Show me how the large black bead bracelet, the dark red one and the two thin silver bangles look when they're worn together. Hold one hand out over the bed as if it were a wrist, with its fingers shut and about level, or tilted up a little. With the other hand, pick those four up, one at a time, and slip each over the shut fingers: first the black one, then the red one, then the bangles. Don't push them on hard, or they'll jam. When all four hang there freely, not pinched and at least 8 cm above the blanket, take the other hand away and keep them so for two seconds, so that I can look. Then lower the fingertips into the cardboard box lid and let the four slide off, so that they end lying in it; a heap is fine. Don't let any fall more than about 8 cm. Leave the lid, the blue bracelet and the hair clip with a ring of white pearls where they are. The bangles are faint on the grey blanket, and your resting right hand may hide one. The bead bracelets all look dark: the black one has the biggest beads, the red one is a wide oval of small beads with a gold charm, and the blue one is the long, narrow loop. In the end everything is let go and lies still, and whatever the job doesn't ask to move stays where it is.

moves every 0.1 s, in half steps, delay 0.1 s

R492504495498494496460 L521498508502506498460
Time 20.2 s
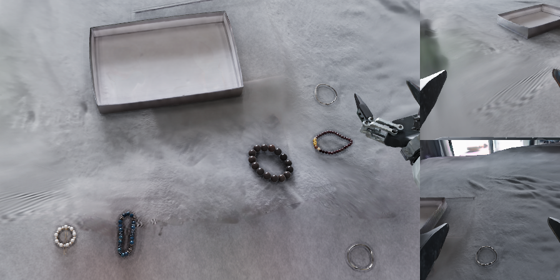C568 R579682354471523593595501530102e613694198 L388685293538532587592498461101e408675149

R485506489494486495460 L542494517504512496460
R483510485489482493460e562430497 L562490525505518494460
R485510483489480491460e572412498 L571490528505522492460
R485514485491482489472 L564492525503518492460
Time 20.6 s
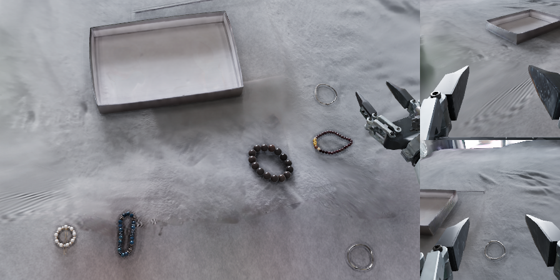C568 R575683351460530587591499542050e621685199 L398684297548528583587495451049e405677152

R485516485491484491484 L560492523503518494460
R481512484489482491495e547422508 L566490524505520494467
R480512482489480491500e553406514 L573488528505522492481
R482514481489480489500 L571490528505520492495
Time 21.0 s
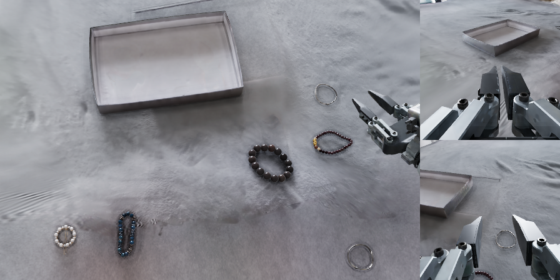C568 R570685347451538579584496554034e630670200 L411682302560523577580493440000e399678158

R480518482489480489500 L571490528505520492500
R479512484489480491500e530422526 L568492526505520492500
R479512484489478491500e531412529 L568492526505520492500
R480516482489478489500 L569492528505520492500
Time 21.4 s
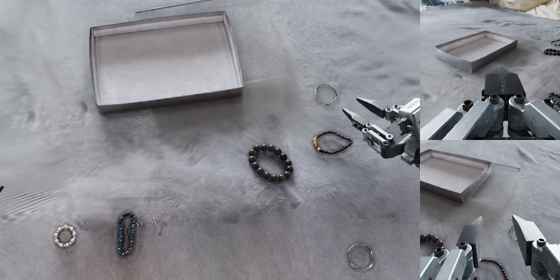C568 R565687343443546568575495566034e637655205 L426680308571517568570491429000e393681166

R483518483489480489500 L569490528505520492500
R481514484489480489500 L569490528505520492500
R481512484489480489500 L569492528505520492500
R481514484489482487500 L566492526505520492500
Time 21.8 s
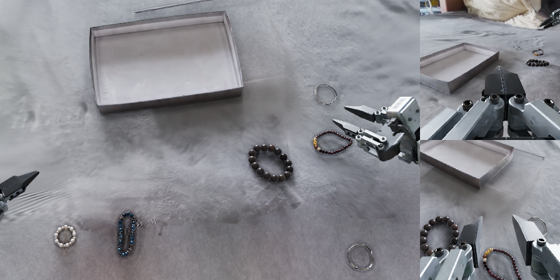C568 R561689339437556555564496577034e640638213 L440678313581510557558490419000e386683177

R483518483491482485500 L566492526505520492500
R480518482491482485500e492406547 L567492528503520492500
R480522478487482485500e486424547 L567492528503520492500
R478518482489482485500 L567492528505520492500
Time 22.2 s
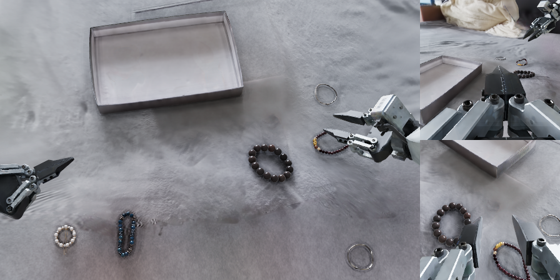C568 R557692336437564544554496584034e639620221 L452676318588504547547490412000e382685189

R481516484490482483500 L569492528505520492500
R480516482490484483500 L569492528505520494500
R479516484490484483500 L569490528505522494500
R479516484492484483500 L567490528505522492500
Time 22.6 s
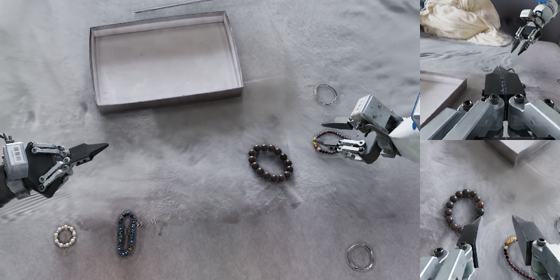C568 R554695332441574532543496590034e635607230 L466674323594498534534491406000e381689206

R481516484492486483500 L567490530505520492500
R481518484492486481500 L567490530505518492500
R478518482492486479500 L567490528505520492500
R478518482492486479500 L567492528503520492500
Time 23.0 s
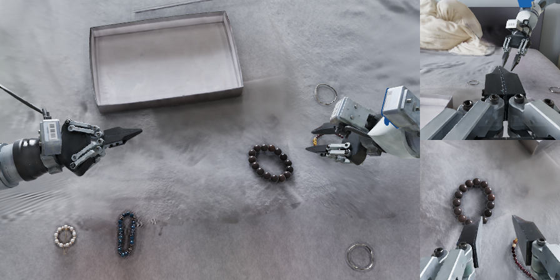C568 R550699329450584521532495595034e628597240 L482672328598490518517494402000e389696225

R476518480492486479500 L567490532503520492500
R476520480492484477500 L567490530505520492500
R479516484494488480500e446450545 L552494526503514494500
R478518482492486477500e432444550 L544496522504512496500e523494556
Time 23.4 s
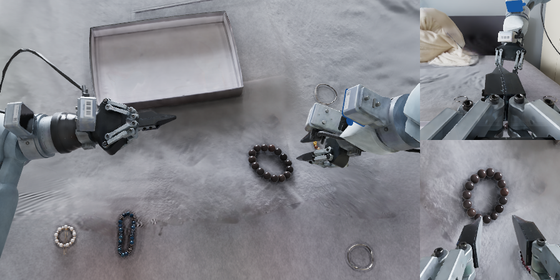C568 R547702326461591513524496597034e620589249 L494670333599485505505496400000e397699239

R480526478491484469500 L542496521504512496500e521488556
R483516485494490480500 L527496514502508498500
R481514488494490482500 L510500505
R485520483494488478500e415456541
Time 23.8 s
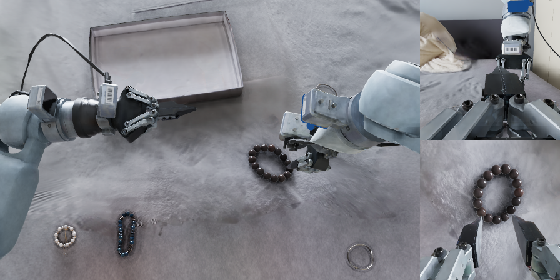C568 R544705323477597506515497599034e606579259 L500669336599483499499498400000e401698248

R479514486494488482500e411452536 Le486488503
R493514489496492482500 Le482486504
R493512493497492484500
R489510491497492486500
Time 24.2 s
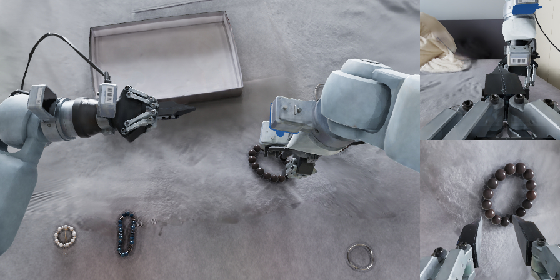C568 R541708320489599501507499600034e592572265 L500669336599483499498498400000e399697249

R489508493497494488500e431474516
R492506495497496492500e435472510
R500506498499496490500 Le482484504
R500506498497496490500 Le480482504
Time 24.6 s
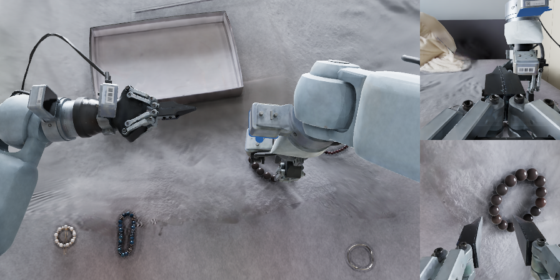C568 R539709318495600499504501600034e582569268 L500669336598482499498498400000e399696249

R494506495497494490500
R494504497
R496502498e486496501
hold
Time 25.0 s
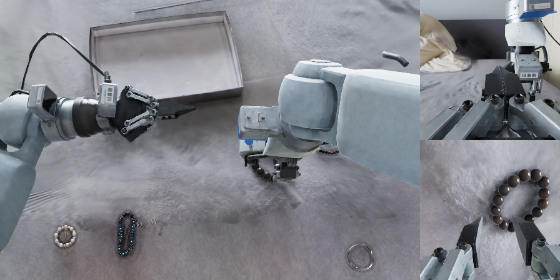C568 R538710318500600498501502600034e577568269 L500669336599483499498498400000e397695249

hold
hold
hold
hold
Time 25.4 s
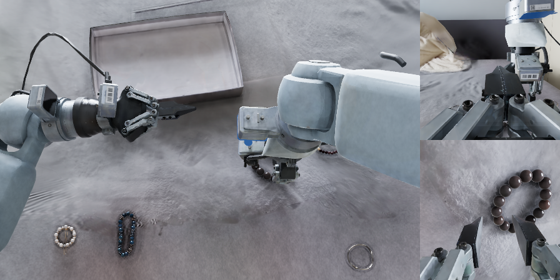C568 R538710318500600498501502600034e576569270 L500669336599483499498498400000e397695249

hold
R502522500
R504542500
R505544494
R503534494
R500524498
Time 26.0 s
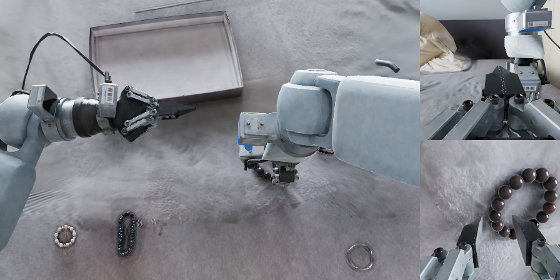C568 R539716318500600498501502600034e576571272 L500669336599483499498498400000e397694249

R500522498
R500514498500500500474
R500506496500500500474
R500502496498500500482
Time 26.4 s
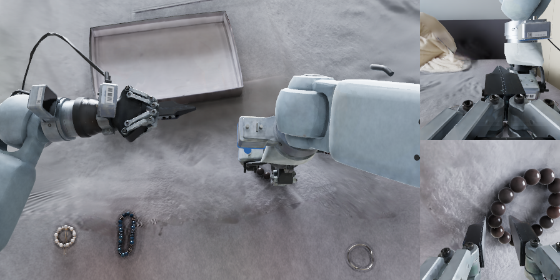C568 R539719319500600499501501600014e576573274 L500669336599483499498498400000e397694249

R500502496498500500494
R500502496498500500495
R500504496500500500495
R500480498
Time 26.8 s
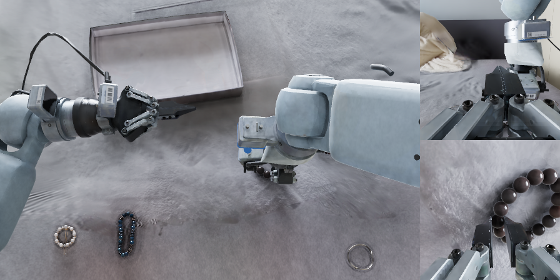C568 R539719319500600499501501600014e576572273 L500669336599483499498498400000e397694249

R500458496
R500436502
R500428504
R499454506
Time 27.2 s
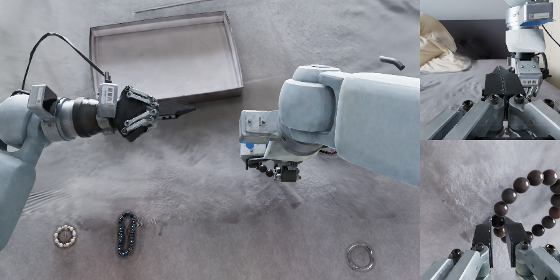C568 R539711317500600497501503600014e576569270 L500669336599483499498498400000e397694249

R499482506
hold
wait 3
R492488503501500508490
R486478505499500516490
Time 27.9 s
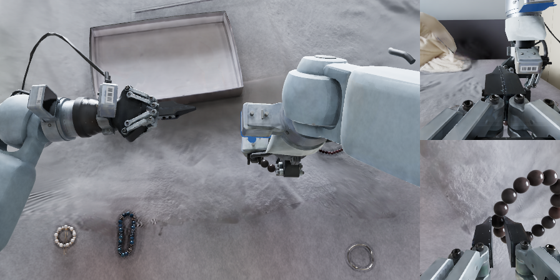C568 R539707318498600498501502600014e579567266 L500669336599483499498498400000e397694249

R481466508500500526490
R477458512501500532490
R477452514501500534490
R477450514503500536490
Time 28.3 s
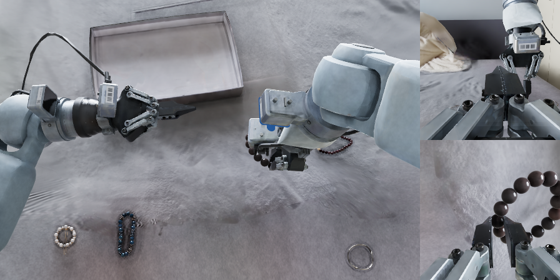C568 R533699319477597497499503600014e590569261 L500669336599483499498498400000e397694249

R477448514503500538490
R477448512501500538490
R475448512501500536490
R475448512501500536490
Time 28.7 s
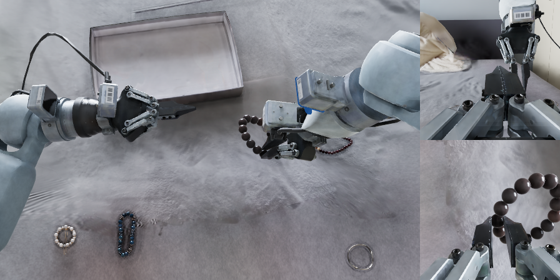C568 R527689321452588498498502600014e603574256 L500669336599483499498498400000e397694249

R473448514501500538490
R473448514499500538490
R473450512499500538490
R473450512501500538490
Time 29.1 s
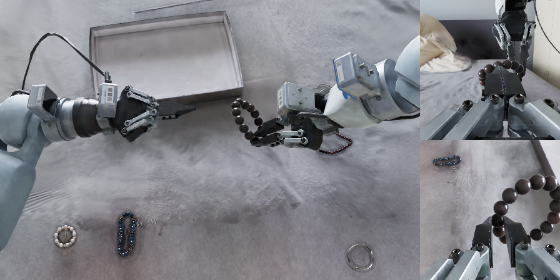C568 R521678323430571498497501600014e612582253 L500669336599483499498498400000e397694249

R471454511501500538490
R467456511499500536490
R450478506499500532490
R434498504500500528490e505544536
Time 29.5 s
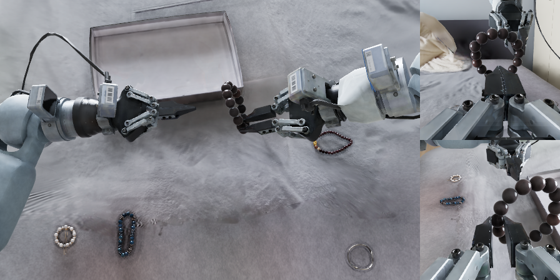C568 R512669325414551498497499600014e618589255 L500669336599483499498498400000e397694249

R442508497500498522490e501538534
R439512495497498516490
R438514499499500512490
R455512496499500506490
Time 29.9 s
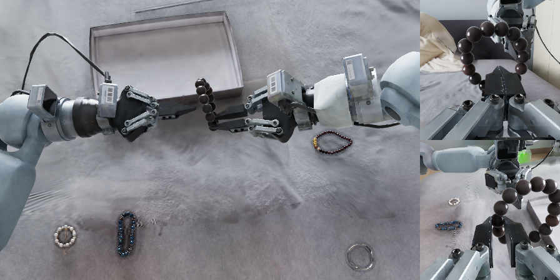C568 R500671325408540498497499600014e617595261 L500669336599483499498498400000e397694249

R463510495
R462508499
R461508495
R472506496
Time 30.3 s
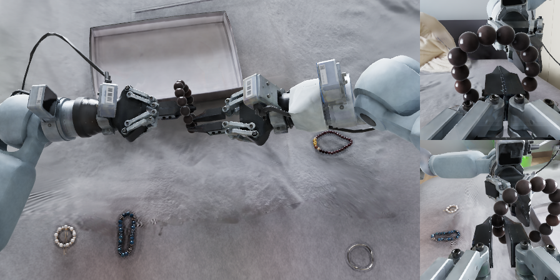C568 R493672325408539498498499600014e613595266 L500669336599483499498498400000e397694249

R476506498
R480504498
R482504498
R482504498
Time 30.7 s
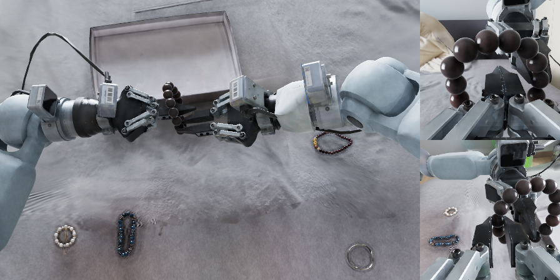C568 R490673325408539498498499600014e611595268 L500669336599483499498498400000e397694249

R482504498
R482502498
R488502499
R494502499
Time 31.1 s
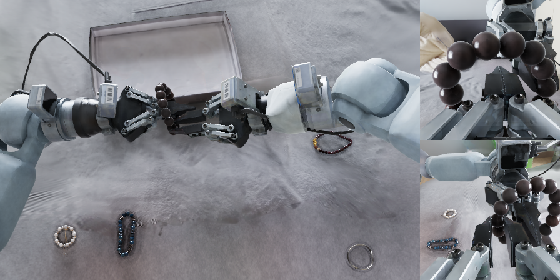C568 R487674325408539498497499600014e610595269 L500669336599483499498498400000e397694249

hold
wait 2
R498500500500500500514
R498500500500500500511
R498500500500500500508
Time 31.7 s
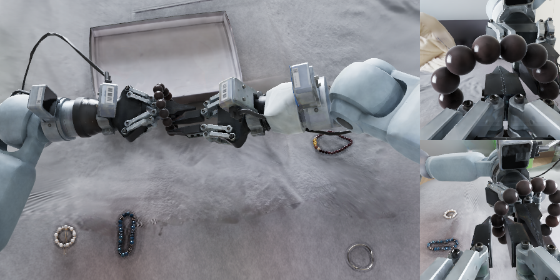C568 R486674325408539498497499600018e609595270 L500669336599483499498498400000e397694249

hold
hold
hold
hold
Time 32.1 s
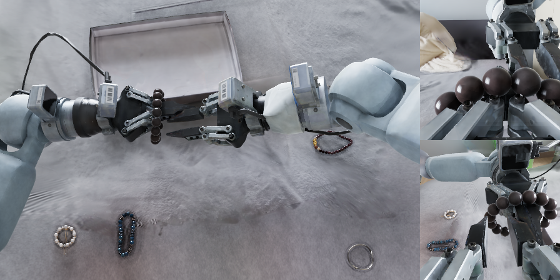C568 R486674325408539498497499600023e610595269 L500669336599483499498498400000e397694249

R522492500
R544486500
R567488504502500496500
R575492506501500494500
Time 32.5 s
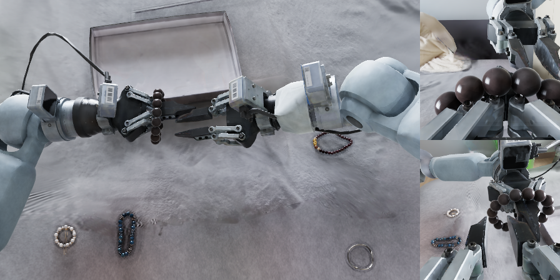C568 R491672324408539497496500600023e612595267 L500669336599483499498498400000e397694249

R569492508501500494500
R567512510503500484500
R567530510502500474500
R557528511502500476500
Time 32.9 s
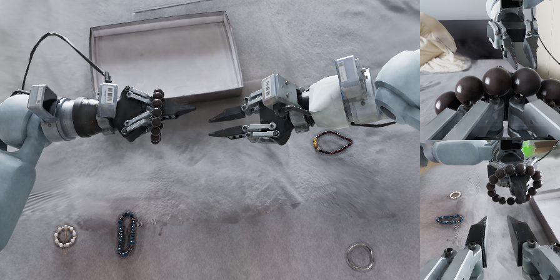C568 R505674325412548496495499600023e616593261 L500669336599483499498498400000e397694249

R557530511504498476500
R561536509504496472500
R551530510502498476500
R553530510502500476500e496490496
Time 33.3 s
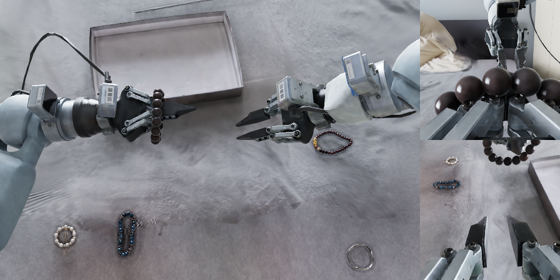C568 R516681326422563496493498600023e615589259 L500669336599483499498498400000e397694249

R561538509502498472500e494488497
R551528508502498478500
R551530510502498476500
R561536509502498472500
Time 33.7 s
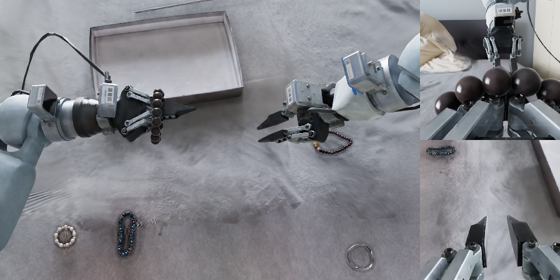C568 R528689328436577495490498600023e612586259 L500669336599483499498498400000e397694249

R553530508502498476500
R553530508502500476500
R561536507502498472500
R553530508502498476500
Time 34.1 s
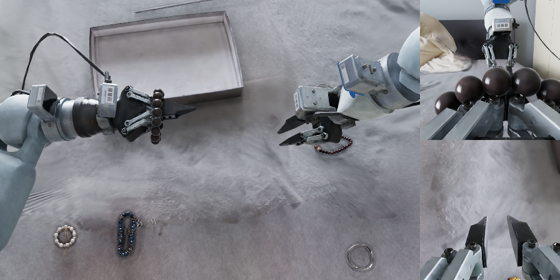C568 R540696329452588495488499599023e608583261 L500669336599483499498498400000e397694249

R553530510502498476500
R561536509504498472500
R553530508502500476500
R553530506502498476500
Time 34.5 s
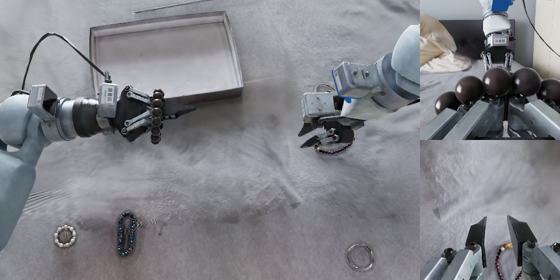C568 R551702330468595496487500599023e603580263 L500669336599483499498498400000e397694249

R559536507502498472500
R553532506502498476500e485498513
R546528502500498480500e489502513
R536524503500500482500
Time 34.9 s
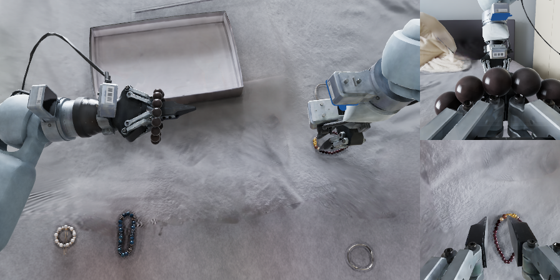C568 R560708332483598497485500599023e599578265 L500669336599483499498498400000e397694249

R532520503501500484500
R528518502501500488500
R524514500499500490500
R520512498499500492500
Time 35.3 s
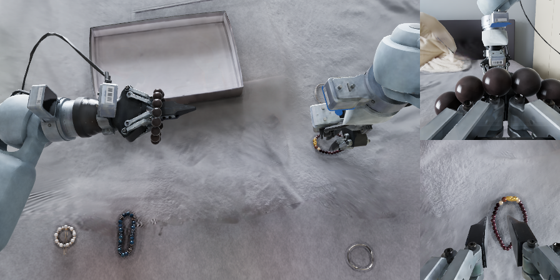C568 R566711333492600498484501599023e597578267 L500669336599483499498498400000e397694249

R518510500499500492500
R518510500501500492500
R518510500501500494500
R518510498499500494500
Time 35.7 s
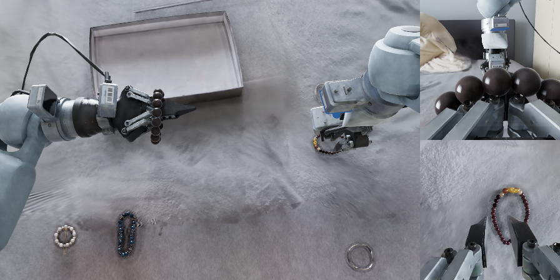C568 R569713333498600498484501599023e595578269 L500669336599483499498498400000e397694249

R514508499
R508504499
R508500501
R506500501
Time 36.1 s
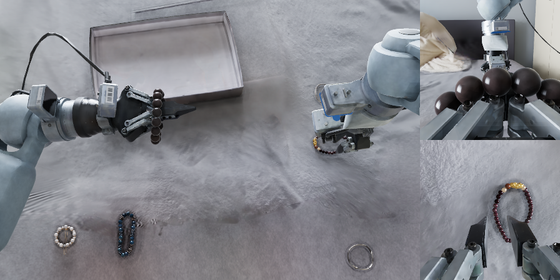C568 R570714333499600498484502599023e595578269 L500669336599483499498498400000e397694249

R506500501
R504500500
hold
hold
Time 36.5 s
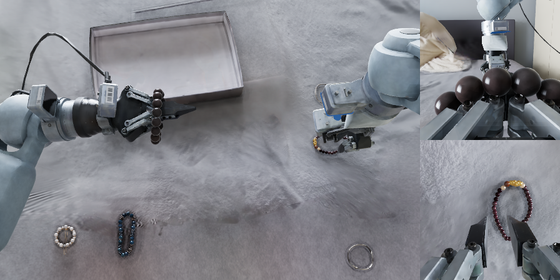C568 R571714333500600498484502599023e595579270 L500669336599483499498498400000e397694249

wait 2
R500514498
R499530494
R497532492
R497526492
R498520496
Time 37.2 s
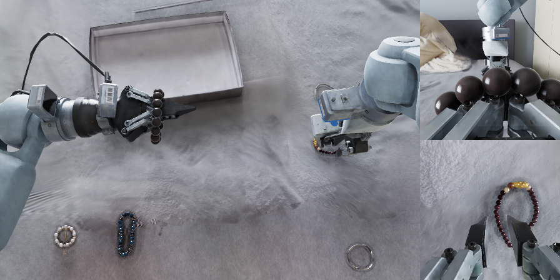C568 R571718332500600498484502599023e595580271 L500669336599483499498498400000e397694249

R498516498
R498514498
R498514500
R500514498500500500477
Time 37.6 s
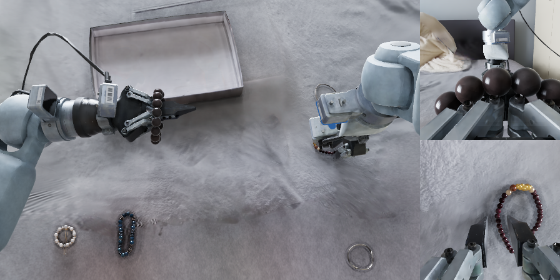C568 R570720333500600498484502599023e595581272 L500669336599483499498498400000e397694249

R502512496500500498477
R500500500500500500486
R500500500
hold
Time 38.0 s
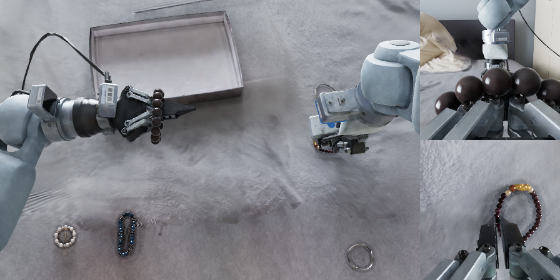C568 R570720333500600499484501599006e594581272 L500669336599483499498498400000e397694249

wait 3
R500506498
R500510498
R500494498
R500478498
R500458498
R498444504
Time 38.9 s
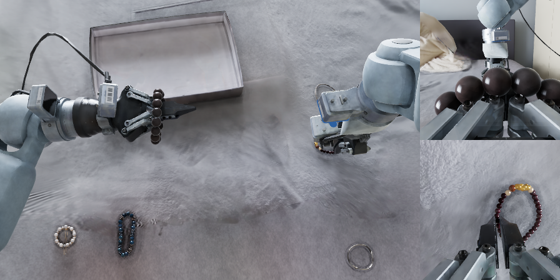C568 R571718332500600498484502599006e595580271 L500669336599483499498498400000e397694249

R496448504
R498458502
R498476500
R498490502
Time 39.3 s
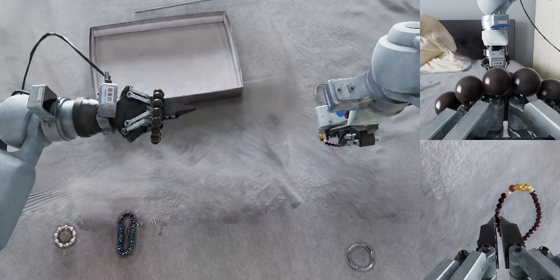C568 R571710333500600498484502599006e595576267 L500669336599483499498498400000e397694249

R498496500
R496498500
R496498500
R498496500
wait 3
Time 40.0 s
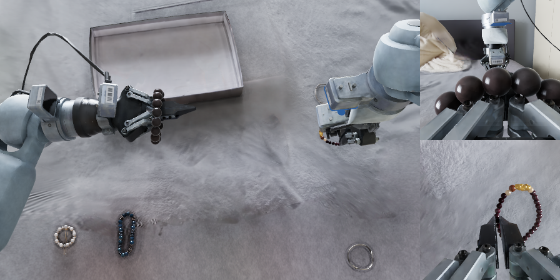C568 R571709333500600498484502599006e595576266 L500669336599483499498498400000e397694249

hold
R484488497501502508496
R468478497499502516496
R448462496498502526496
R438452497499504534496
R434446502499504538496
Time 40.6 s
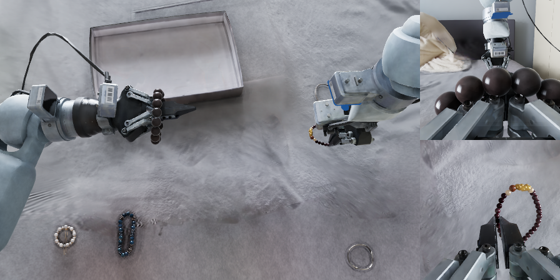C568 R562704331485599497486501599006e599576263 L500669336599483499498498400000e397694249

R430446500499504538496
R428444500499506538496
R427442496499506538496
R429444496499504538496
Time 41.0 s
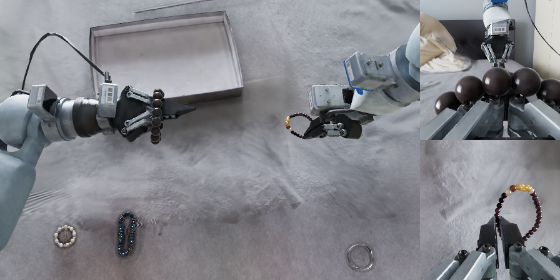C568 R547693330459591496490499599006e608580258 L500669336599483499498498400000e397694249

R427446494497504538496e541536486
R427446494497504540496e539540491
R427448492497504540496
R429450490497504538496
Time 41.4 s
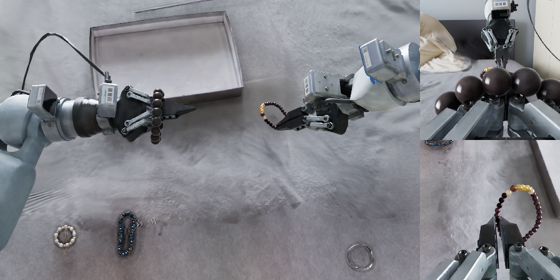C568 R530680329432573497494498600006e616587255 L500669336599483499498498400000e397694249

R427450490497504538496
R427462492497502536496
R429476494497502532496
R441486495498502524496
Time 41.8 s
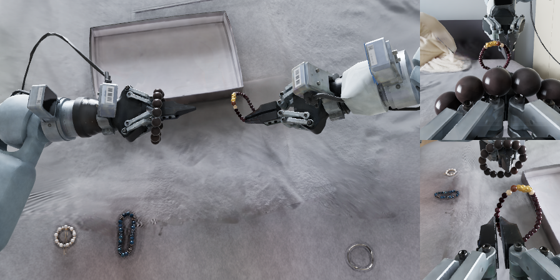C568 R514671328415553498497499600006e619593256 L500669336599483499498498400000e397694249

R439502495498500520496
R431512496500500520496
R437520493499498516496
R445516495499498508496
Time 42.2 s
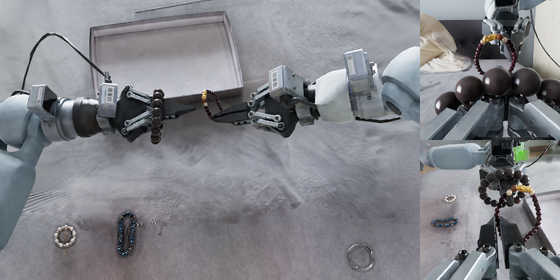C568 R502672327409541498497498600006e618597262 L500669336599483499498498400000e397694249

R454512500e486512527
R460508497e488510521
R472508496
R476506496
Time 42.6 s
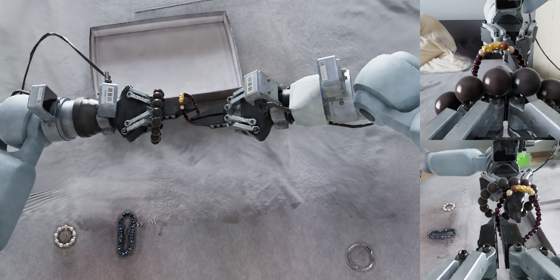C568 R494673327408540498497498600006e615599266 L500669336599483499498498400000e397694249

R480506500
R482506500
R484506499
R484504499
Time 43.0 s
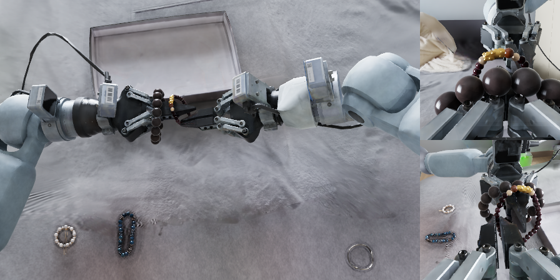C568 R491674327408540498497498600006e613599268 L500669336599483499498498400000e397694249

R482504500
R484504499
R492502499
hold
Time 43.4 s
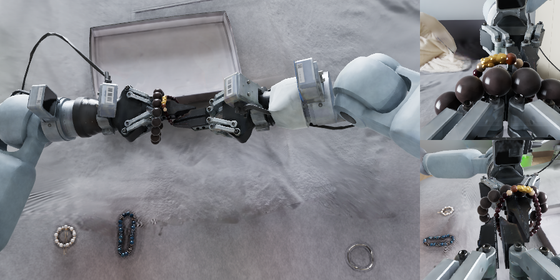C568 R488675327408540498497499600006e612599270 L500669336599483499498498400000e397694249

hold
hold
R498500500498500502514
R498500500498500502510
R500502500500500500507
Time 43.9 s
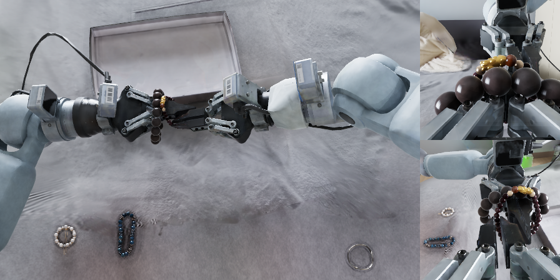C568 R488675327408539497497499600013e612599270 L500669336599483499498498400000e397694249

hold
hold
hold
hold
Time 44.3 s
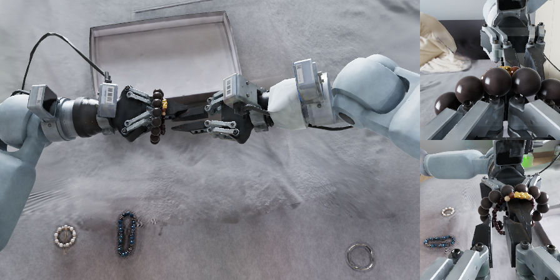C568 R488675327408539497497499600014e612599270 L500669336599483499498498400000e397694249

R522492500
R544486500
R565490508500502496506
R573496512501502490506
R565498514501502490505
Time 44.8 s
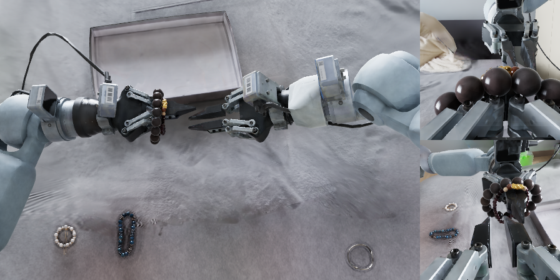C568 R499673327409542497496499600018e616599265 L500669336599483499498498400000e397694249

R558512521501500484500
R559532527500500476500
R553530530502500476500
R553532528502500476500
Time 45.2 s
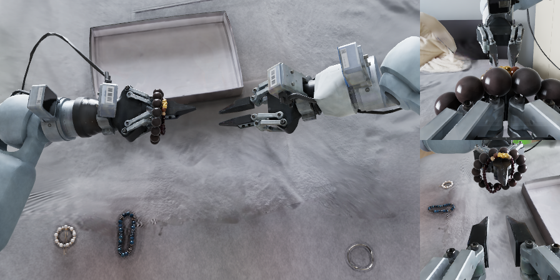C568 R510677331416554497496499600020e616596263 L500669336599483499498498400000e397694249

R557536529502500472500
R553532528500500476500
R551530528500500476500
R559538529502500472500
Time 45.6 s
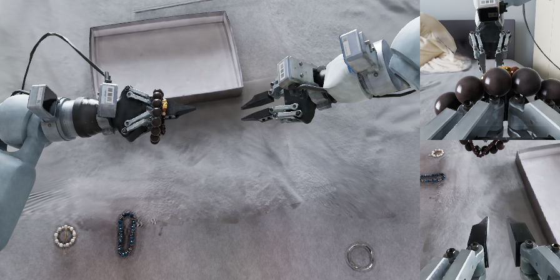C568 R521684336427568497495499600020e612592265 L500669336599483499498498400000e397694249

R550530526502500476500
R553530528500500476500
R559536529500500472500
R553532528500500476500e481496516
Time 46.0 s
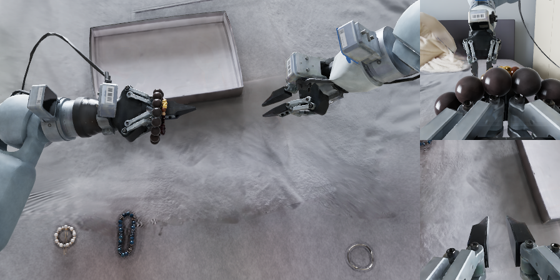C568 R530690341439579497494499600020e608590267 L500669336599483499498498400000e397694249

R552534524500500476500e481498518
R555536527500500474500
R548532524500500476500
R552534524500500474500
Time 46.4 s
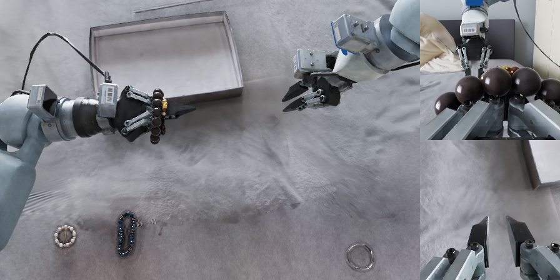C568 R542697347455589497494500600020e602588272 L500669336599483499498498400000e397694249

R558540525500500472500
R552534524500500476500
R554536523500500476500
R558538525500500472500
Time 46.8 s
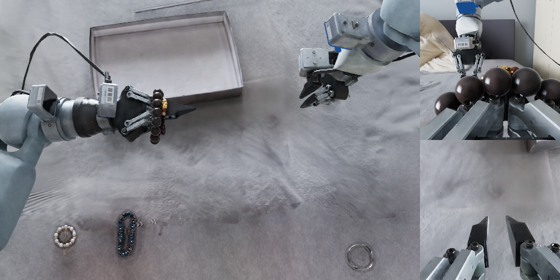C568 R553704352472596498493500600020e596588276 L500669336599483499498498400000e397694249

R552534522500500476500
R546530518500500480500
R542526517500500482500
R533522515499500484500
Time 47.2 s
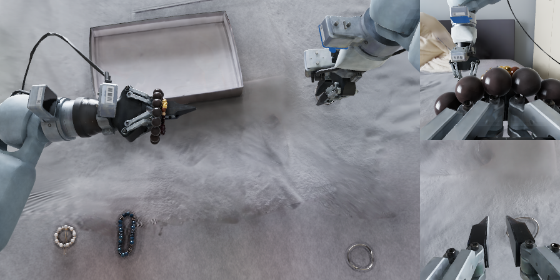C568 R562709356486599498492501600020e591588280 L500669336599483499498498400000e397694249

R527518512499500486500
R523514508499500490500
R518512504499500492500
R519512506499502492500
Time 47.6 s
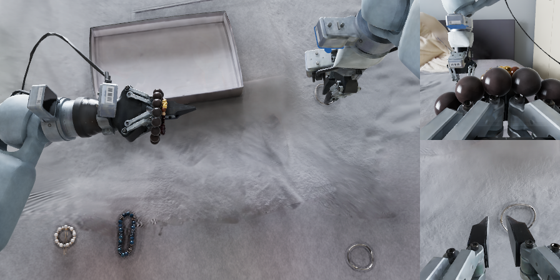C568 R567711359494600498492501600020e587590283 L500669336599483499498498400000e397694249

R516512505499500494500
R516510505499500494500e500508504
R516510505501500494500
R508508503500500496500
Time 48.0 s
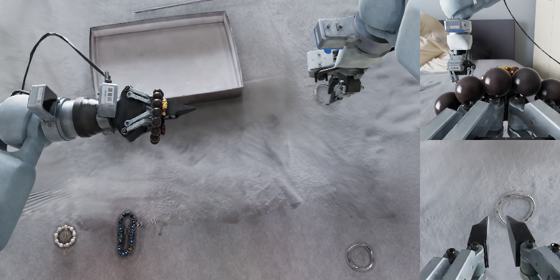C568 R569713360499600498492502600020e586590284 L500669336599483499498498400000e397694249

R504506500
R504504500
hold
hold
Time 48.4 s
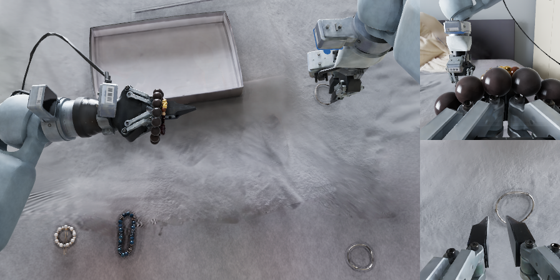C568 R570714360500600498492502600020e586591285 L500669336599483499498498400000e397694249

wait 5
R500516498
R500526498
R500530498
R500522500
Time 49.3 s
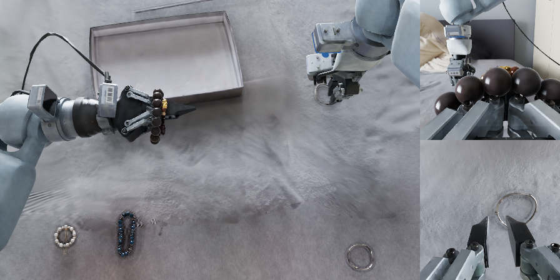C568 R570718360500600498492502600020e586593285 L500669336599483499498498400000e397694249

R500516500
R500514502
R500516500
R500510500
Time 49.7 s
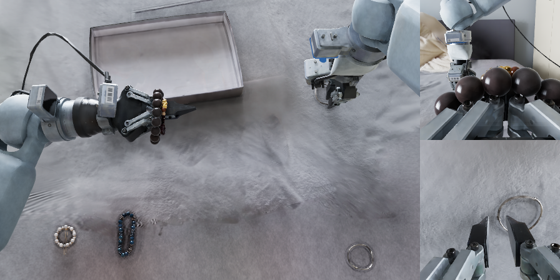C568 R570721360500600498492502600020e586594286 L500669336599483499498498400000e397694249

R500510500
R500512502
R500512500
R498510498
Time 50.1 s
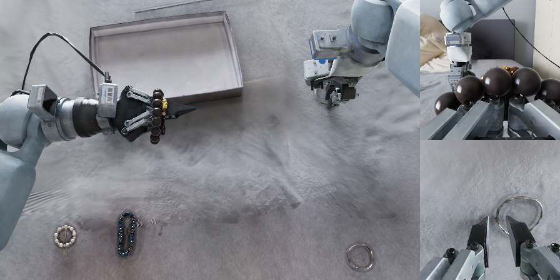C568 R570721360500600498492502600020e585595287 L500669336599483499498498400000e397694249

R498510496
R498510496
R498510496
R498510496
R498510496
R498510496
R498510496
R498510496
R498510496
R498510496
R498510496
R498510496
R498512496
R498512496
R498512496500500500480
R498512496500500500480
R499506494500500500488
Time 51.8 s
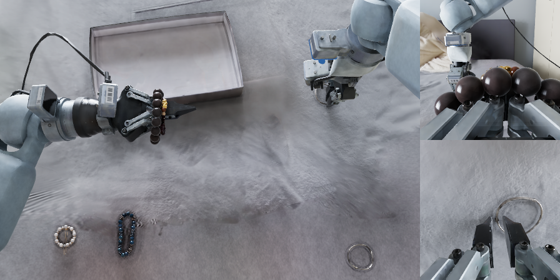C568 R570722361500600498492502600002e585595287 L500669336599483499498498400000e397694249

R499504494
R499504494
R499504494
R499482494
R499460494
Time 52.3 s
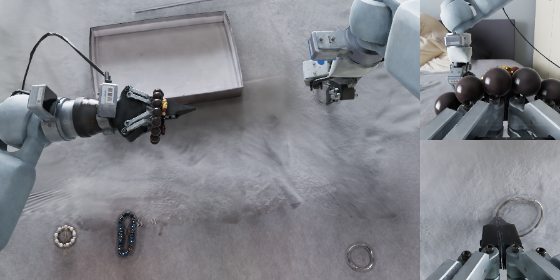C568 R570721360500600498492502600002e585594286 L500669336599483499498498400000e397694249

R500438500
R500428504
R500454502
R500482502
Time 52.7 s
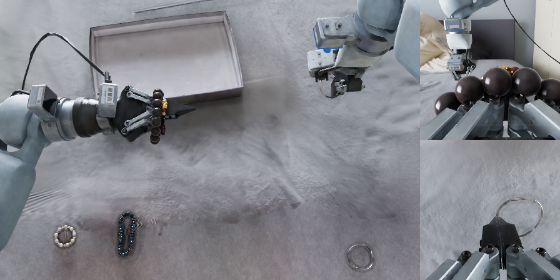C568 R570710360500600498492502600002e586590283 L500669336599483499498498400000e397694249

hold
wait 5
R485488491501500508499
R470478482499502516499
R447460472500500526499
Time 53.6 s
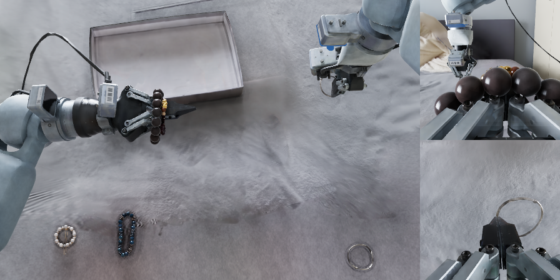C568 R568708358495600498493502600002e589588280 L500669336599483499498498400000e397694249

R433450464501500534499
R426444458499500538499
R426444456499500538499
R424442456499500540499
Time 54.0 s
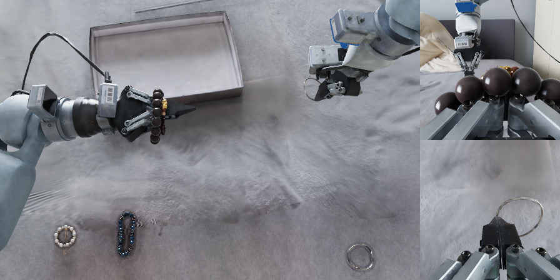C568 R554698350470595497494501600002e599586273 L500669336599483499498498400000e397694249

R424442456499500540499
R424442456499500540499
R424442454499500538499
R424442456501500538499
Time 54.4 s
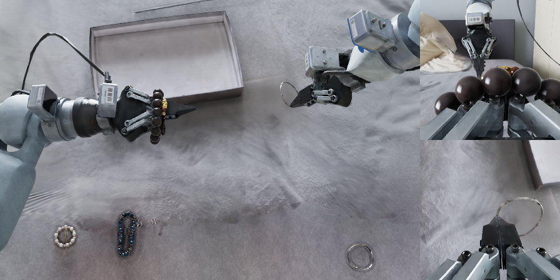C568 R538687341444583497495501600002e610588264 L500669336599483499498498400000e397694249

R424442454501500540499
R424442454499500540499e549536466
R426442452499500538499
R426454460499500534499
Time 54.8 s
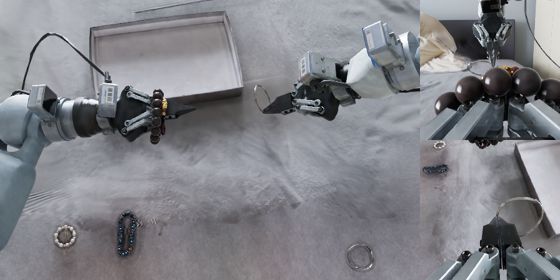C568 R523675332423564498497499600002e618594258 L500669336599483499498498400000e397694249

R429470466499500532499
R440480475500500526499
R438496483500500522499
R431508492500498520499
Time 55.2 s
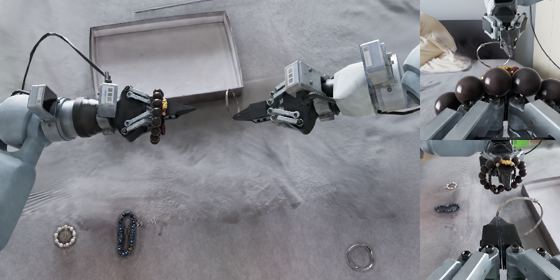C568 R509669328412547499498498600002e621599258 L500669336599483499498498400000e397694249

R433516492498498518499
R443516495499498510499
R453512496
R460506497
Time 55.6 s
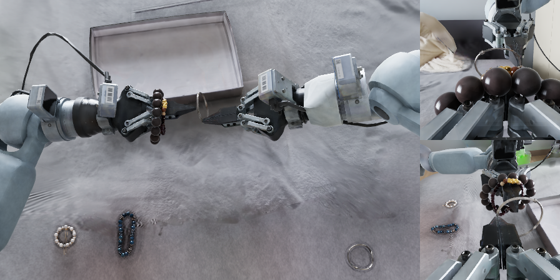C568 R498672327408540498497499600002e619601263 L500669336599483499498498400000e397694249

R470504499
R474504498
R478504498
R480504498
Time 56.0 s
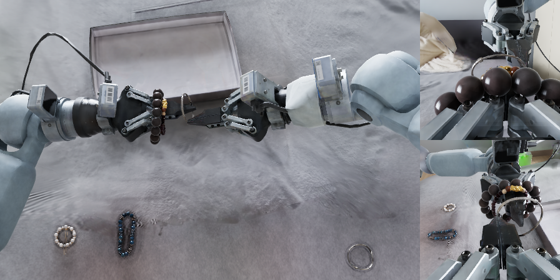C568 R493673327408540498497499600002e616601266 L500669336599483499498498400000e397694249

R482504500
R482502500
R482502500
R484502499
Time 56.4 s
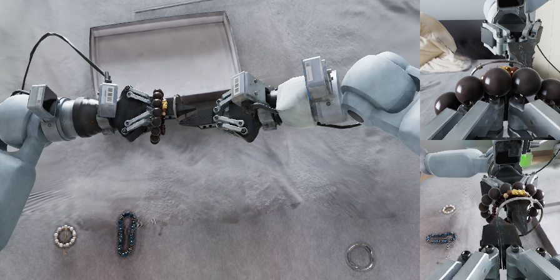C568 R491674327408540498497499600002e615601268 L500669336599483499498498400000e397694249

R490502499
R494500499
R496498498
R496498498
hold
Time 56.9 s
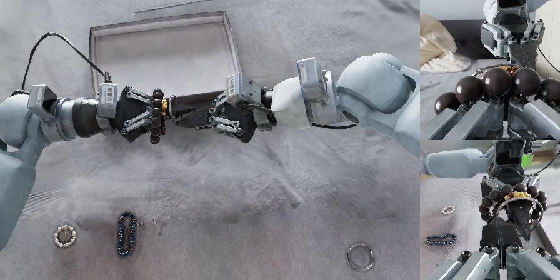C568 R489674327408540497497499600002e614601269 L500669336599483499498498400000e397694249

hold
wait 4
R500500500500500502514
R500500500500500502509
R500502502500500500506
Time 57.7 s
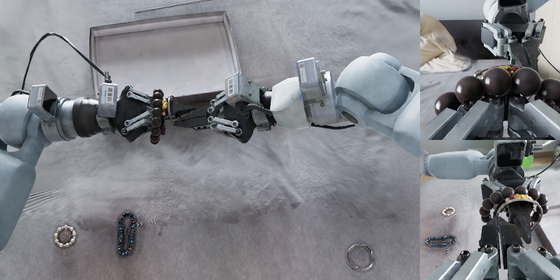C568 R489674327408539497497499600006e614601269 L500669336599483499498498400000e397694249

R502500502
hold
hold
R522492500
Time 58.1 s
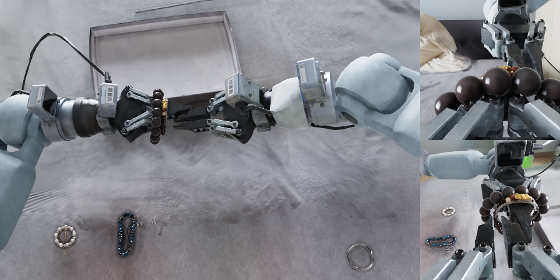C568 R489674326408539497497499600010e614601268 L500669336599483499498498400000e397694249

R544486500
R564490497500502496511
R571498490499502490511
R563500487501500490508
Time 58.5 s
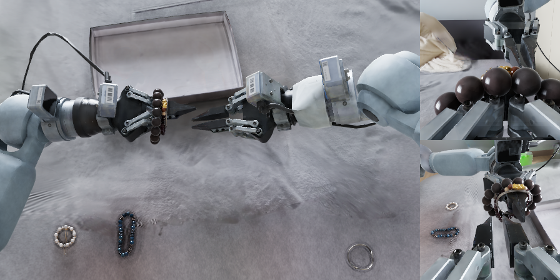C568 R498672326409541497497499600015e619601263 L500669336599483499498498400000e397694249

R554512475501500486500
R553528465500500478500
R555532457500498476500
R532516473501498486500
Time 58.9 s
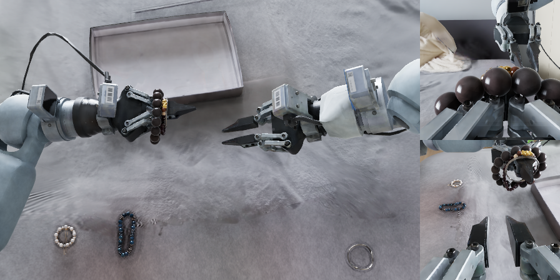C568 R510676321415553497496499600020e623599254 L500669336599483499498498400000e397694249

R532516473501500486500
R545528464500500480500
R553530457500500478500
R532518473501498486500
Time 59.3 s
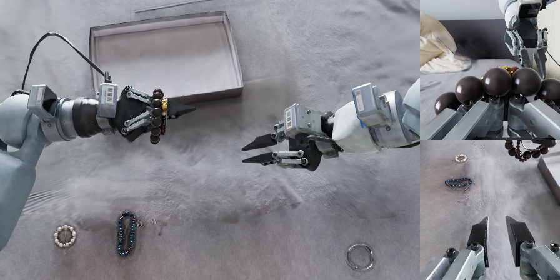C568 R519681315423563498496499600020e626598248 L500669336599483499498498400000e397694249

R532516473501498486500
R545528466500498480500
R553530457500500476500
R532518471499500486500
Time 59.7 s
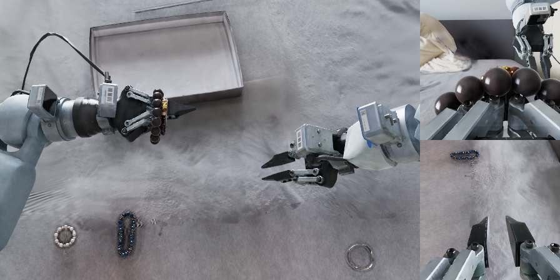C568 R528687309432573497495499600020e629597241 L500669336599483499498498400000e397694249

R530516471499498486500e512510475
R547528466500498480500
R551528460502498478500
R528516472501500488500
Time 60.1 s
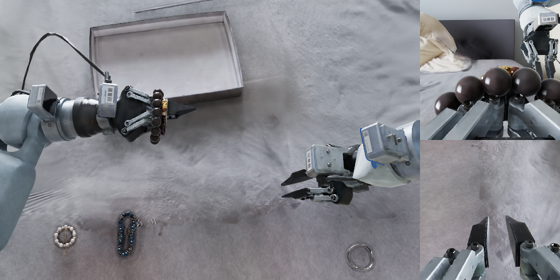C568 R539692302445583497494499600020e631599235 L500669336599483499498498400000e397694249

R528518472499500486500
R545528464500500480500
R553530457500498476500
R530518471499498486500
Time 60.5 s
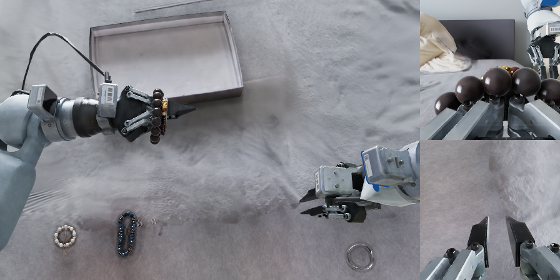C568 R546697297454589498494500600020e633599230 L500669336599483499498498400000e397694249

R530518473501498486500
R547528464500500480500
R550530454498500478500
R530518471499498486500e491472485
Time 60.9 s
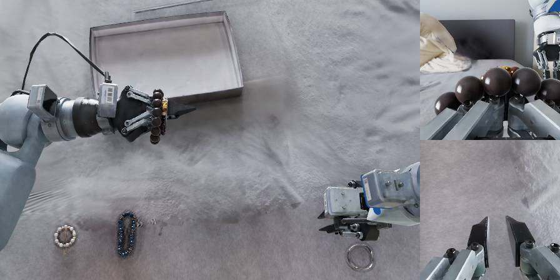C568 R555701291466594498494500600020e633599225 L500669336599483499498498400000e397694249

R530518471501498486500e485462487
R549528466500498478500
R554534455500500476500
R532520471501500486500
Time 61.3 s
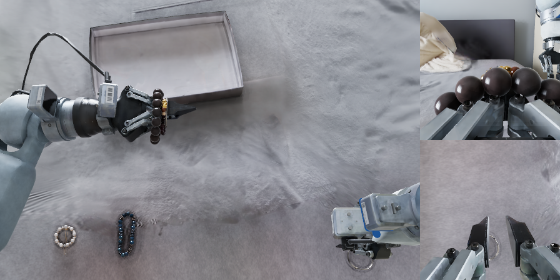C568 R564706285479598498493501600020e631593222 L500669336599483499498498400000e397694249

R526516472499498488500e478458496
R534518475499498486500e470448503
R536520471499500484500
R526516476499500488500
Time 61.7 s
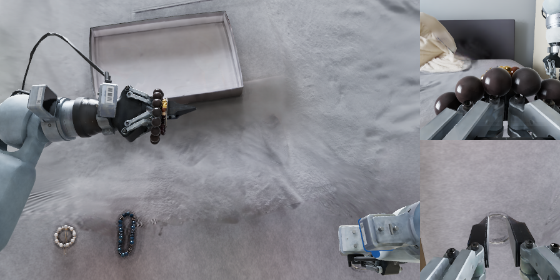C568 R571710280490600498493501600020e627586221 L500669336599483499498498400000e397694249

R518512480499500492500
R517510487499500492500e475464508
R515508489499500494500e469458511
R515510487499498494500
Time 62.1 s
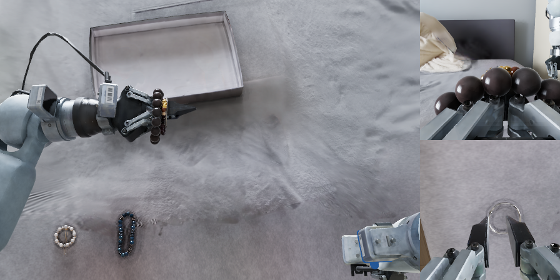C568 R575712278496600499493501600020e624582221 L500669336599483499498498400000e397694249

R513510485499500494500
R511508487
R511508487497500494500e475470512
R509506491e469464517
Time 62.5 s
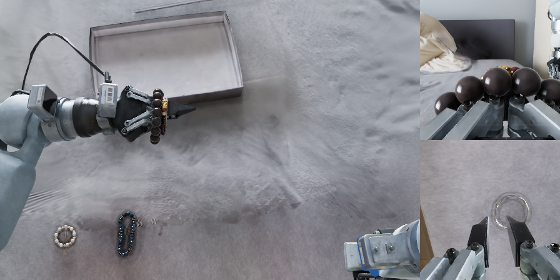C568 R577713276499600499493501600020e622579222 L500669336599483499498498400000e397694249

R505504492
R501502494
R500502496
hold
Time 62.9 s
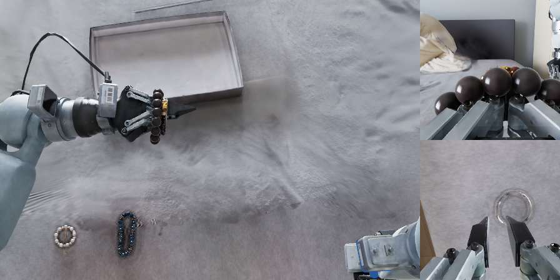C568 R578714275500600498493502600020e619576224 L500669336599483499498498400000e397694249

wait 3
R504516500
R508528499
R506526497
R506520499e490492523
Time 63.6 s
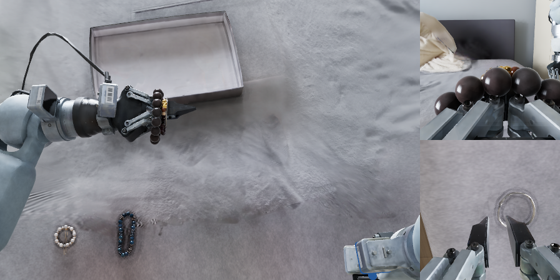C568 R579717275500600498492502600020e619576226 L500669336599483499498498400000e397694249

R506520501e484488523
R508518499
R504512498
R504510500
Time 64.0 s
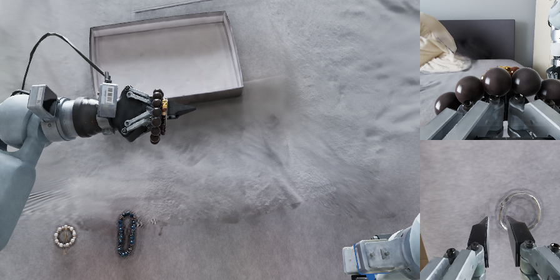C568 R579720275500600498492502600020e618576230 L500669336599483499498498400000e397694249

R502512502e489494517
R502514500e488492521
R502518500
R502516500
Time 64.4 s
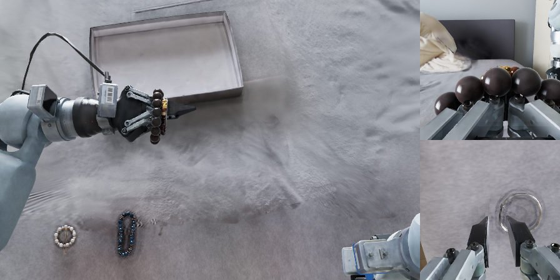C568 R579721275500600498492502600020e616574232 L500669336599483499498498400000e397694249

R502516500
R502516500
R502516500
R500500500
R500500500
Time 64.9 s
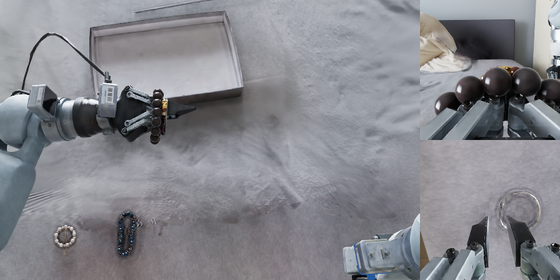C568 R579720275500600498492502600020e616573231 L500669336599483499498498400000e397694249

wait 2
R500502502
R500506502
R500506502500500500480
R500504502502498500480
R500500502502498500488
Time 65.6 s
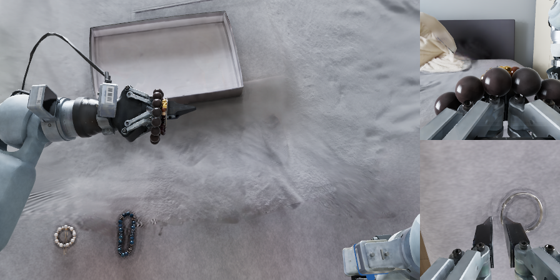C568 R579721275500600498492502600007e616574231 L500669336599483499498498400000e397694249

Re494494503
hold
hold
R500478500
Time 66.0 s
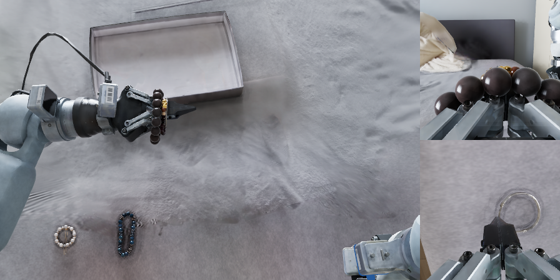C568 R579720275500600498492502600000e615572230 L500669336599483499498498400000e397694249

R500456500
R500438504
R500432504
R503458506
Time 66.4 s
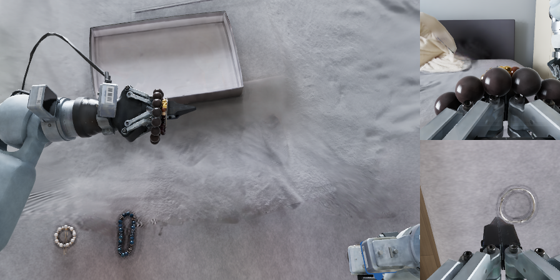C568 R579710274500600497492503600000e612569224 L500669336599483499498498400000e397694249

R503486506
hold
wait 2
R500522502500500500520
R502542504500500500520
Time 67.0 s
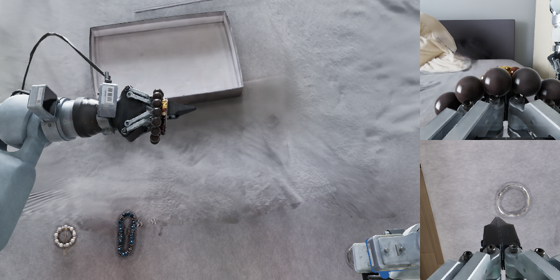C568 R579710275500600499492501600003e611568222 L500669336599483499498498400000e397694249

R500536498498500500516
R500530500498500500505
R500530504
R500530502
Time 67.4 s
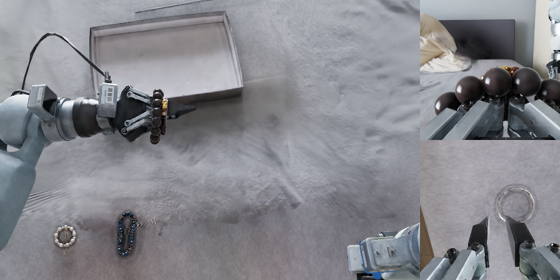C568 R580716275500600498492502600019e613570227 L500669336599483499498498400000e397694249

R500526502
R500516502
R500512502
R498512504e492498519
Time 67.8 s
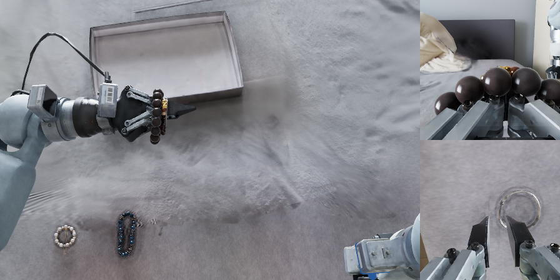C568 R580720275500600498492502600019e615573232 L500669336599483499498498400000e397694249

R498514502e490496521
R502514502
R502518502
R500520502
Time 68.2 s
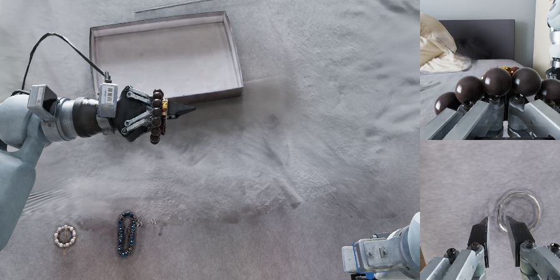C568 R579721275501600498492502600020e614572234 L500669336599483499498498400000e397694249

R500520502
R502520502
R502520502
R500520502
R500520502
R502520502
R502520502
R500520502
R500520502
R502520502
R500520502
R500520502
R500520502
R500514502
R500506502
R500506502500502500480
R500506500500502500480
R502502500500500500489
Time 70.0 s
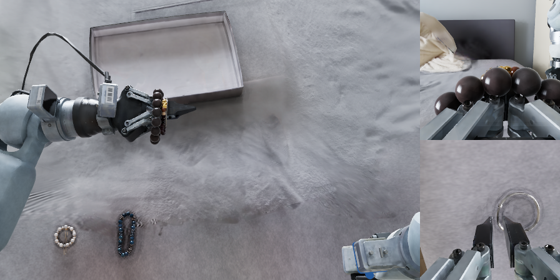C568 R579722275501600498492502600002e614572234 L500669336599483499498498400000e397694249

hold
hold
hold
R502478500
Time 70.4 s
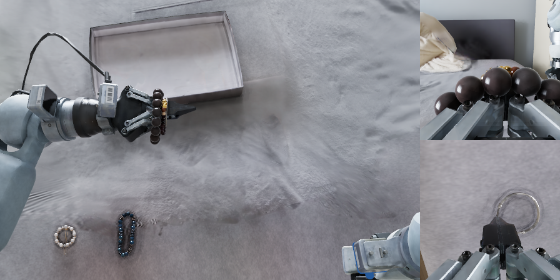C568 R579722275500600498492502600001e613571232 L500669336599483499498498400000e397694249

R500456500
R500438504
R500432504
R501458506
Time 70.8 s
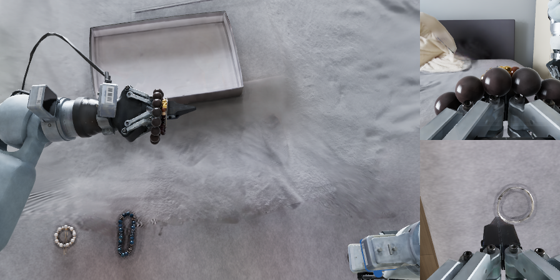C568 R580711275500600497492503600000e610568226 L500669336599483499498498400000e397694249

R501486506
hold
hold
R496520498502500500520
R496538498502500500520
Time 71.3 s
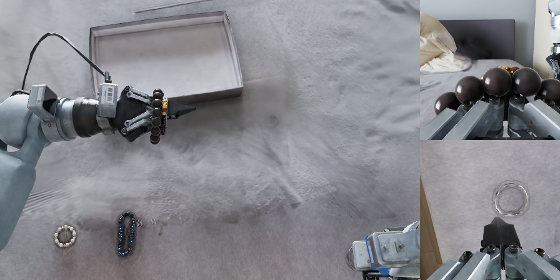C568 R580710276501600498492502600002e609566223 L500669336599483499498498400000e397694249

R495534492498500502517
R496528494498500502505
R498528500
R498526498
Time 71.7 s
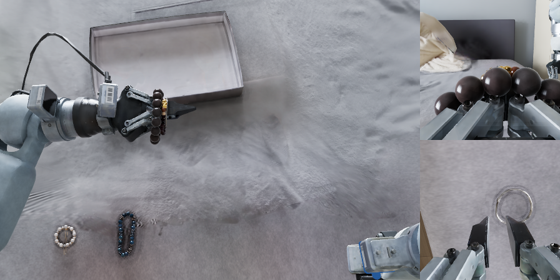C568 R579717275500600498492502600019e612569229 L500669336599483499498498400000e397694249

R498520500
R498516502
R498516502
R498512502
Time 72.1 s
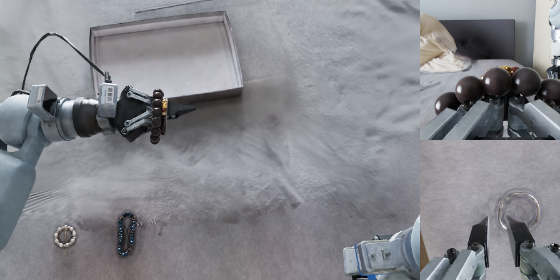C568 R579720275500600498492502600019e613571232 L500669336599483499498498400000e397694249

R498512502e494500521
R500514502e492500523
R500512502
R500512502
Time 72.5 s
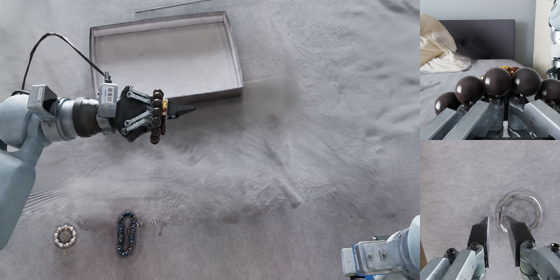C568 R579721275500600498492502600020e612571234 L500669336599483499498498400000e397694249

R500512502
R500512502
R500512504
R500512504
R500512502
R500512502
R500512502
R500512502
R500512502
R500512502
R500512502
R500512502
R500508502
R500504502
R500504502500500500480
R500506502500500500480
R500500502500500500489
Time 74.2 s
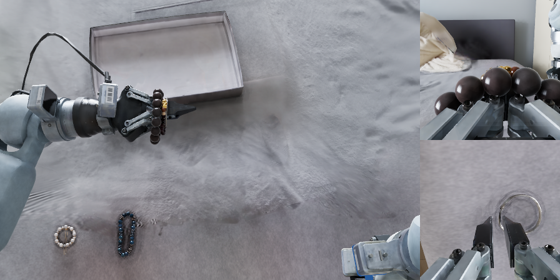C568 R579721275500600498492502600007e612571234 L500669336599483499498498400000e397694249

hold
hold
hold
R500478502
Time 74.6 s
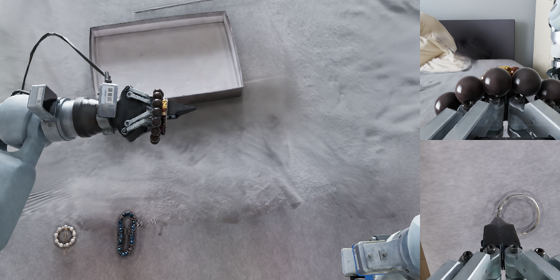C568 R579721275500600498492502600000e612570233 L500669336599483499498498400000e397694249

R500456502
R502438504
R500432502
R500458504
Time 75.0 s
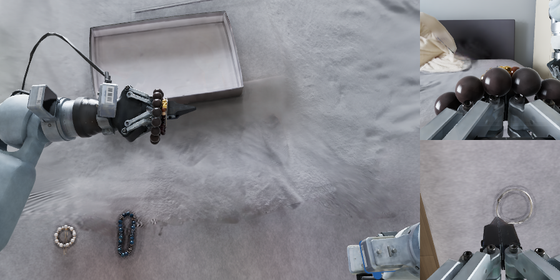C568 R579711274500600497492503600000e609566226 L500669336599483499498498400000e397694249

R500486504
hold
hold
R498520498500500500514
R498536496500500500513
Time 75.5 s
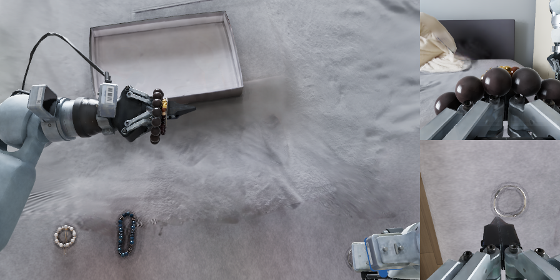C568 R579710276501600499492501600002e608565224 L500669336599483499498498400000e397694249

R497530492498500500511
R497526494
R498526498
R496526496
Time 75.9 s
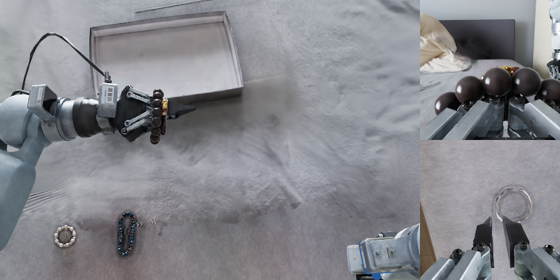C568 R579716274501600498492502600012e609567229 L500669336599483499498498400000e397694249

R496518498
R498514498
R498514500
R498514500
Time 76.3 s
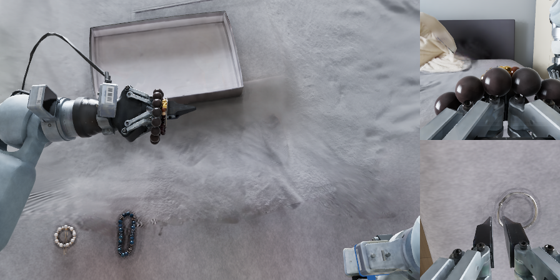C568 R579719274500600498492502600012e611569232 L500669336599483499498498400000e397694249

R498512500
R500510502
R500510502
R500506502
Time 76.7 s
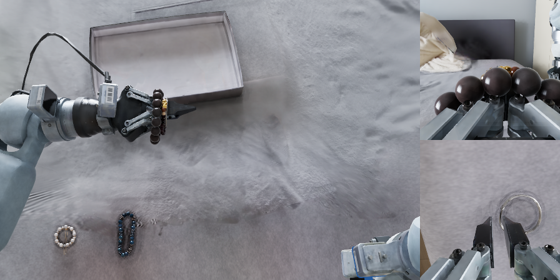C568 R579721274500600498492502600012e612570234 L500669336599483499498498400000e397694249

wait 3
R500502504
R498504504
R500504504500500500495
R500504502500500500494
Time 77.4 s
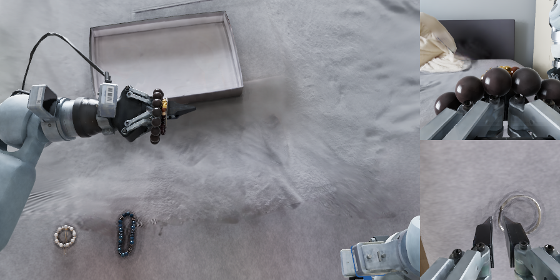C568 R579721274501600498492502600012e612571234 L500669336599483499498498400000e397694249

R500504502502500502489
R500500502502500500494
Re490492503
Re490492503
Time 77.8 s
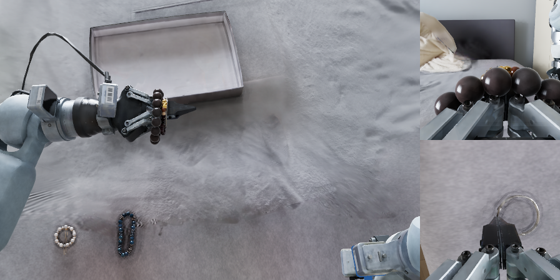C568 R579721275500600499492501600002e612571234 L500669336599483499498498400000e397694249

hold
hold
hold
R500476498
R500454498
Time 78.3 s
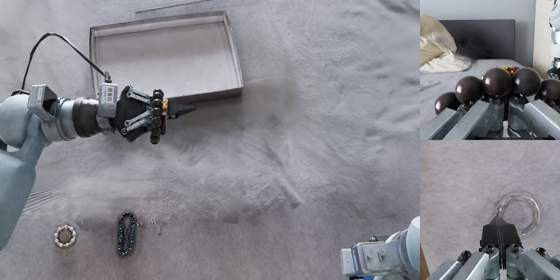C568 R579720274500600498492502600002e610569232 L500669336599483499498498400000e397694249

R501436506
R501428506
R503454506
R503484506
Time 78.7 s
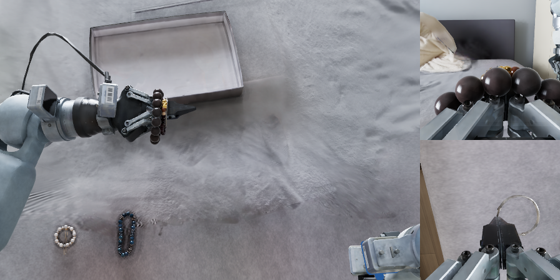C568 R578709274500600498492502600002e606564224 L500669336599483499498498400000e397694249

hold
hold
hold
R485490513499502508499
R470480527499502516499
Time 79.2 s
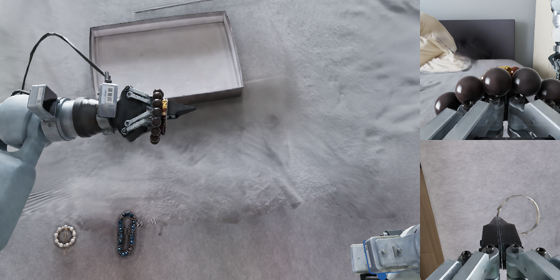C568 R578708274500600498492502600002e606563222 L500669336599483499498498400000e397694249

R460470548502500520499
R452464552502500522499
R460470546502500520499
R460472544502502520499
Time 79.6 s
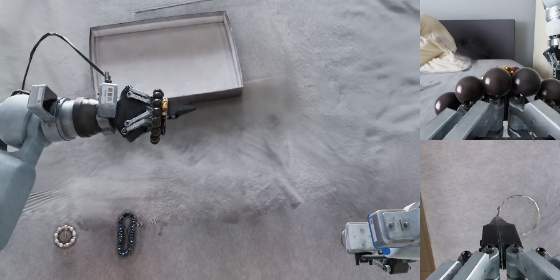C568 R568702282484599497492501600002e610566223 L500669336599483499498498400000e397694249

R454468546500502522500
R452466548500500522499
R452466550500500522500
R452466548500502524500e528532522
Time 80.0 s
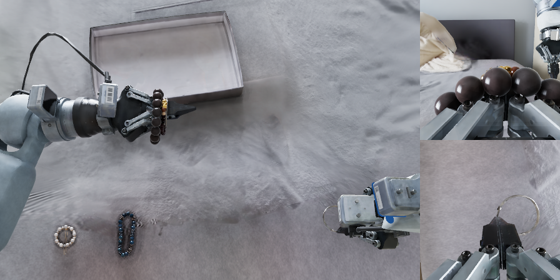C568 R559697289470595497493501600002e613570225 L500669336599483499498498400000e397694249

R454468550502502524500e528534522
R452466548502502524499
R450466548500500522500
R452466548500500522500
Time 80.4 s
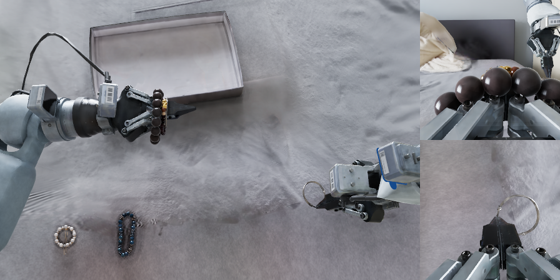C568 R547689299452588497494500600002e617575230 L500669336599483499498498400000e397694249

R452468548500502524500
R452466546500502524500
R452468546500500522500
R452466548500500522500
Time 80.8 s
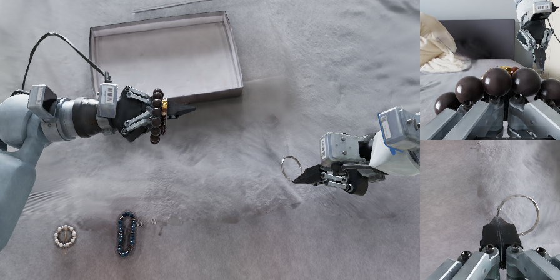C568 R537682308438579497495500600002e619580237 L500669336599483499498498400000e397694249

R452468546500502524500e507530540
R452468546500502524500e507530540
R452468546498500524500
R452466548500500524500
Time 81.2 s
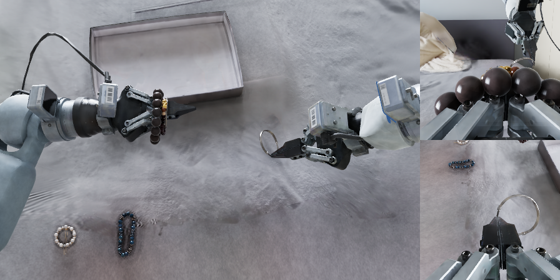C568 R528676315427568497496500600002e619584244 L500669336599483499498498400000e397694249

R454468546500502522500
R445476541500502522500
R437482536500500524500
R438486529498500524500
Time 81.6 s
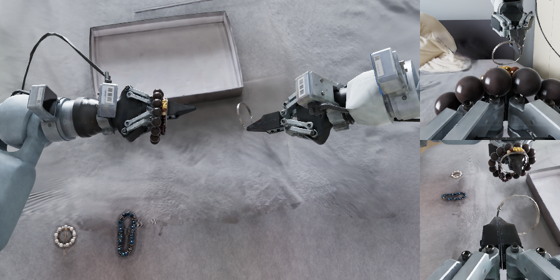C568 R516670324416555498497499600002e618587253 L500669336599483499498498400000e397694249

R437500517500500522500
R434512508500500518500
R442514499497500514500
R451512496499498508500e492522529
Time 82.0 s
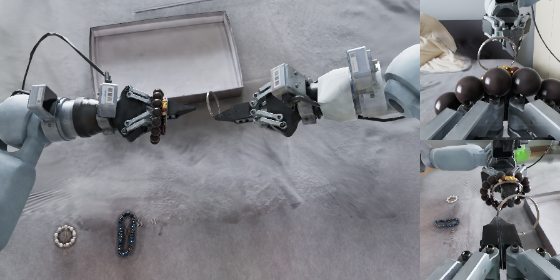C568 R504670327409542498497499600002e615592261 L500669336599483499498498400000e397694249

R460510497e492514523
R464506497
R472504498
R476504498
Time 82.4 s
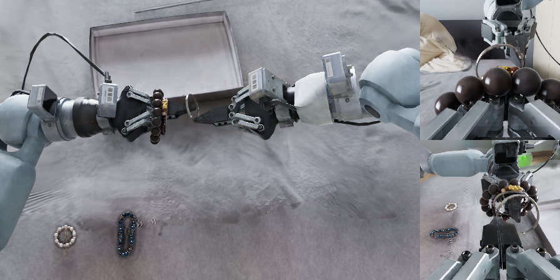C568 R496672327408540497497499600002e613594266 L500669336599483499498498400000e397694249

R480504500
R482502498
R484502499
R482502500
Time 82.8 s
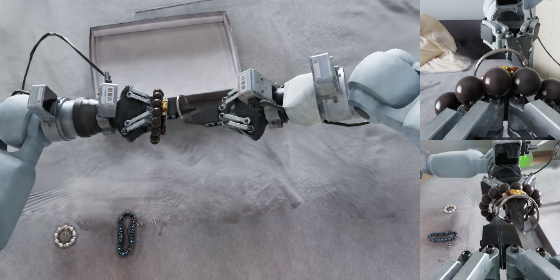C568 R492672327408540497497499600002e611594268 L500669336599483499498498400000e397694249

R482502500
R488500499
R494500499
hold
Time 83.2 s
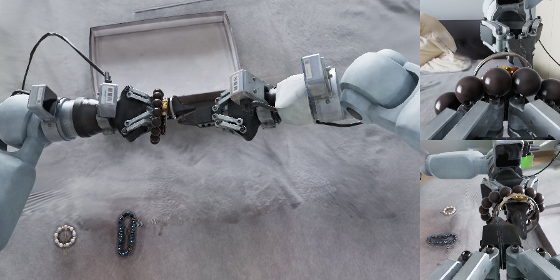C568 R490673327408540497497499600002e610594269 L500669336599483499498498400000e397694249

hold
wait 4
R500500500500500502514
R500500500500500502510
R500500500500502500507
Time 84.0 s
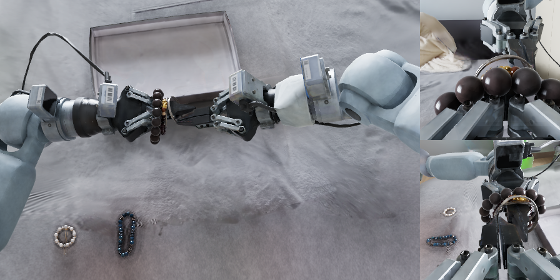C568 R490673327408539497496499600010e610594269 L500669336599483499498498400000e397694249

hold
hold
hold
hold
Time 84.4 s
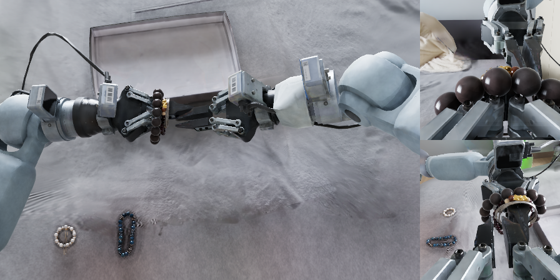C568 R490673327408539497497499600011e610594268 L500669336599483499498498400000e397694249

R520494502
R540488501
R558480503500500500540
R567474504500500500540
R551480508502502500540
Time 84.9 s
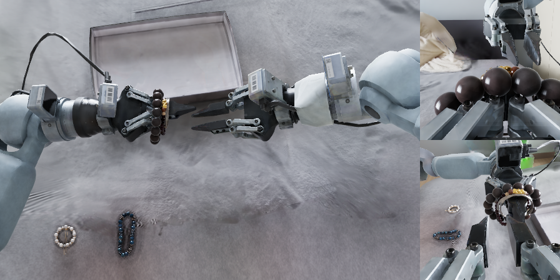C568 R498670326408539496496500600030e614594264 L500669336599483499498498400000e397694249

R549478506502502500531
R556472501500500498519
R561468507500502500509
R561468507
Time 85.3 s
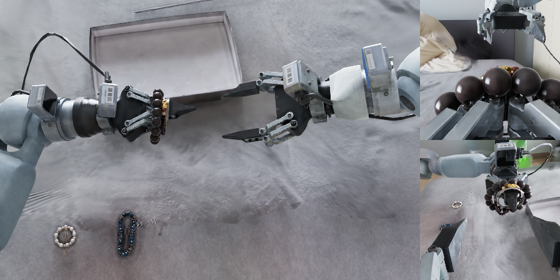C568 R510663327408539497496499600069e620595256 L500669336599483499498498400000e397694249

R565468505
R559468505
R555470505
R552474504
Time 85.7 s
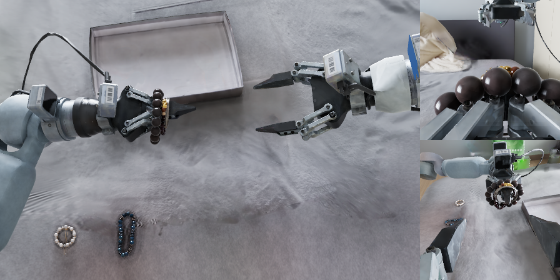C568 R522657326408539497496499600069e624596250 L500669336599483499498498400000e397694249

R547476506
R537480505
R520490504e509512491
R518494502e509512493
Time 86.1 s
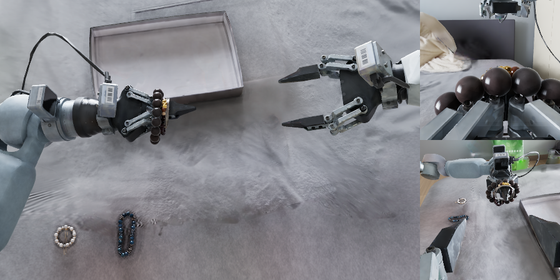C568 R529654327408539497497499600069e626597246 L500669336599483499498498400000e397694249

R516490501
R518490502
R516490503
R514492503
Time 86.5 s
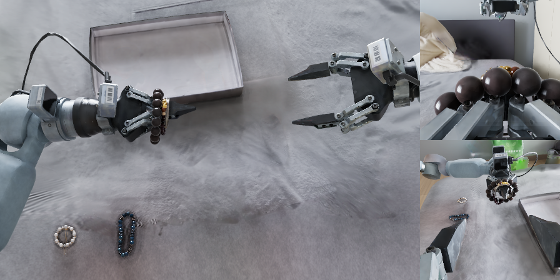C568 R532652327408539497497499600069e627598245 L500669336599483499498498400000e397694249

R514494503
R514494503
R512496501
R508500501
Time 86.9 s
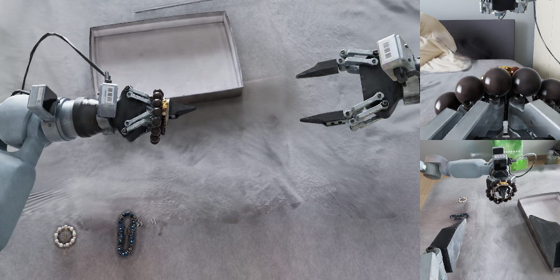C568 R534650327408539497497499600069e628598244 L500669336599483499498498400000e397694249

hold
hold
hold
hold
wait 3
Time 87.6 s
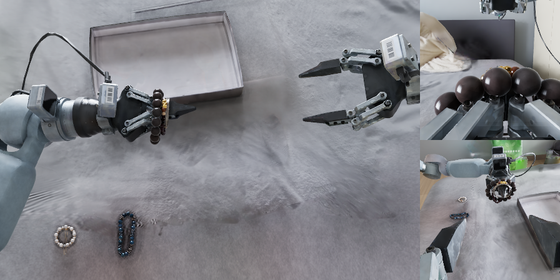C568 R535650327408539497497499600069e628598244 L500669336599483499498498400000e397694249

hold
hold
hold
hold
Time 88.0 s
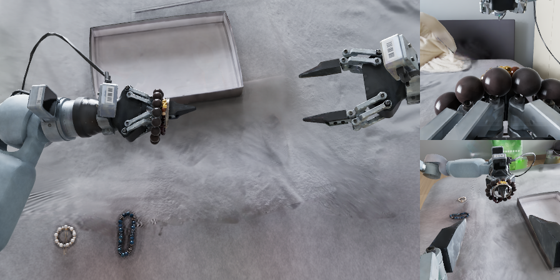C568 R535650327408539497497499600069e628598244 L500669336599483499498498400000e397694249

hold
hold
hold
hold
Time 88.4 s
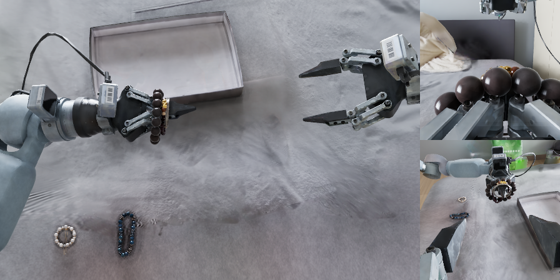C568 R535650327408539497497499600069e628598244 L500669336599483499498498400000e397694249

hold
hold
hold
hold
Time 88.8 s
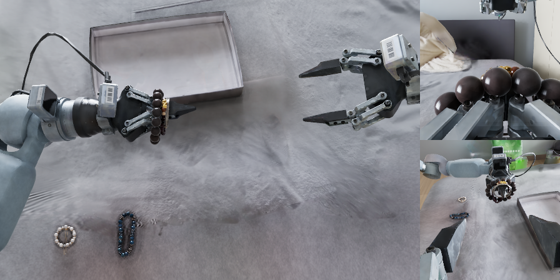C568 R535650327408539497497499600069e628598244 L500669336599483499498498400000e397694249

hold
hold
hold
hold
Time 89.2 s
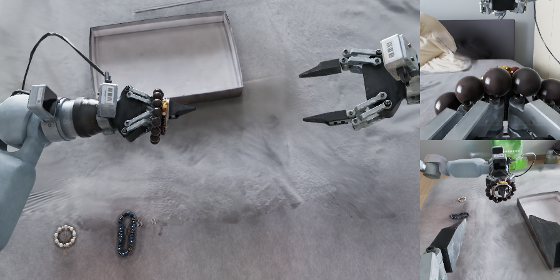C568 R535650327408539497497499600069e628598244 L500669336599483499498498400000e397694249

hold
hold
hold
hold
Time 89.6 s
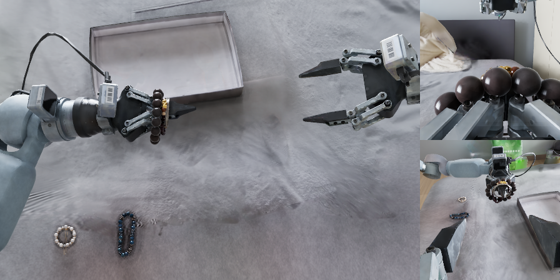C568 R535650327408539497497499600069e628598244 L500669336599483499498498400000e397694249

hold
hold
L492506519498496500500
L485512537498492502500
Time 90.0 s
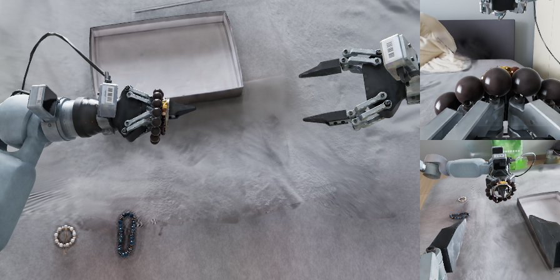C568 R535650327408539497497499600069e628598244 L500670337599483499499498400000e397694250

L477520558498488504500
L476520566500486504500
L482516550500490504500
L482514550498490504500
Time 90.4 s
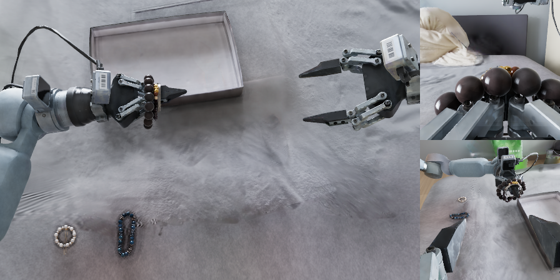C568 R535650327408539497497499600069e628598244 L495673348599486508507497400000e398693252

L479518560498488504500
L477520562500488504500
L477522562500488504500
L476522566498486504500
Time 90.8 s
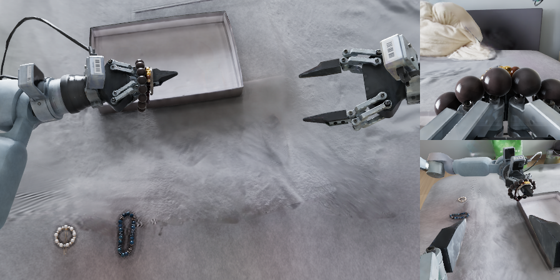C568 R535650327408539497497499600069e628598244 L491677359598489515515497401000e399692256

L475520564498486504500e504486524
L477520562498488504500
L475522564499488506500
L475522564499486506500
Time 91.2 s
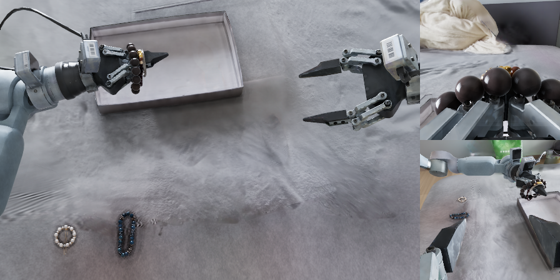C568 R535650327408539497497499600069e628598244 L485682372597493524524497403000e401689261

L477524562499486506500
L479530562499488508500
L482526552499490506500
L489540531495494514500
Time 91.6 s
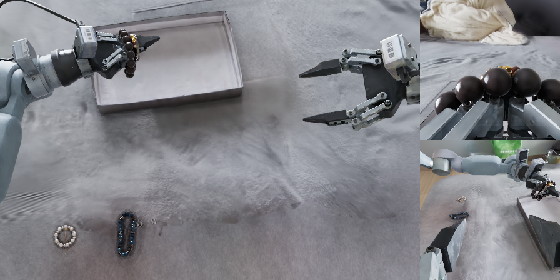C568 R535650327408539497497499600069e628598244 L481686382595497532532497405000e403687265

L495558514492498523500
L498556504490498523500
L498548502492498521500
L502542498494502519500
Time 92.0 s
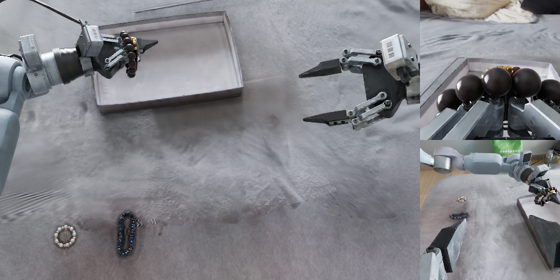C568 R535650327408539497497499600069e628598244 L480697386593513534535497406000e402685267

L504536500494502519500
L500528502494500519500
L498524500494500519500
L502518498494500519500
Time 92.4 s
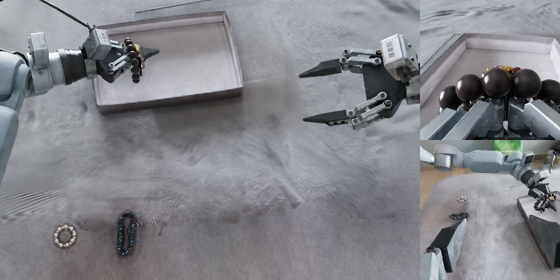C568 R535650327408539497497499600069e628598244 L480706385590529532535497406000e400682268

L502516500493500517500
L504514500495502516500
L502516500496500518500
L500512500494500519500
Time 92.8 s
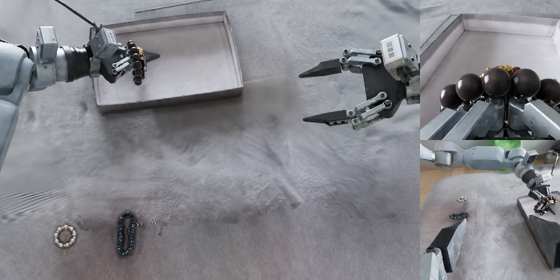C568 R535650327408539497497499600069e628598244 L480710385586540531535496406000e399679270

L502508498493502517500
L502506500495502516500e505490512
L502508500494500519500e505490512
L506504499493500517500
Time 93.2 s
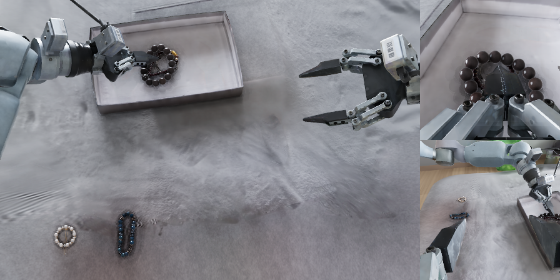C568 R535650327408539497497499600069e628598244 L479713385580552529536496407000e399676272

L508500499495502516500
L506504497495502516500
L506504497495502514500
L506502497497502508500
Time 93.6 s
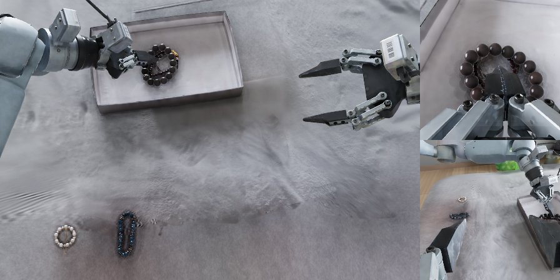C568 R535650327408539497497499600069e628598244 L479714385573563526536497407000e400673275

L506500499
hold
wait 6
L488480495
L475462490
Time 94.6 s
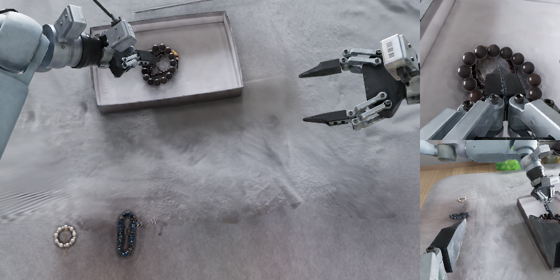C568 R535650327408539497497499600069e628598244 L480714385572565525536497407000e399672275

L459432487502500500540
L455414486502500498540
L450402484502500498540
L450400484502500500540
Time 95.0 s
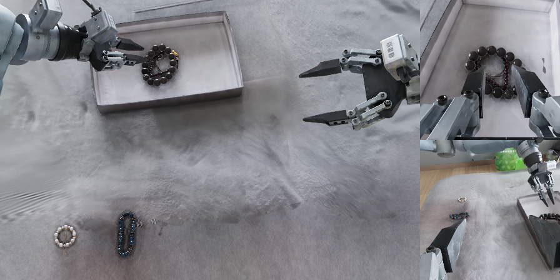C568 R535650327408539497497499600069e628598244 L470699381572565524535495407040e393667273

L459410487504500500530
L465422489504500500519
L481458492502500500506
L494482499e490484497
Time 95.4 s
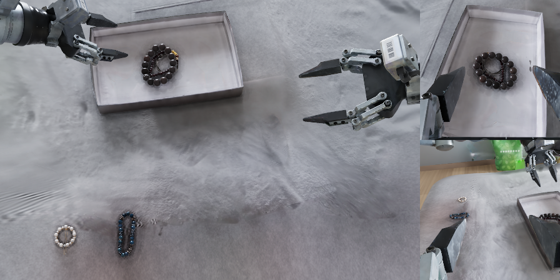C568 R535650327408539497497499600069e628598244 L464686379572564525536497407069e388661271

Le494490499
hold
hold
hold
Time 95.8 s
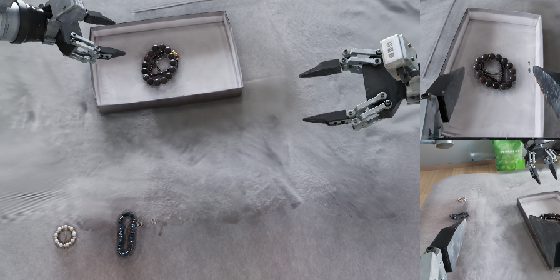C568 R535650327408539497497499600069e628598244 L464685379572564525536497407070e387660271

hold
hold
hold
hold
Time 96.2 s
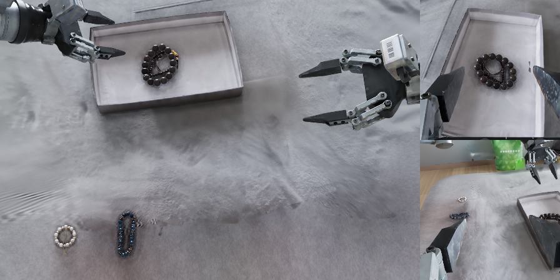C568 R535650327408539497497499600069e628598244 L463685379572564525536497407070e387660271

hold
hold
hold
hold
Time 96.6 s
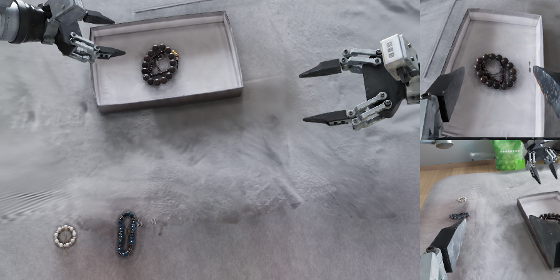C568 R535650327408539497497499600069e628598244 L463685379572564526536497407070e387660271

hold
hold
hold
hold
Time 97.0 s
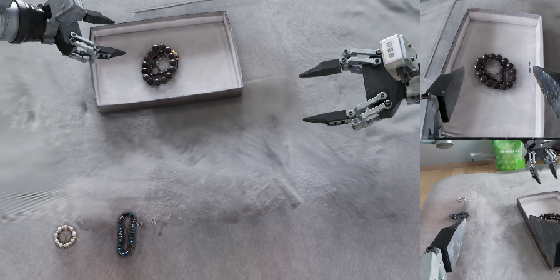C568 R535650327408539497497499600069e628598244 L463685379572564526536497407070e387660271

done
